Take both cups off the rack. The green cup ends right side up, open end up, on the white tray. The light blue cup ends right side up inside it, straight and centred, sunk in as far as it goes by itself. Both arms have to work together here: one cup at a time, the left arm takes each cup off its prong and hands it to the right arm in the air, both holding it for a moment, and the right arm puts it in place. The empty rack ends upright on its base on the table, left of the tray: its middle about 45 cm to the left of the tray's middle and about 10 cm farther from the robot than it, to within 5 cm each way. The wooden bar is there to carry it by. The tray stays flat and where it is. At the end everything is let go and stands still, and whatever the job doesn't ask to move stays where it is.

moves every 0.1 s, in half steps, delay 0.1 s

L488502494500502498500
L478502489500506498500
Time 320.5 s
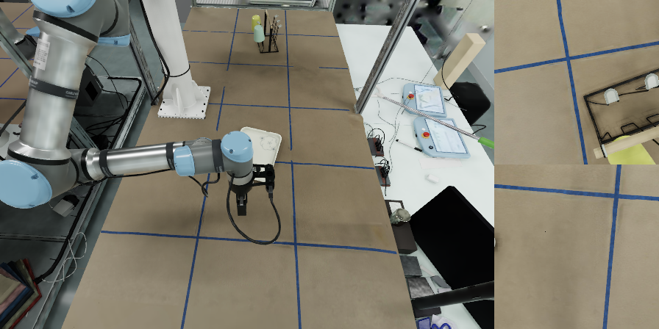C555 R498696349502600501501501400089 L543688727500600502476502403088

L445508471500514494500
L415512456500522490500
L385516441502528486500
L364518429502534482500
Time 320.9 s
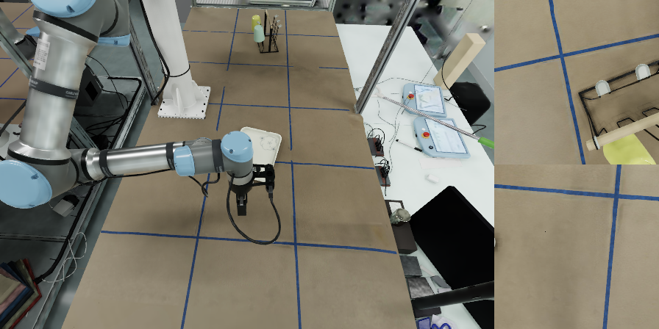C555 R498696349502600501501501400089 L537689725502600501471502404088

L366516429502534482500
L374512433502532484500
L401508446500526488500
L425506460500518490500
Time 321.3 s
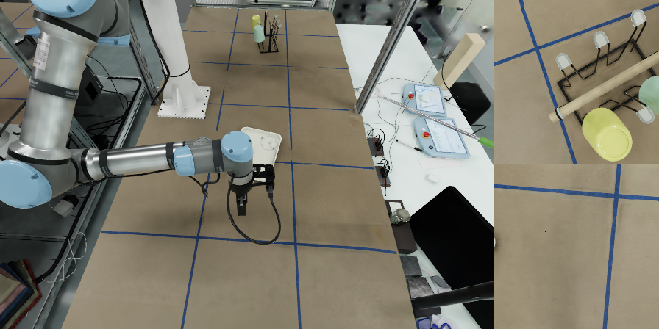C555 R498696349502600501501501400089 L522692717509600501459505409088

L451502475500512494500
L472502485500506496500
L484500492
L492500496
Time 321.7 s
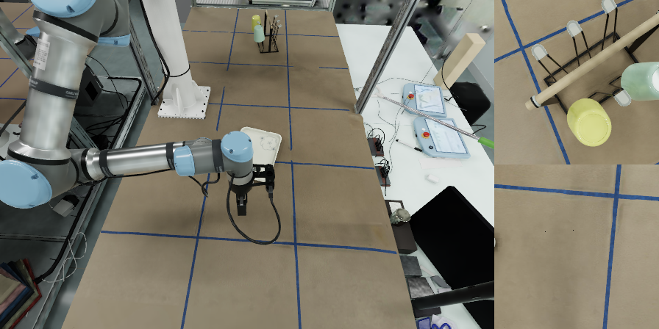C555 R498696349502600501501501400089 L515692713513599501454506412088

L496500498
hold
hold
hold
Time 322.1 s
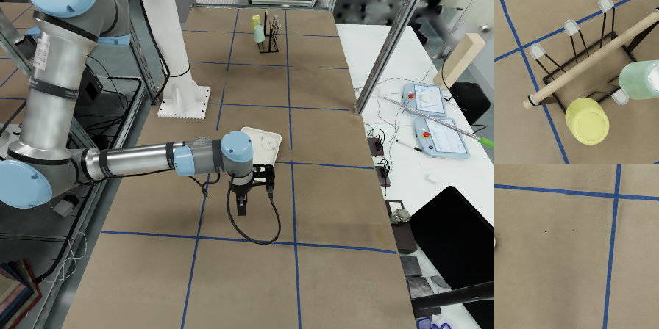C555 R498696349502600501501501400089 L514692712513599501453507412088

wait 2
L504512494502500500500
L508522488504500502500
L517556474510500502500
L527588461516500504500
L529616467514500502500
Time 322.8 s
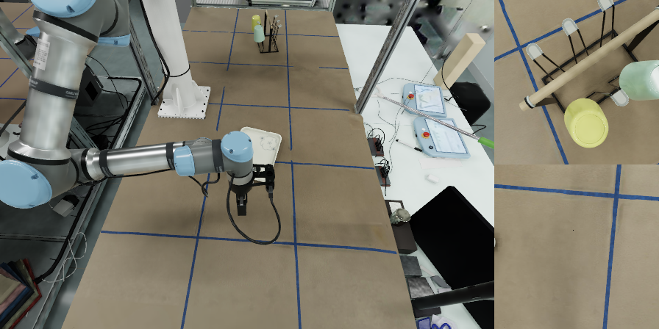C555 R498696349502600501501501400089 L515695711512599503453508412088

L527636477512500502500
L524632489508500500500
L518622498
L514598502
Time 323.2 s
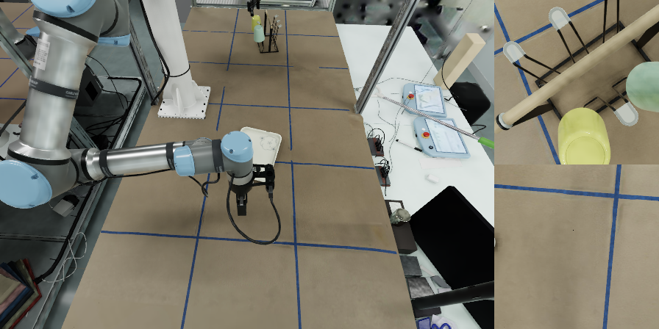C555 R498696349502600501501501400089 L518710708512599508453513412088

L510576502
L508550502
L506530500
L504516500
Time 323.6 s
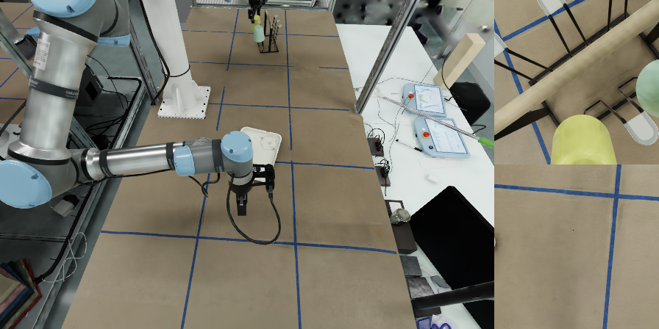C555 R498696349502600501501501400089 L519720708512599509453513413088

L502508500
L502504500
hold
hold
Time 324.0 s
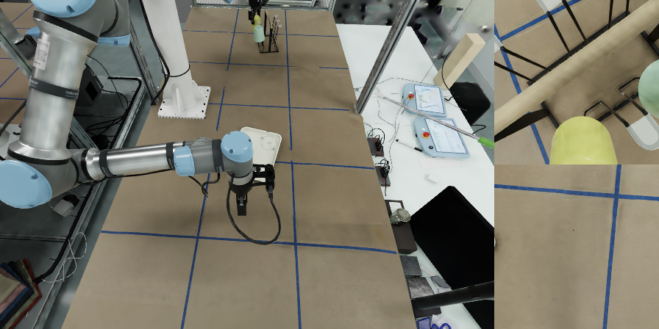C555 R498696349502600501501501400089 L519721708512599509453513413088

hold
hold
L500498500500500500460
L500498500500500500460
L500500500500500500460
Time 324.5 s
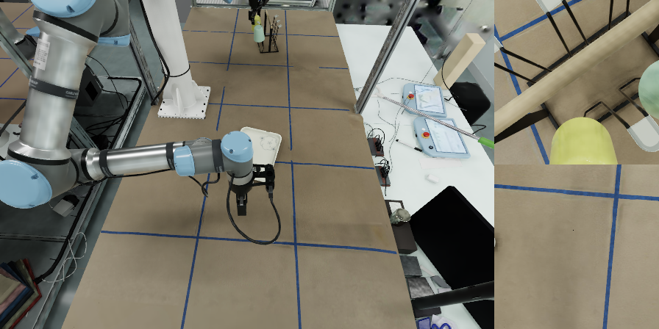C555 R498696349502600501501501400089 L520721708512599509453513413088

hold
L500498500500500500460
L500500500500500500460
L500500500500500500460
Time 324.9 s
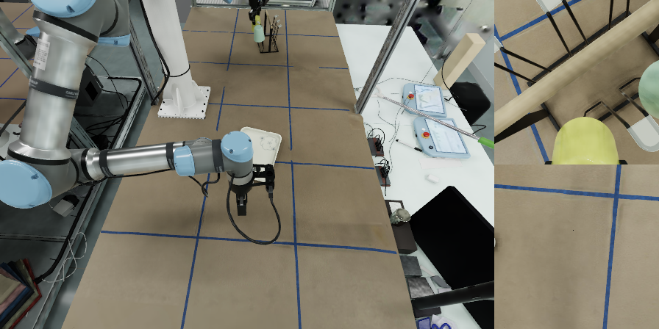C555 R498696349502600501501501400089 L520721708512599509453513413064

L500500500500500500460
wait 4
R502498512502500498500 L498486498
R503494524506498498500 L496474498
R507488560514498492500 L492440494
R510480592522496489500 L488410494
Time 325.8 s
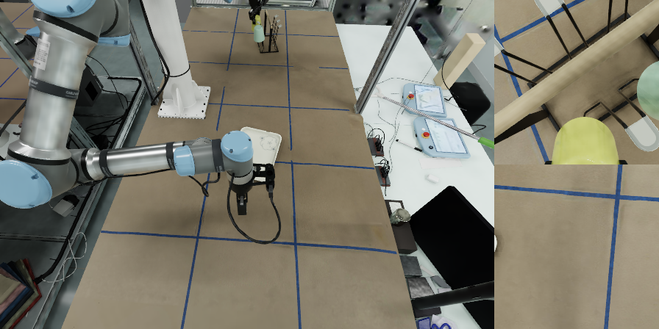C555 R499696350503600502502502400089 L520720708512599509453513413064

R517472632532494483500 L482368490
R520464664537492479500 L478334489
R523460686543492477500 L476310481498500500490
R523456699545492477500 L473296473496500500490
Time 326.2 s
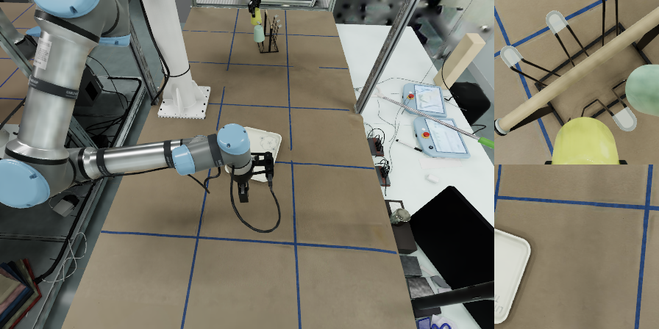C555 R501693364509599514504513401089 L518705707512599509453513413064

R521454708547492479500 L477302441484502496490
R521452710550492481500 L478310411476504491490
R519452712550492483500 L489346366460506485490
R521452712552494485500 L496380332447508479490
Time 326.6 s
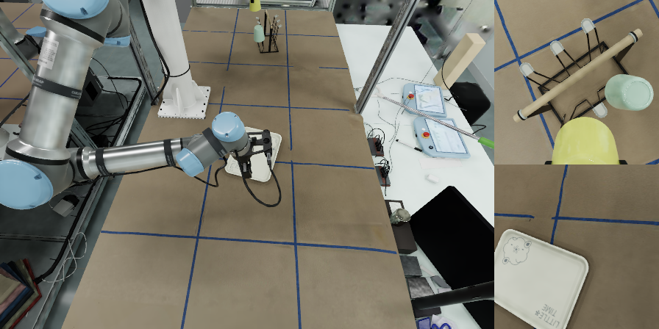C555 R504688388518593533509532406089 L516682700513599503453509412064

R521452712552494487500 L503416306437508480490
R521452712552494489500 L509440288431510480490
R521452712552494493500 L507458280430508484490
R521452712552494495500 L507468276428508488490
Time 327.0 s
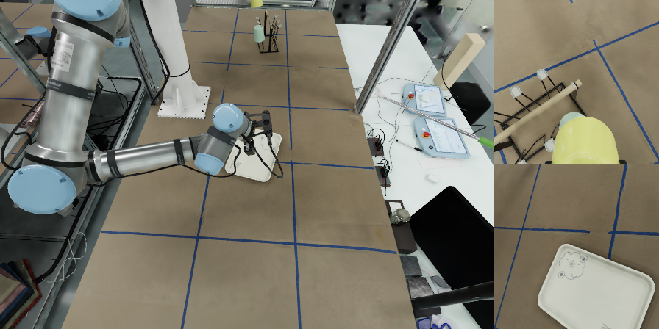C555 R508682414522582552514550415089 L517670678522595479450493414064

R521452712552494497500 L506472274428506494490
R521452710552494499500 L506474274426506498490
R521450710552494501500 L504474274426506506490
R523450709552494503500 L504474274426506512490
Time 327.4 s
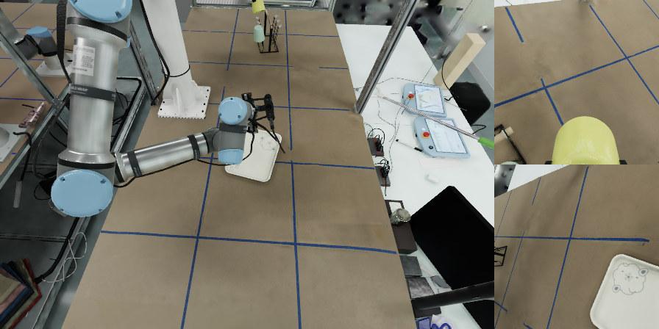C555 R510676439522569569517567427089 L518666651526583451447470421064

R523450709552496505500 L506474274426504520490
R523450709552496507500 L506474274427504524490
R523450709552496509500 L506474274427504532490
R521450710552494511500 L506474274429504538490
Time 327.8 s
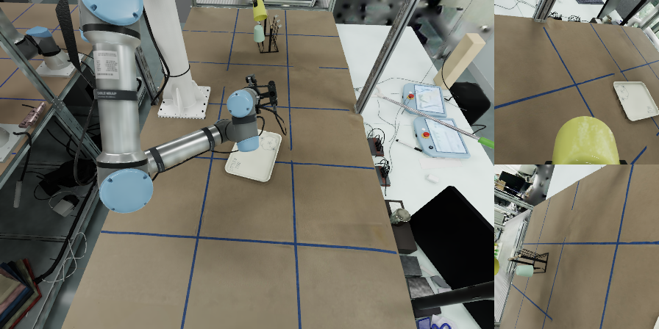C555 R514670465520553582518581444089 L520663624520566428448444435064

R521450710552494513500 L506474274429506546490
R521450710552492515500 L507474276429506550490
R523450709552492519500 L507474280431508556490
R523450709553492521500 L507474286433508560490
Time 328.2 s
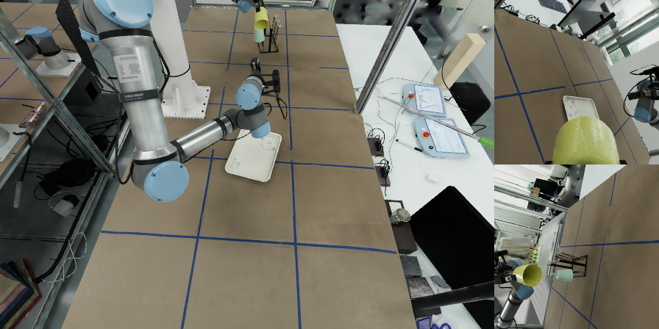C555 R516665490516535592515592463089 L521660596509544411459420456064

R523450701553492523500 L507474296437510562490
R521452694551492523500 L505474306441510561490
R518458670544494519500 L506478332449510555490
R514464648538494517500 L504480354455508549490
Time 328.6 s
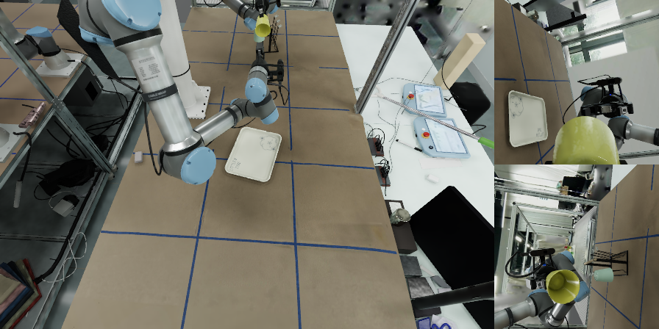C555 R520658517510513599506599487089 L522656569497517401483403484064

R511472612528496513500 L503486388467506537490
R508480582520496510500 L502490416475504529490
R505486552512498508500 L501494446484504518490
R503492532508498504500 L499498468490502510490
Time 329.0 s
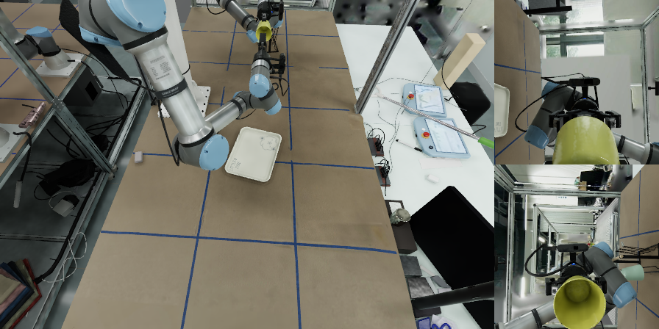C555 R521655530508502600501600498089 L523654556493502400498400498064

R500496518 L498500482494502506490
R500498508 L498500492
R500498504 L498500496
hold
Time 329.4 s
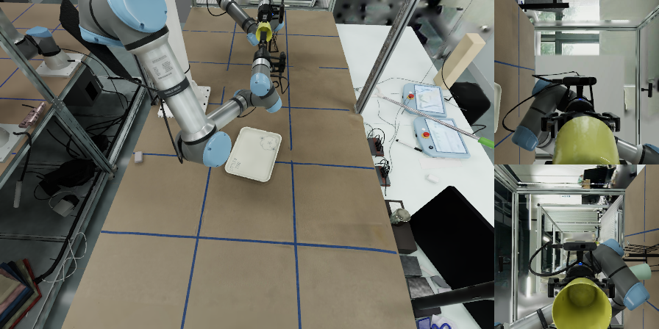C555 R521655532507500600500600500089 L523654554492500400500400500064

hold
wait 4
R500498512498502500500
R501496526
R503494554494502500500
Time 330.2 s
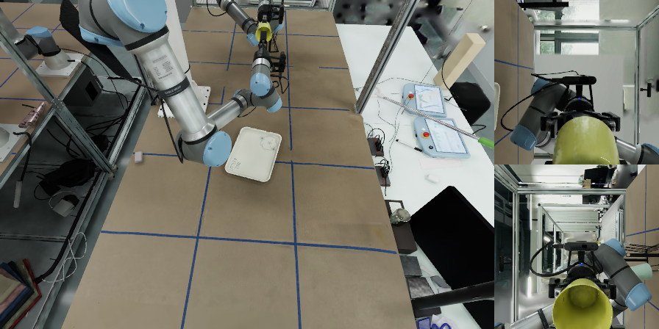C555 R521655532508500600500600500089 L523654554492500400500400500064

R504490578494504500500
R504492586
R506494586
R506496572
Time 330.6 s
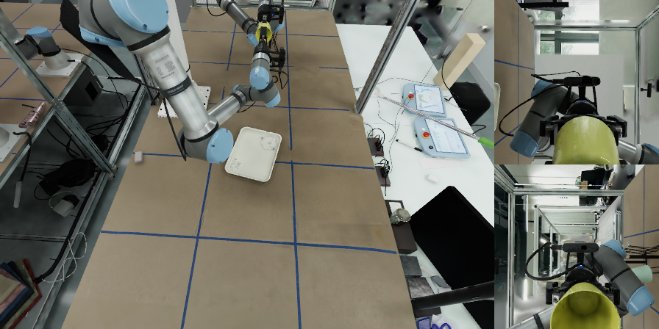C555 R522654540509502600500600498089 L523654554492500400500400500064

R505500560
R503502540
R503502526
R500502514
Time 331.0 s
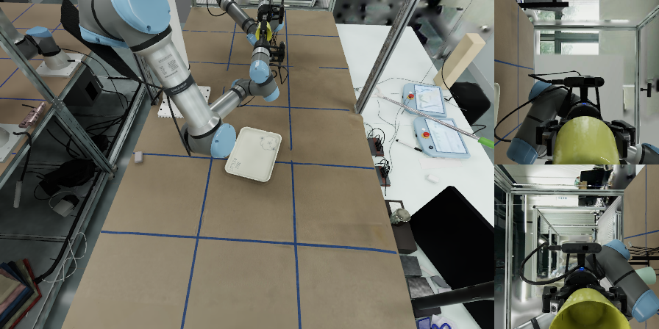C555 R522653548509503600500600497089 L523654554492500400500400500064

R500502508
R500500504
hold
hold
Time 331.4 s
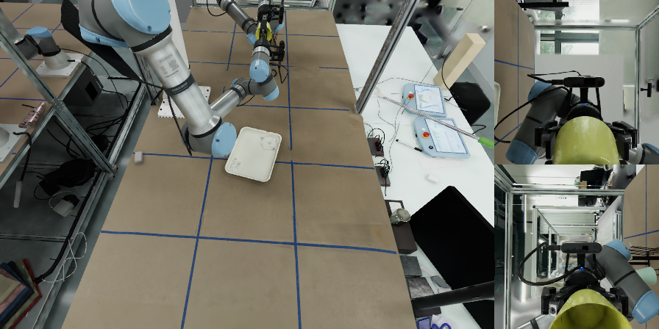C555 R522654549509503600500600497089 L523654554492500400500400500064

hold
R500500500500500500460
R500500500500500500460
R500500498500500500460
hold
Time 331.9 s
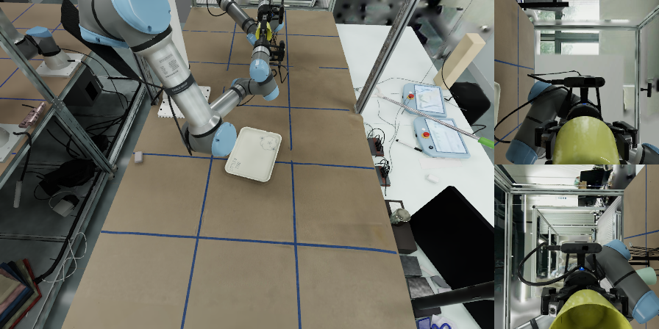C555 R522654549509503600500600497083 L523654554492500400500400500064

R500498498500500500460
R500498498500500500460
R500498498500500500460
hold
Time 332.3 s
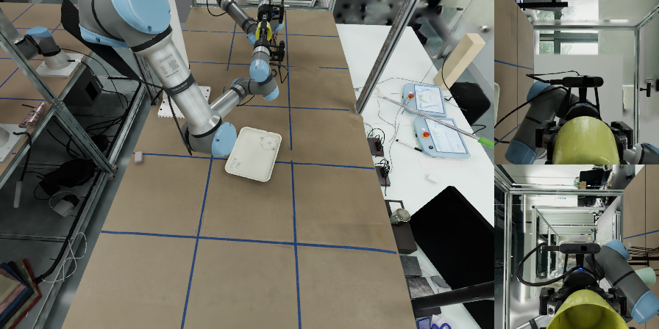C555 R522654549510503600500600497078 L523654554492499400500400501064

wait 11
L500504498502500500525
L500504498502500500525
L500504498502500500525
L500504498502500500525
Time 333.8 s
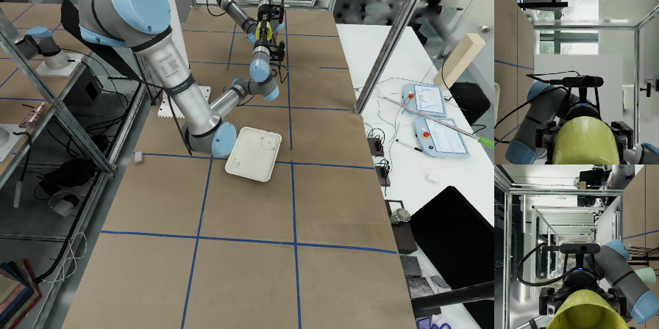C555 R522654549510503599500600497078 L523654554492500400500400500067

L500502498500500500521
L500500498500500500505
hold
hold
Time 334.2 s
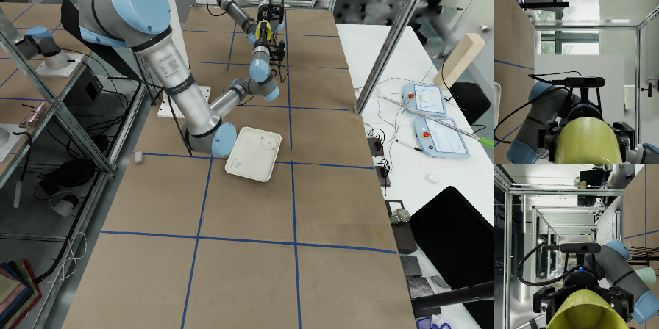C555 R522654549509503600500600497078 L523654554492500400500400500088

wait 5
R498500488 L500500512
R497500474 L501502526
R494504434496502500490 L504504564502498500500
R490510398492502500490 L506506600504496500500
R487536364472512499490 L505520638520486500500
R486562344454520497490 L504534666536476501500
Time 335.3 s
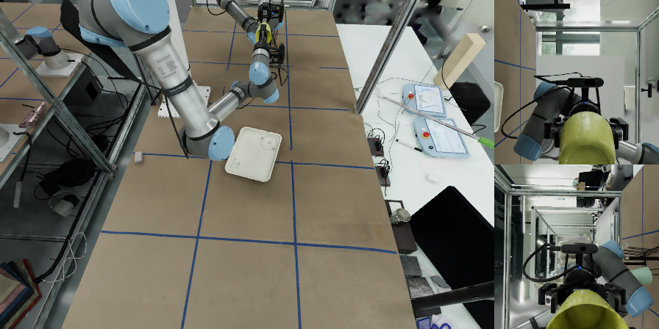C555 R522654542510504599500600496078 L523655560493501400500400499088

R484584334436524498490 L501548684552468503500
R484598328426528498490 L499558692564462502500
R482608326418526500490 L495562696570460506500
R480612322414524500490 L493566698574458506500
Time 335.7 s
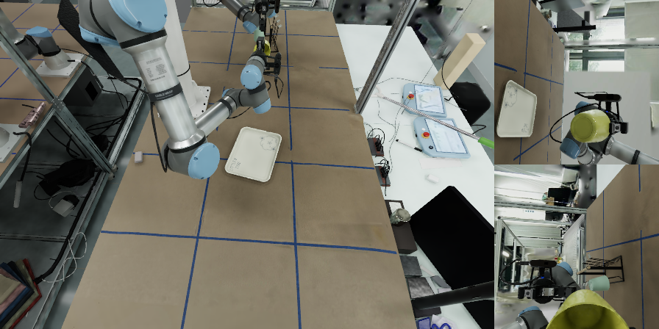C555 R520663523519527594499596473078 L524660580505520402502402480088

R480614320412520504490 L493566698574458510500
R478616318412516506490 L491566698574458512500
R478616318410510510490 L491566698574458514500
R476616319410506514490 L491564698574458516500
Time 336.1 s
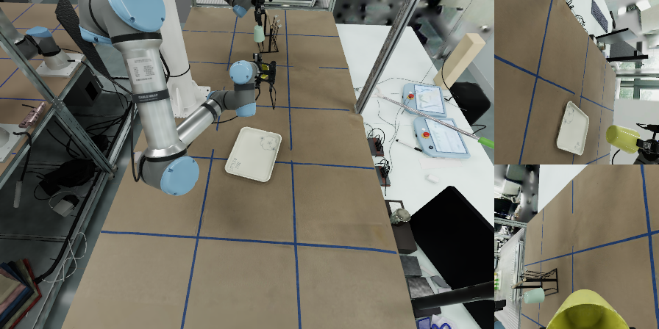C555 R518677502527559576494580440078 L523669603520549415511413452088

R476614321410500518490 L489564696575458520500
R476612321413496522490 L489562694575458522500
R476608325415490528490 L487562692575460524500
R474606327415488532490 L487560690573460528500
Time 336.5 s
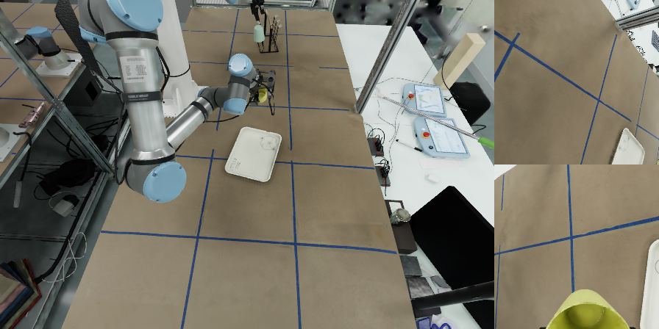C555 R516691480523584549489552415078 L523677627528574439528433431088

R474620335419486534490 L487560690573460530500
R476632345423484534490 L487558688571460532500
R479652372439486530490 L486554680567460532500
R486670398451488523490 L484552672565462532500
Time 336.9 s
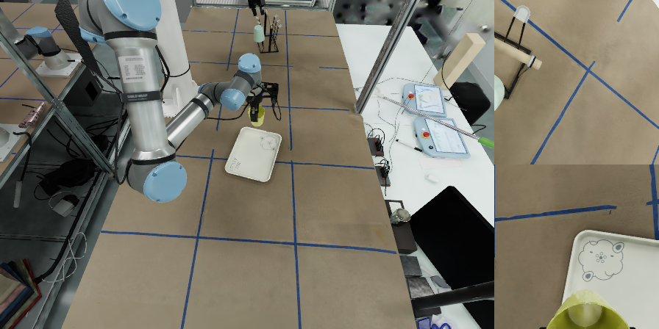C555 R513706460509598518489519402078 L522685649526592469547460421088

R488666434468492517490 L486544650557466529500
R493656460480494510490 L487536630549470527500
R495624478488496506490 L490526596536478519500
R498594490494498502490 L492518572526484515500
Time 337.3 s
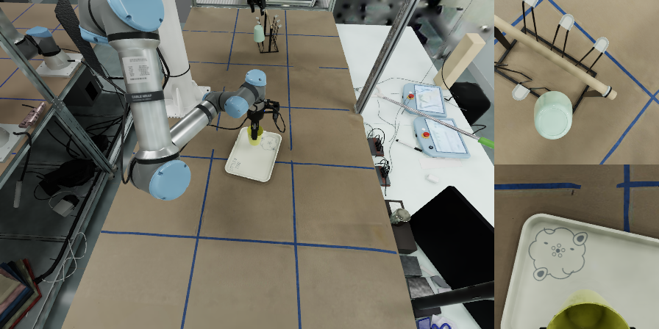C555 R512725450501600502492502400078 L520691668516599496562487422088

R498560496 L495510546516490510500
R498536500 L497504526510494506500
R498520502 L498502514506496502500
R500510502 L500500508
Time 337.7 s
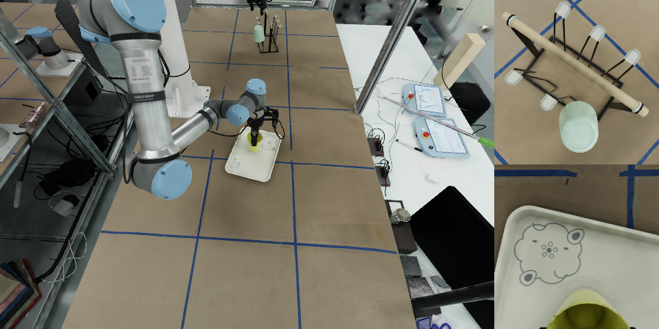C555 R512734449500600500493500400078 L520693674511599505566497425088

R500506502 L500500504
hold
hold
hold
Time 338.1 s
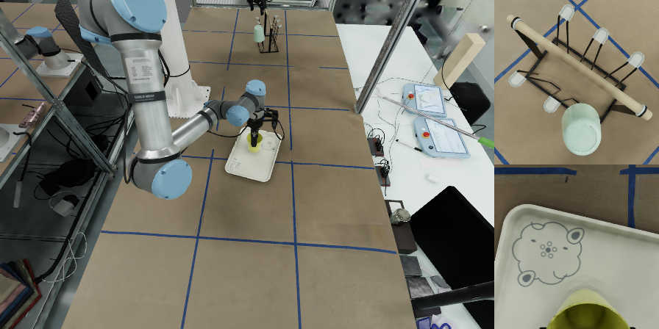C555 R512735449500600500493500400078 L520693675511599507567497426088

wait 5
R500502498
R500504500
R500506500
R500508500
R500508498
R498510500
R500510498
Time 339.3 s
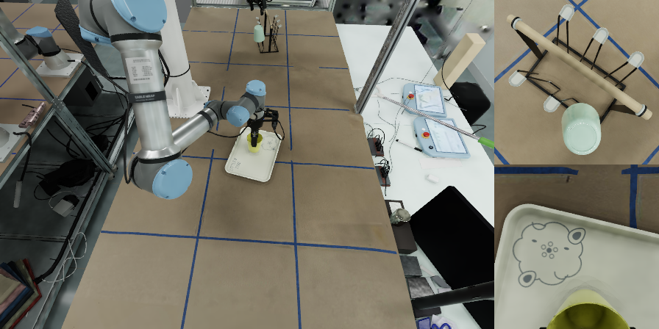C555 R512736449500600500493500400078 L520693675511599507567497426088

R500510498
R500510498
R500510498
R498510500
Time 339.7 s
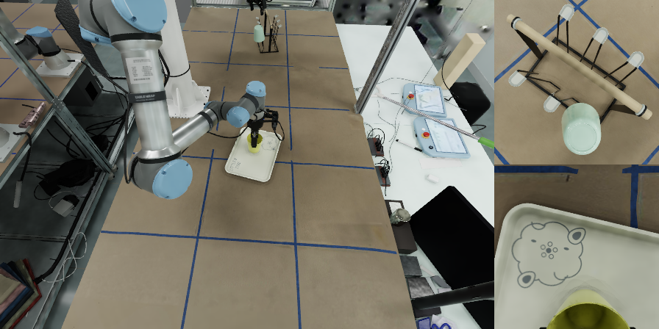C555 R512737449500600500493500400078 L520693675511599507567497426088

R498510500
R500500500
hold
R500498500
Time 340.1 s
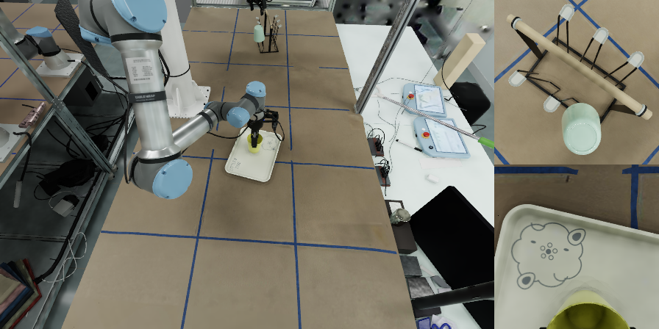C555 R512737449500600500493500400078 L520693675511599507567497426088

R498496498
R500494498
R500494498
R500496498
hold
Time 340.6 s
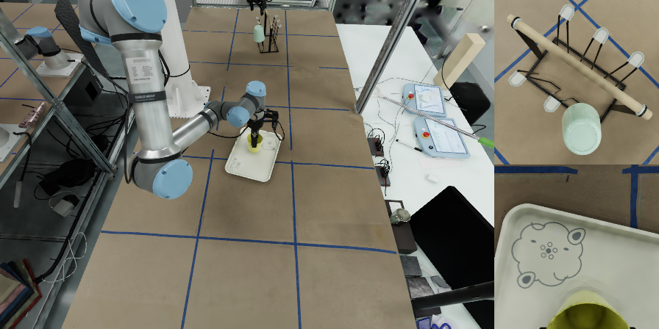C555 R512736449500600500493500400078 L520693675511599507567497426088

hold
hold
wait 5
R500500500500500500514 L502512500
R500500500500500500511 L504524502
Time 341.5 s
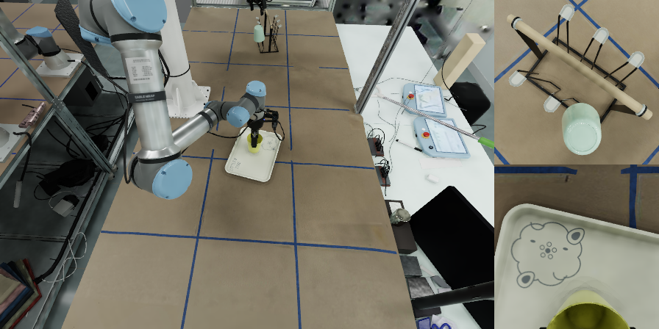C555 R512736449500600500493500400078 L520693675511599507567497426088

R500500500500500500511 L508560504
R500500500500500500511 L512594504502502498500
R500500500500500500507 L514620506
L516636510
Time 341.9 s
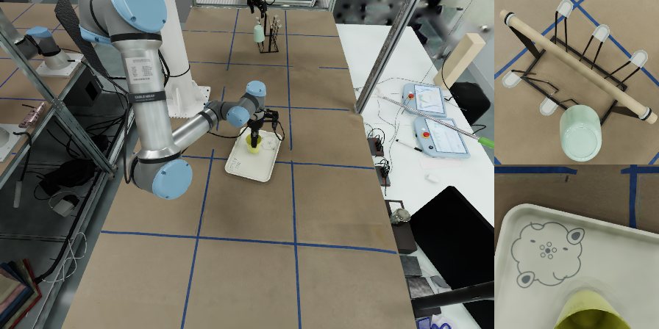C555 R512736449500600500493500400088 L521699675512599507567497425088

L514630510
L512618510
R500484500 L510594506
R500470500 L508572504
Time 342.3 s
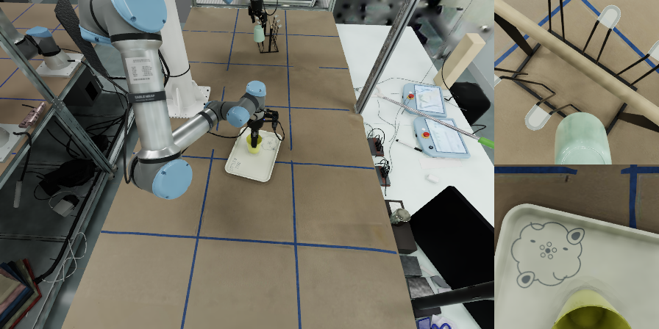C555 R512736449500600500493500400088 L523714676512599508566497425088

R500428500 L504548502
R500392500 L502530500
R500372500 L500516500
R500364500 L500508500
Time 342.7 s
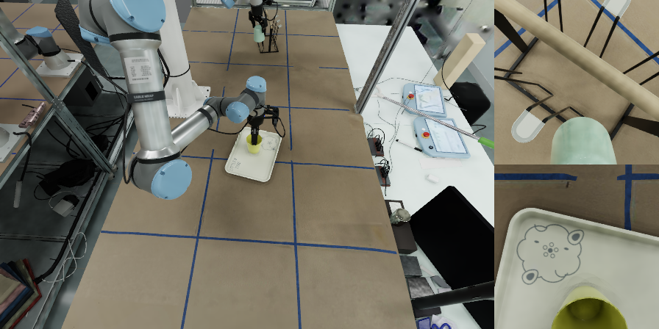C555 R512729449500600500493500400088 L523721677512599508566497425088

R500384502 L500504500
R500406502
R498438502
R500462502
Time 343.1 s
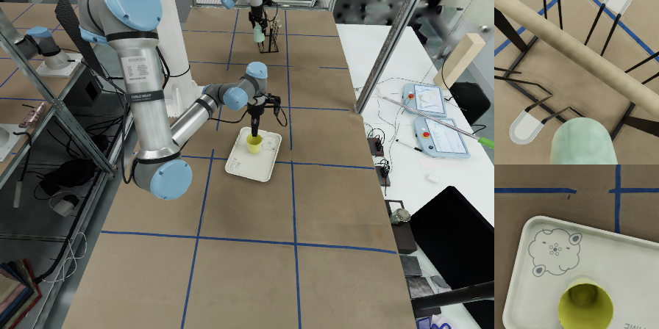C555 R512715449500600500492500400088 L523722677512599508566497425088

R500480502
R500490502
R500496502
hold
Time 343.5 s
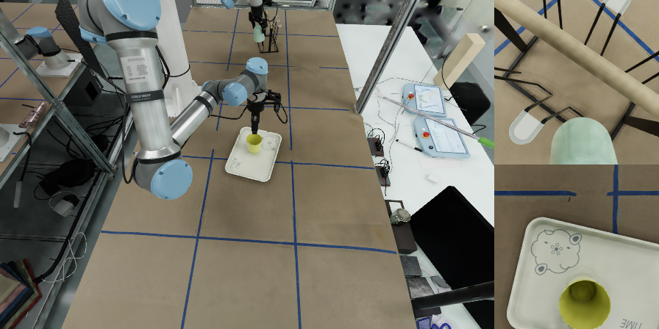C555 R512711449500600500492500400088 L523722677512599508566497425088

hold
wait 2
L500500500500500500460
L500500500500500500460
L500500500500500500460
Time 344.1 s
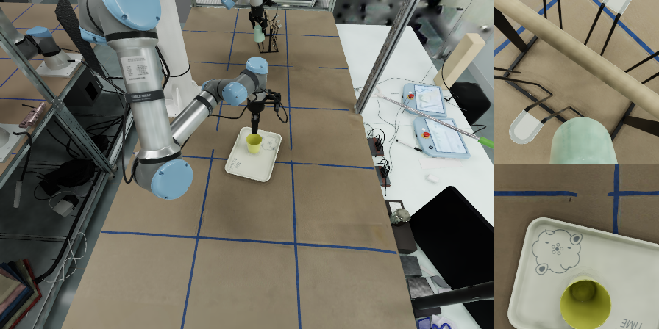C555 R512711449500600500493500400088 L523722677512599508566497425088

hold
L500500500500500500460
L500500500500500500460
L500500500500500500460
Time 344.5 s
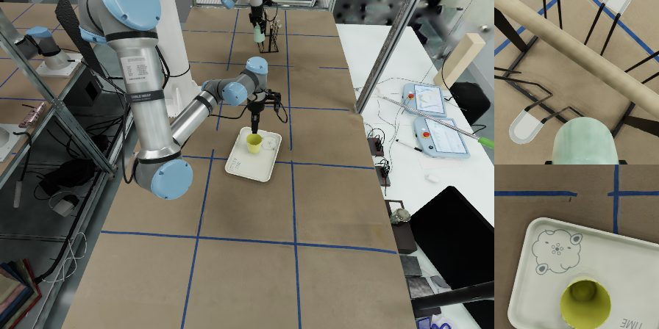C555 R512711449500600500493500400088 L523722677512599508566497425064

L500500500500500500460
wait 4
R500498502502500498500 L498488498
R500494508504500498500 L498474498
R502486520512502494500 L494442496
R505478532518504492500 L488414494
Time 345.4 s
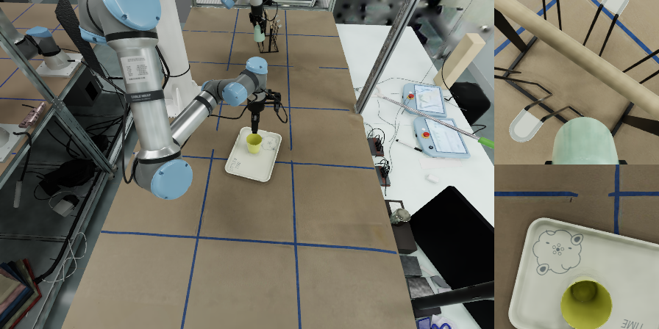C555 R512711450501600500493501400088 L523720676512599507566497425064

R505464550528506487500 L482374492
R508454564536508485500 L478342491
R510444580544510481500 L476316485
R512438590549510479500 L474300481498502498490
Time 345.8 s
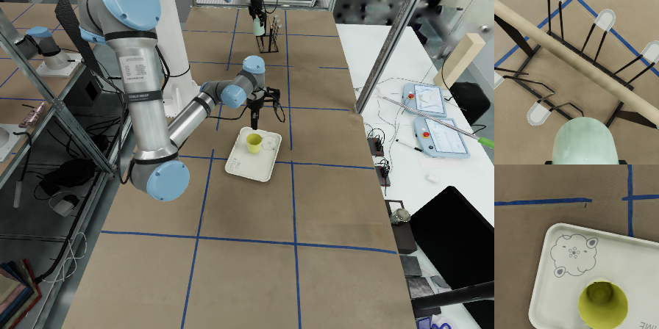C555 R513707456506599513490513401088 L522704675512599508566497425064

R512432598553510477500 L475300457490512492490
R512428602555510477500 L478304431482522488490
R511426606557508479500 L486340400472536481490
R511424606558508481500 L491374376463546475490
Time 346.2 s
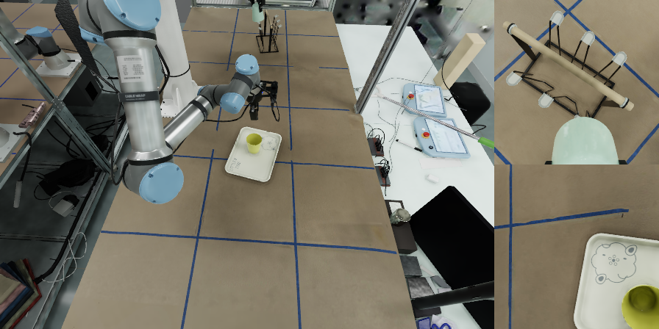C555 R514700467516594531489533406088 L519683670515599503563493422064

R513424608558506483500 L497414362457554471490
R511424608560504485500 L500442352453560469490
R513422610560502487500 L502458346451562469490
R513420612562500488500 L504470342449562469490
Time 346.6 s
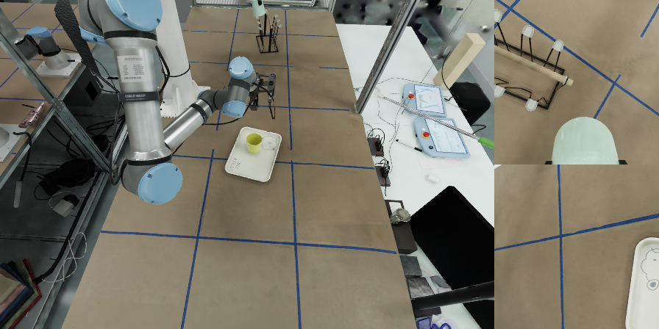C555 R516691480524582552490555417088 L519670654525595483543473414064

R513420612562496488500 L504474334445560471490
R511418612562494490500 L504474328441558473490
R511418612562492492500 L504474318437556478490
R511418612562490494500 L503472312433554480490
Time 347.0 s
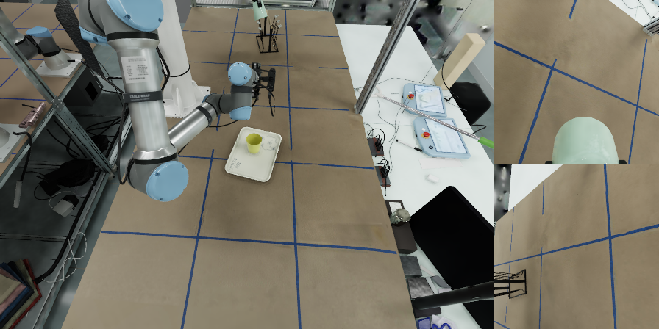C555 R517682493527565571494575434088 L520667634528585455516450415063

R511418612560488497500 L503472304430550486490
R511420612560486497500 L503470298428546490490
R511420612560484499500 L503470292424542498490
R511420610560482501500 L503468288422540502490
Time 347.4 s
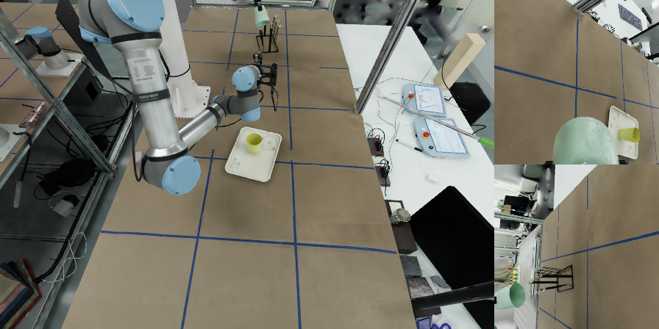C555 R519671509523541588498591458088 L521663607520563425493424435063

R509422606558480501500 L503466284420536510490
R508426600554480503500 L503466282420532514490
R506432590548480501500 L503466290422528520490
R506440580544482501500 L503468298427526524490
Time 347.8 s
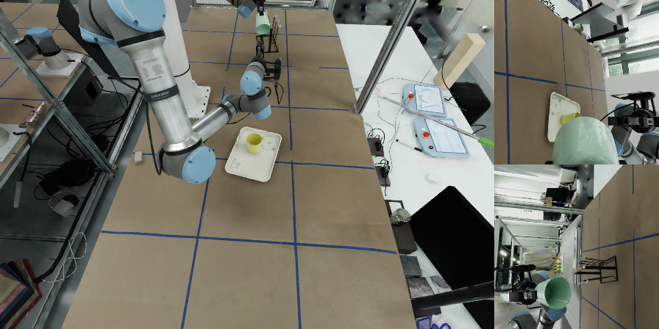C555 R520663520517522596500598478088 L522660585508539408489409461063

R506450568536484501500 L502472322435522524490
R505458558530486501500 L502474346445518523490
R503468544524490501500 L499480382456514519490
R503476532518492502500 L500486412468510515490
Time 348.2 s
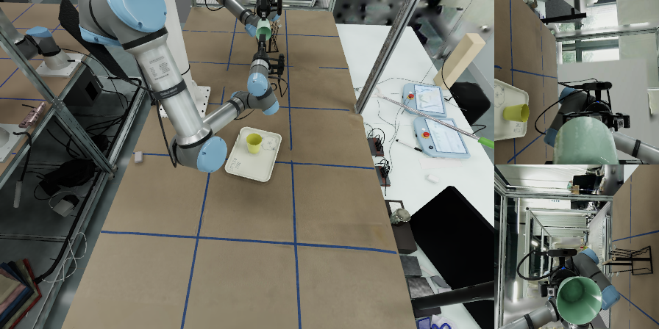C555 R521657528510506599501600494088 L523656563496512401495401488063

R500484520512496502500 L499492444480506508490
R500488512506498500500 L499496468488504506490
R500492506 L500498482494502502490
R500496504 L500500492
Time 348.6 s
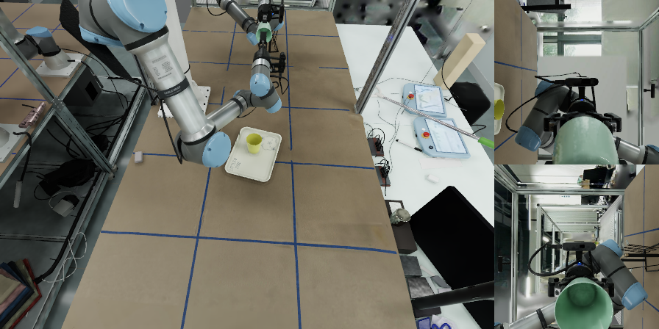C555 R521655531507500600500600500088 L523655554493501400499400499063

R500496504 L498500496
R500498502
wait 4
R500498514
R503498526
R505498552
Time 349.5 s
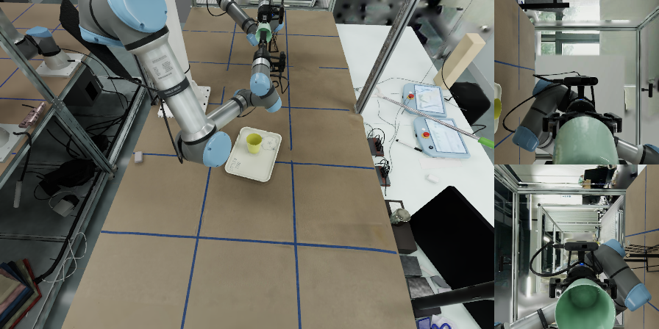C555 R521654532507500600501600500088 L523655554492500400500400500063

R508498576500502500500
R508500582
R506500582
R506500570
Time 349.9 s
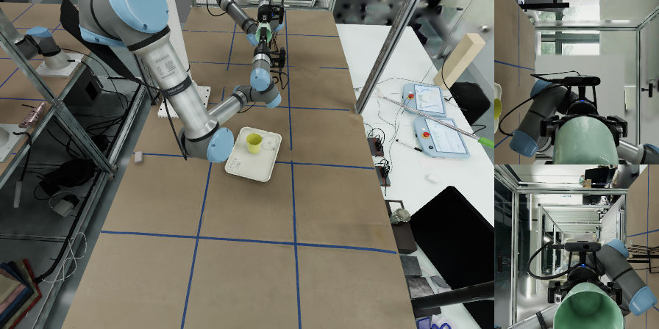C555 R522654541508500600501600500088 L523655554492500400500400500063

R505502558
R503502540
R503502524
R502502514
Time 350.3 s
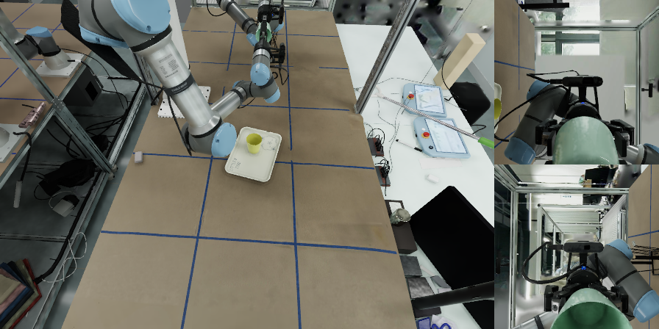C555 R522654547508500600501600500088 L523655554492500400500400500063

R500502506
hold
hold
hold
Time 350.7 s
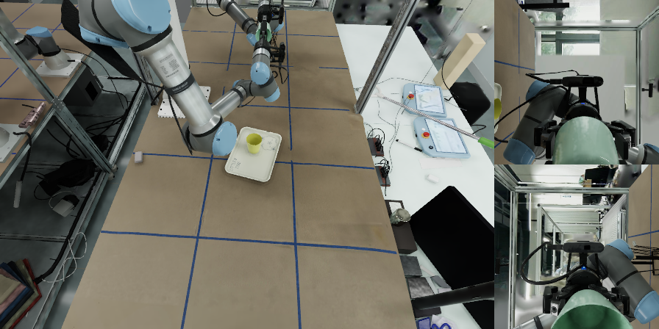C555 R522654548508500600501600500088 L523655554492500400500400500063

hold
R500500498500500500460
R500500498500500500460
R500500498500500500460
hold
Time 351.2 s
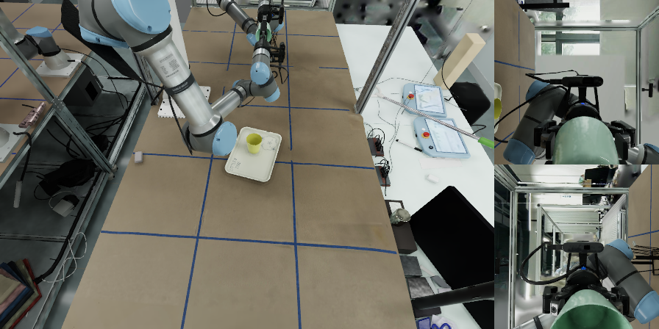C555 R522654548508500600501600500083 L523654554492500400500400500063

R500498500500500500460
R500498500500500500460
R500498500500500500460
hold
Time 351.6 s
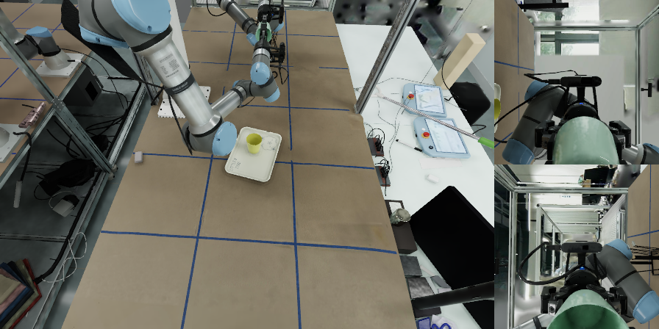C555 R522654548508500600501600500077 L523654554492500400499400500063

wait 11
L502502498500500502525
L500502498500500502525
L500502498500500502525
L500502498500500502525
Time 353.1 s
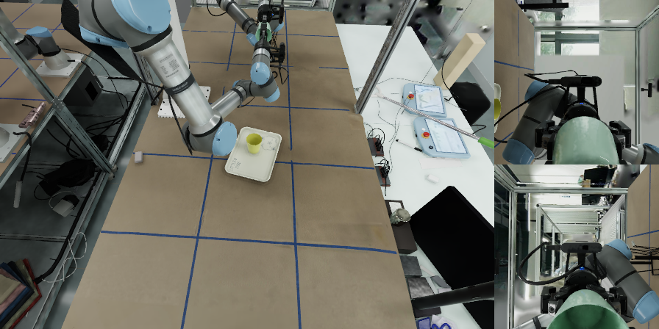C555 R522654548508500600500600500077 L523654554492500400500400500065

L500502498500500500522
L500502498500500500505
hold
hold
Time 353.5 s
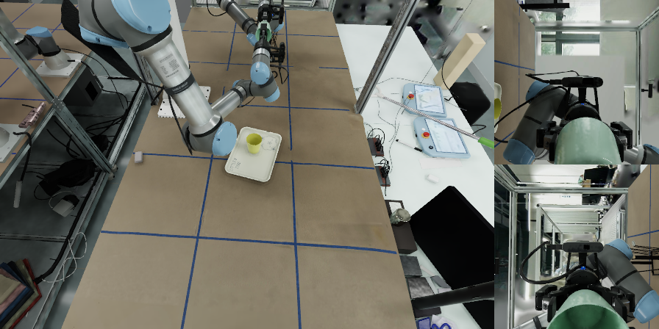C555 R522654548508500600501600500077 L523655554493500400500400500088

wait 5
R500500486 L500498514
R497500474 L503498528
R494504436496502500490 L506500566502498502500
R492508402492504500490 L511502604504496504500
R489526372474512501490 L515514638516482516500
R486544350458518499490 L520524662527470527500
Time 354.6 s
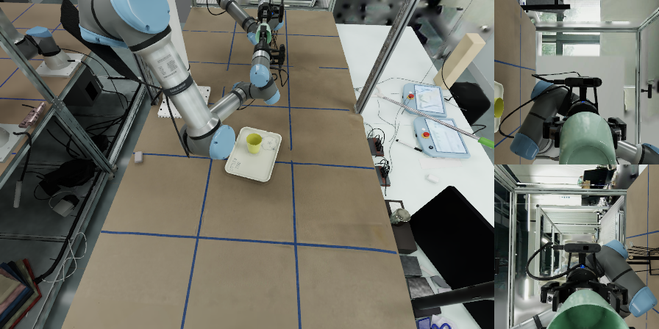C555 R522654542509502600501600498077 L523655560493501400501400499088

R484560340442524497490 L524534675537460537500
R482572336430528498490 L526540679543452545500
R482578334422526500490 L528542681545448547500
R480580332418526502490 L527542683547446549500
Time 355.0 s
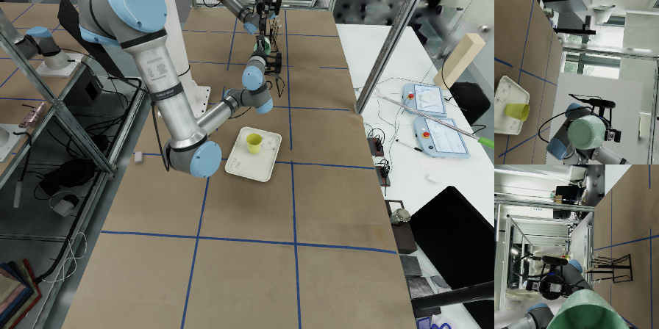C555 R520661524518523596501597477077 L526659580507514401516402487088

R480582330416520504490 L527544683547446551500
R478584328416518506490 L525544683549444551500
R478584326414512508490 L525544683549444551500
R476584327414508512490 L523544686549444551500
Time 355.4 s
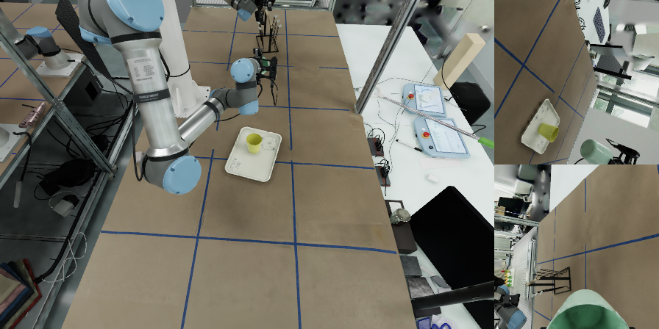C555 R519671504526554580496584445077 L530664601523537410540412474088

R476582327414504516490 L523544686547444551500
R476580329414500520490 L521546686547444551500
R474578331417496524490 L521546686547444551500
R474576333417492526490 L519544686547444553500
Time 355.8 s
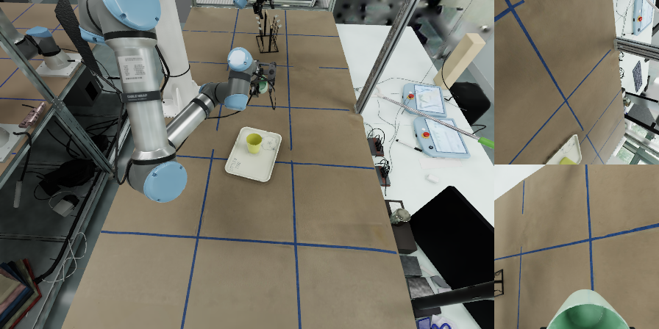C555 R516681483524580555490558419077 L533670623532560426563429469088

R474576335419488530490 L519544688547444553500
R474574339421486534490 L519542688547444553500
R474588355429486532490 L517542688547444553500
R477604369435486532490 L517542686547444551500
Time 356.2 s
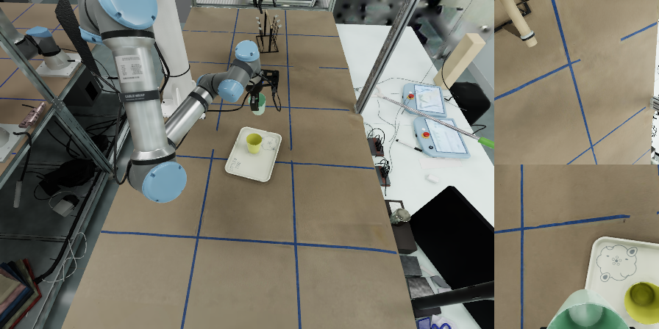C555 R514691464512596525489526404077 L536676645531580448583451474088

R482612404453490523490 L515542686547444551500
R488618434466494517490 L513542686547444551500
R491600462480496510490 L512538678547446551500
R496580480490498504490 L512536672545448549500
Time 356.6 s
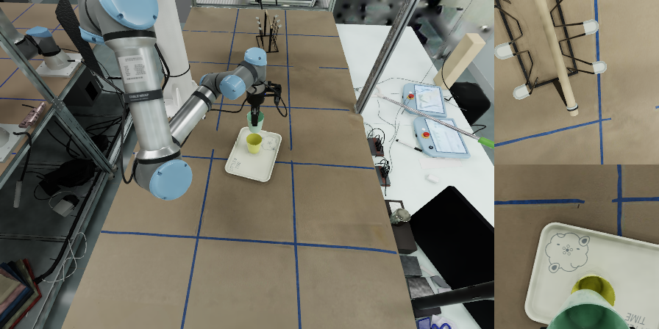C555 R512703451501600504492504400077 L538682668522594473596474488088

R496554490 L510530652539454543500
R498534494 L507526634535460537500
R498520496 L504520602527470529500
R498512498 L504514576521478522500
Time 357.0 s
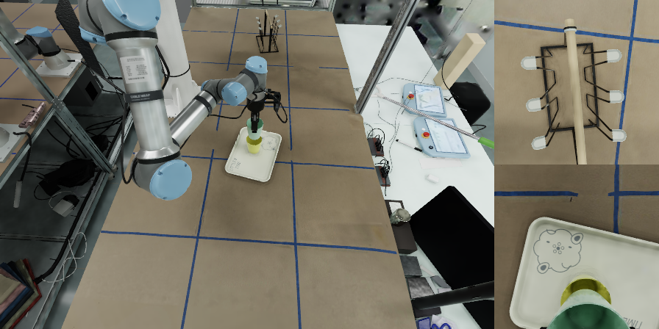C555 R511710449500600501493501400077 L540686686507599493600493504088

R498508498 L501508550512486514500
R498506498 L501504530506490508500
R498504498 L500500518504494504500
L500500510
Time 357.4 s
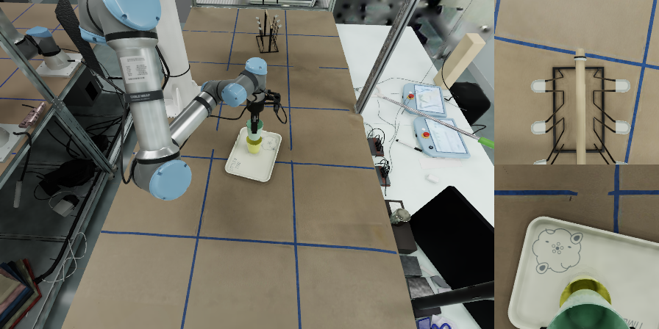C555 R511711449500600501493501400077 L540687693500600499599500511088

L502498506
hold
hold
hold
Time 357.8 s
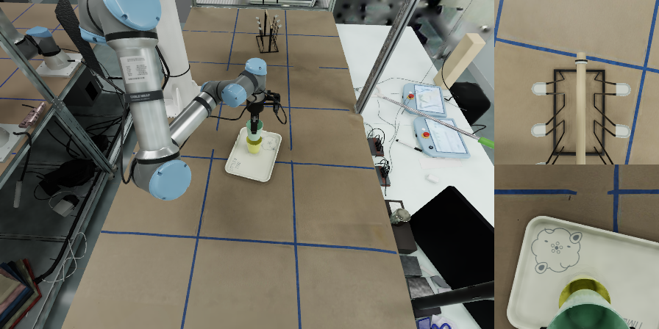C555 R511712449500600500493500400077 L540687694500600500599500512088

hold
hold
hold
R500514500 L498518500498502500460
R500530500 L498532500498502500460
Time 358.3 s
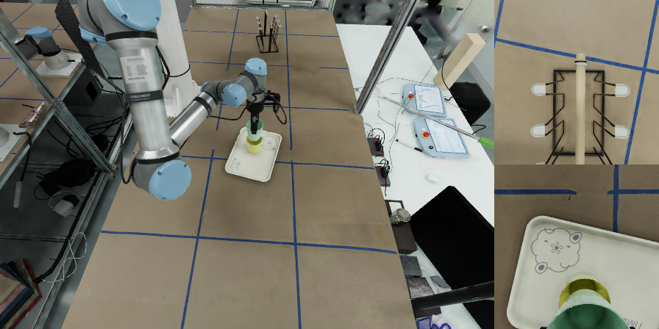C555 R511712449500600500493500400077 L541687694500600500599500512088

R500554502 L498576500498502500460
R500574500 L496614502
R500576500 L496630502500502500471
R500570500 L496636502500502500486
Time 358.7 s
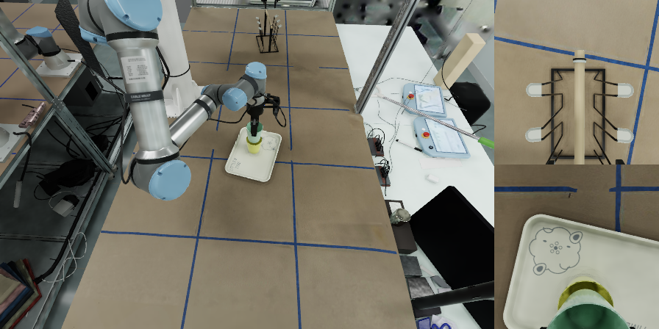C555 R511717449500600500493500400077 L541694694500600500599500511053

R500550500 L494616502
R500532500 L494594500
R500518500 L494564500
R500510500 L496540500
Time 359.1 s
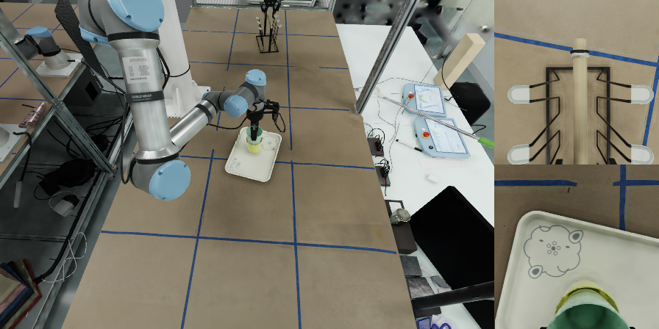C555 R511724449500600500493500400077 L541708695500600500599500511045

R500506500 L496522500
L496512500
L496506500
L496504500
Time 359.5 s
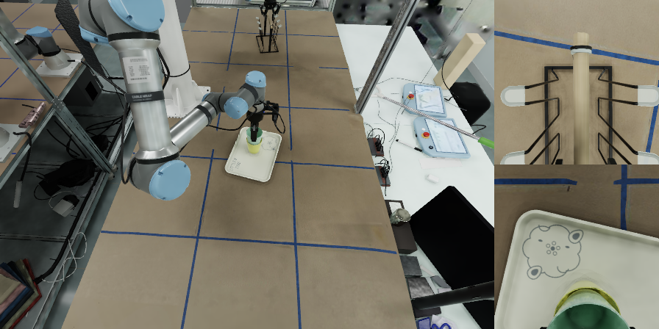C555 R511725449500600500493500400077 L541712695500600500599500511045

hold
hold
hold
hold
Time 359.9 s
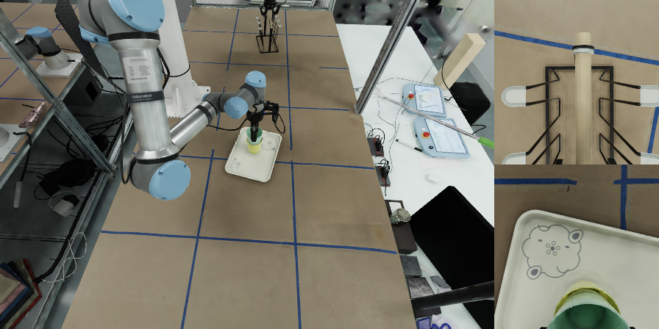C555 R511725449500600500493500400077 L540712695500600500599500511045

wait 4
R500504500
hold
R500506500
R500508500
R498508500
R498508500
R498510500
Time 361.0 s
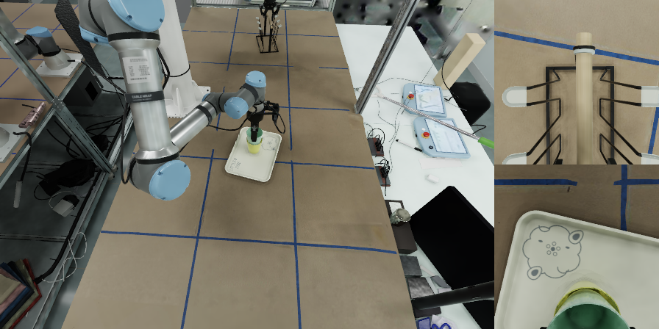C555 R511725449500600501493501400077 L540712695500600500599500511045

R498508500
R498510500
R498510500
R498510500
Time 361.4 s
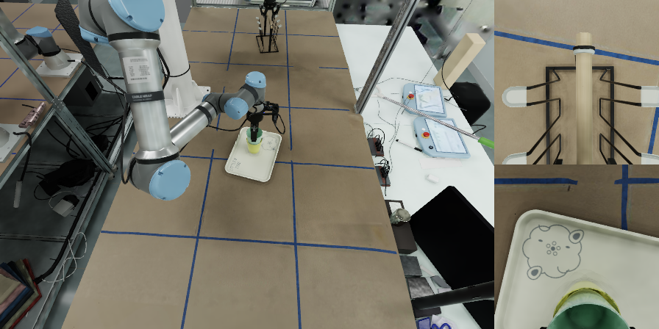C555 R511726449500600501493501400077 L540712695500600500599500511045

R500510498
R500510498
R500500500
hold
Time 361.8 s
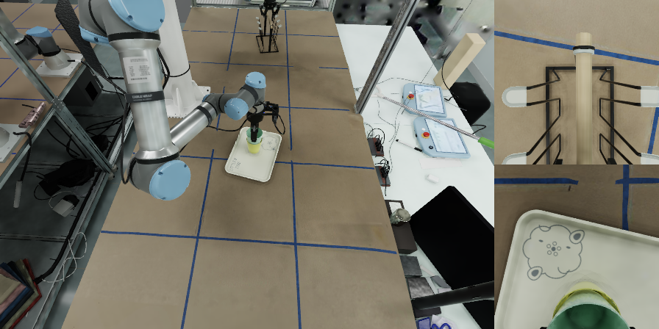C555 R511726449500600501493501400077 L540712695500600500599500511045

R500498500
R500496500
R500496500
R500496502
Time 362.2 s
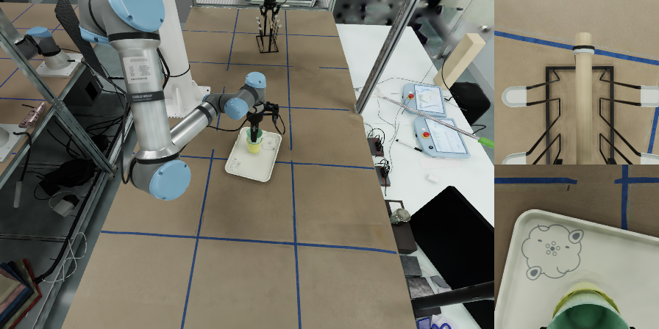C555 R511726449500600500493500400077 L540712695500600500599500511045

hold
hold
hold
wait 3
R500502500500500500514 L500500500500500500460
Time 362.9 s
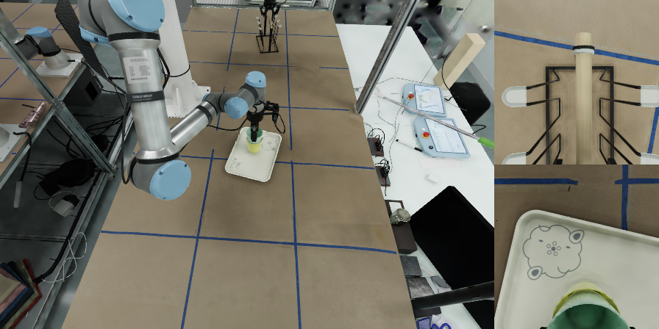C555 R511725449500600500493500400077 L540712695500600500599500511045

R500502500500500500511 L500500500500500500460
R500502500500500500511 L500500500500500500460
R500502500500500500511
R500502498500500500507 L500500500500500500469
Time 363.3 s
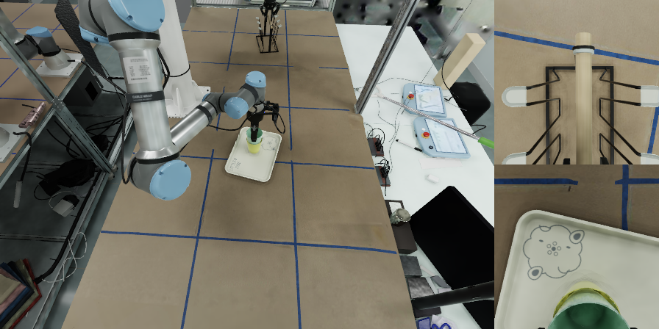C555 R511725449500600500493500400085 L540712695500600500599500511024

L500500500500500500484
L500500500500500500486
L500500500500500500485
L500500500500500500485
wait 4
R500488500 L500488500
R500478500 L500474500
R500446500 L502438494
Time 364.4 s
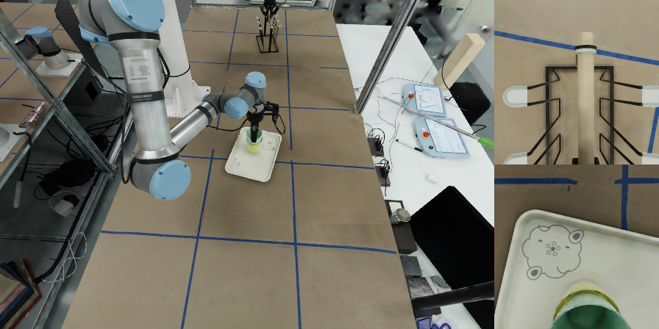C555 R511725449500600500493500400088 L540712695500600500599500511015

R500418500 L502404488
R500388502 L503386448
R500368502 L504376408
R500370502 L505404360
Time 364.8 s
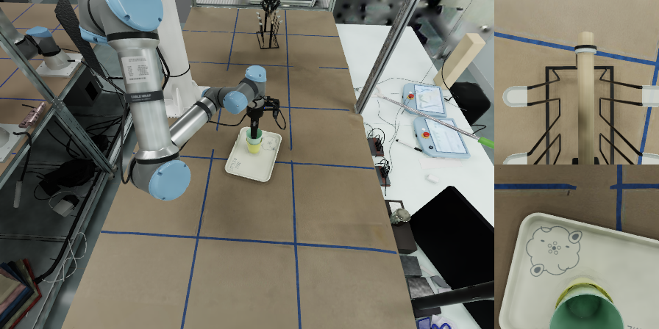C555 R511717449500600500493500400088 L540703693500600500599500511015

R500378502 L506432326
R500404502 L505462302
R500426502 L505480290
R500452502 L505490282
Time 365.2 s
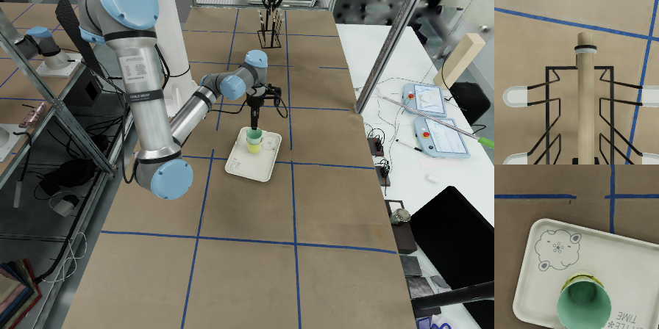C555 R511702449500600500493500400088 L541693670500600500599500511015

R500470502 L505496280
R502482502 L505498278
R502490502 L505500278
R502494502 L505500276
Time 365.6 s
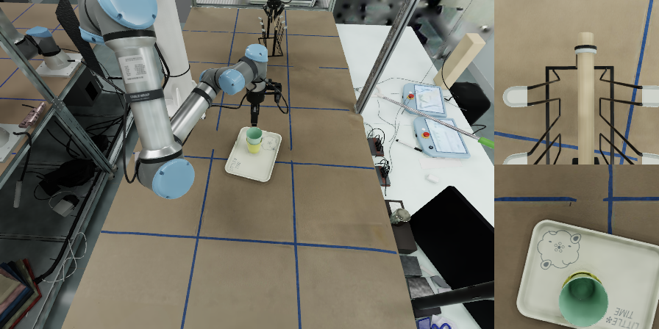C555 R511699449500600500493500400088 L542692647500600500599500511015

L505500278
L505500278
L505500278
L503500278
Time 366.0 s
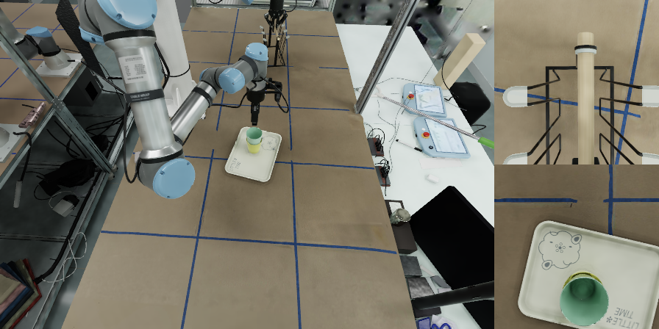C555 R511698449500600500493500400088 L543692620500600500599500511015

L503500278
L503500276
L505500276
L505502276
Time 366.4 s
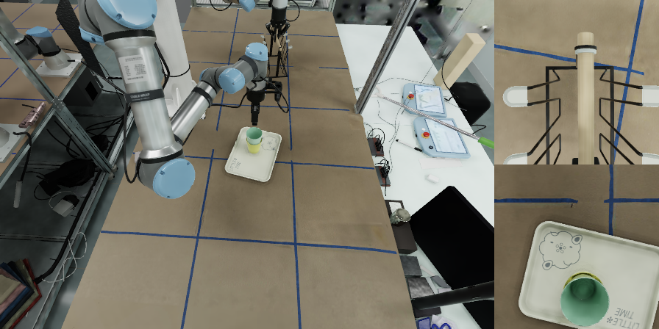C555 R511698449500600501493501400088 L544692594500600500599500511015

L505504276
L503534298
L502564320
L501588368
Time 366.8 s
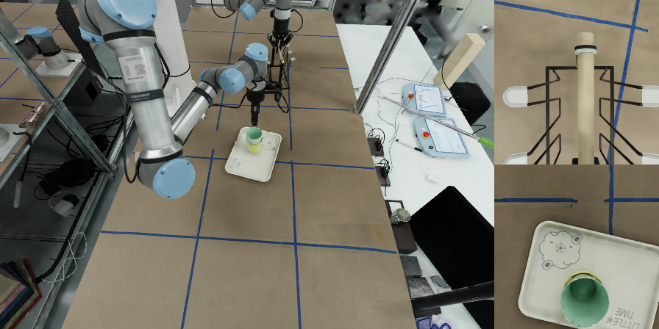C555 R511698449500600501493501400088 L545694568500600500599500511015

L500604410
L499592446
L497576470
L498552484
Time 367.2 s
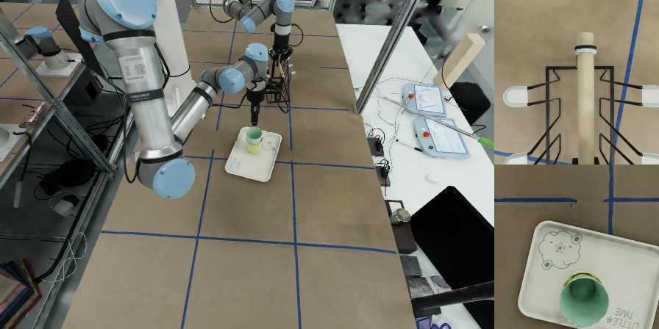C555 R511698449500600500493500400088 L545705555500600500599500511015

L498532492
L498518496
L498510500
L498508502
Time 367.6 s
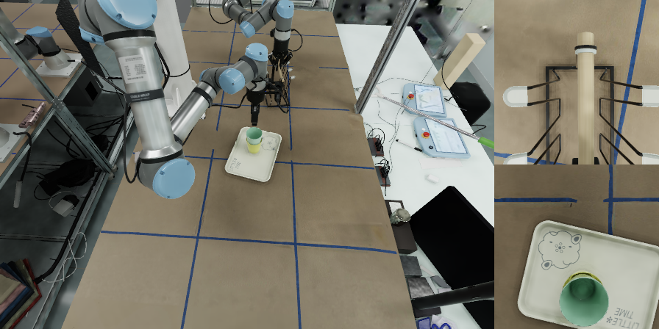C555 R511698449500600500493500400088 L545709554500600499599500511015

L498506502
hold
hold
hold
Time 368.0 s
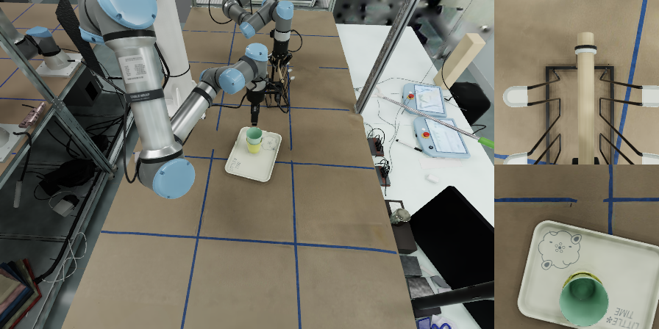C555 R511698449500600500493500400088 L545710554500600500599500511015

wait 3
L500502500
L500504500
L500506500
L500508500
L500508500
L500508500
L500508500
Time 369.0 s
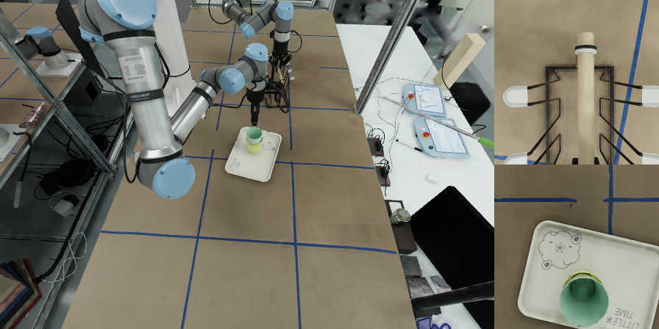C555 R511698449500600500493500400088 L545711554500600500599500511015

L500510500
L500510500
L500510500
L500510500
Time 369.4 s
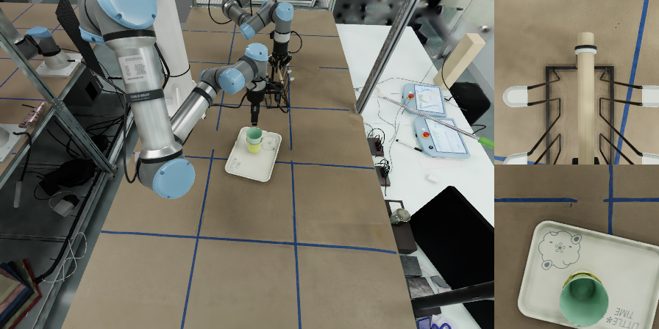C555 R511698449500600500493500400088 L545712554500600500599500511015

L500500500
hold
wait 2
L500500500500500500540
L500500500500500500540
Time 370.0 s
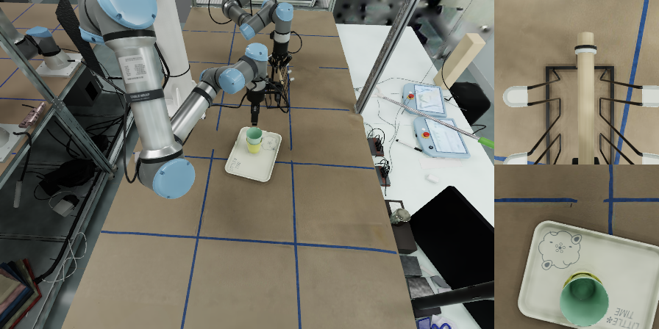C555 R511698449500600500493500400088 L545712554500600500599500511015

L500500500500500500540
L500500500500500500540
L500500500500500500530
L500500500500500500515
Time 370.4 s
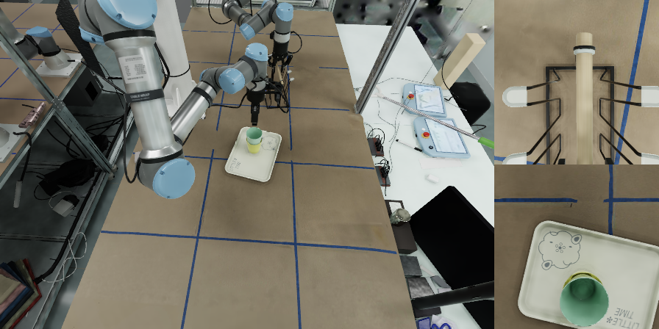C555 R511698449500600500493500400088 L545712554500600500599500511055

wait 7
L500486500
L500470500
L500428500
L502390498
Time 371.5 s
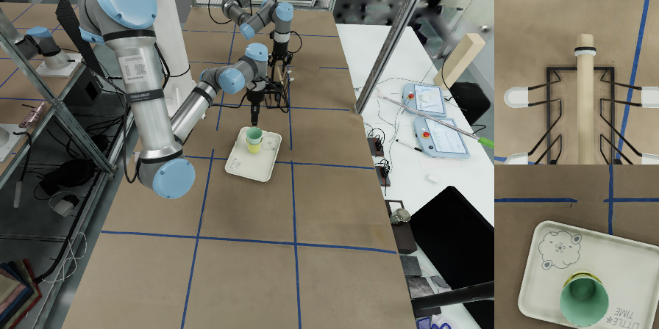C555 R511698449500600500493500400088 L545711554500600500599500511055

L502366498
L502358498
L502380498
L502402500
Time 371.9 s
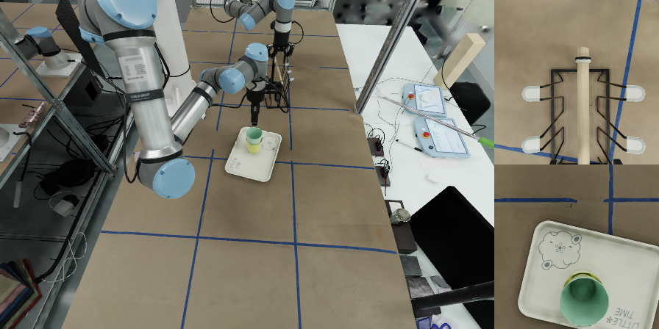C555 R511698449500600500493500400088 L545697554500600500599500511055

L502434498
L502458498
L502476498
L502486498
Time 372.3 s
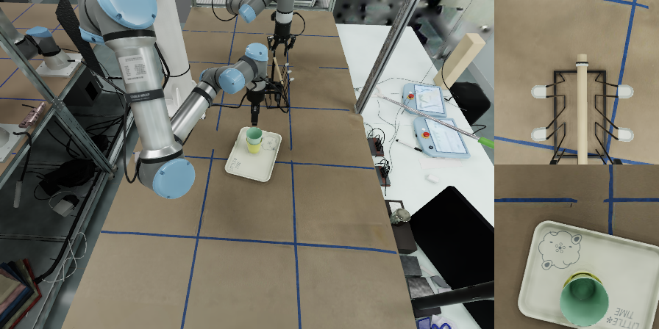C555 R511698449500600500493500400088 L545688554500600500599500511055

L502490498
L502494498
L502496500
hold
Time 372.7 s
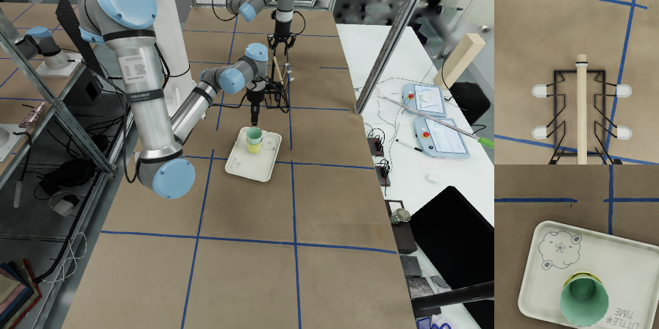C555 R511698449500600500493500400088 L545687554500600500599500511055

hold
hold
hold
hold
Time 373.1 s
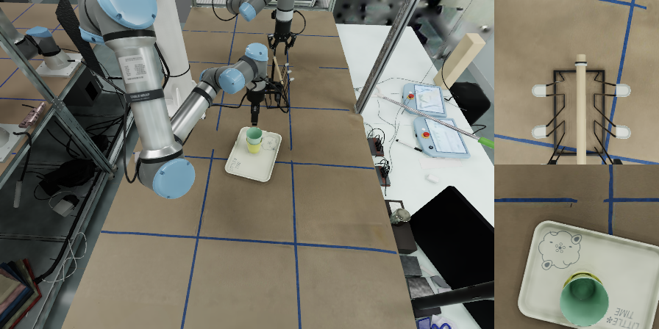C555 R511698449500600500493500400088 L545687554500600500599500511055

hold
hold
hold
hold
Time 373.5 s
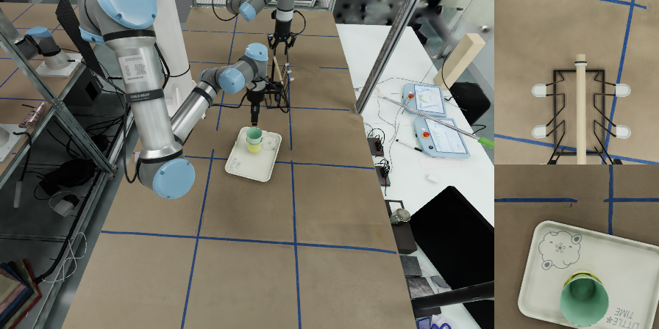C555 R511698449500600500493500400088 L545687554500600499599500511055

hold
hold
hold
hold
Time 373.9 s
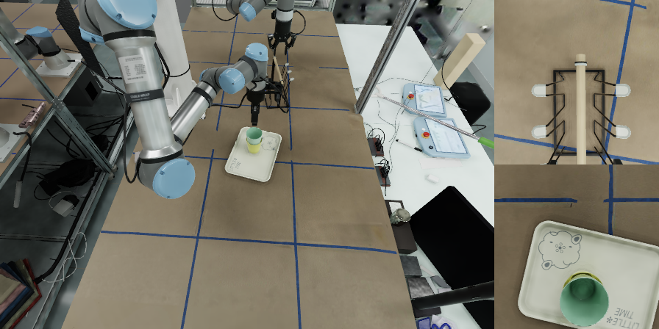C555 R511698449500600500493500400088 L545687554500600499599500511055

done
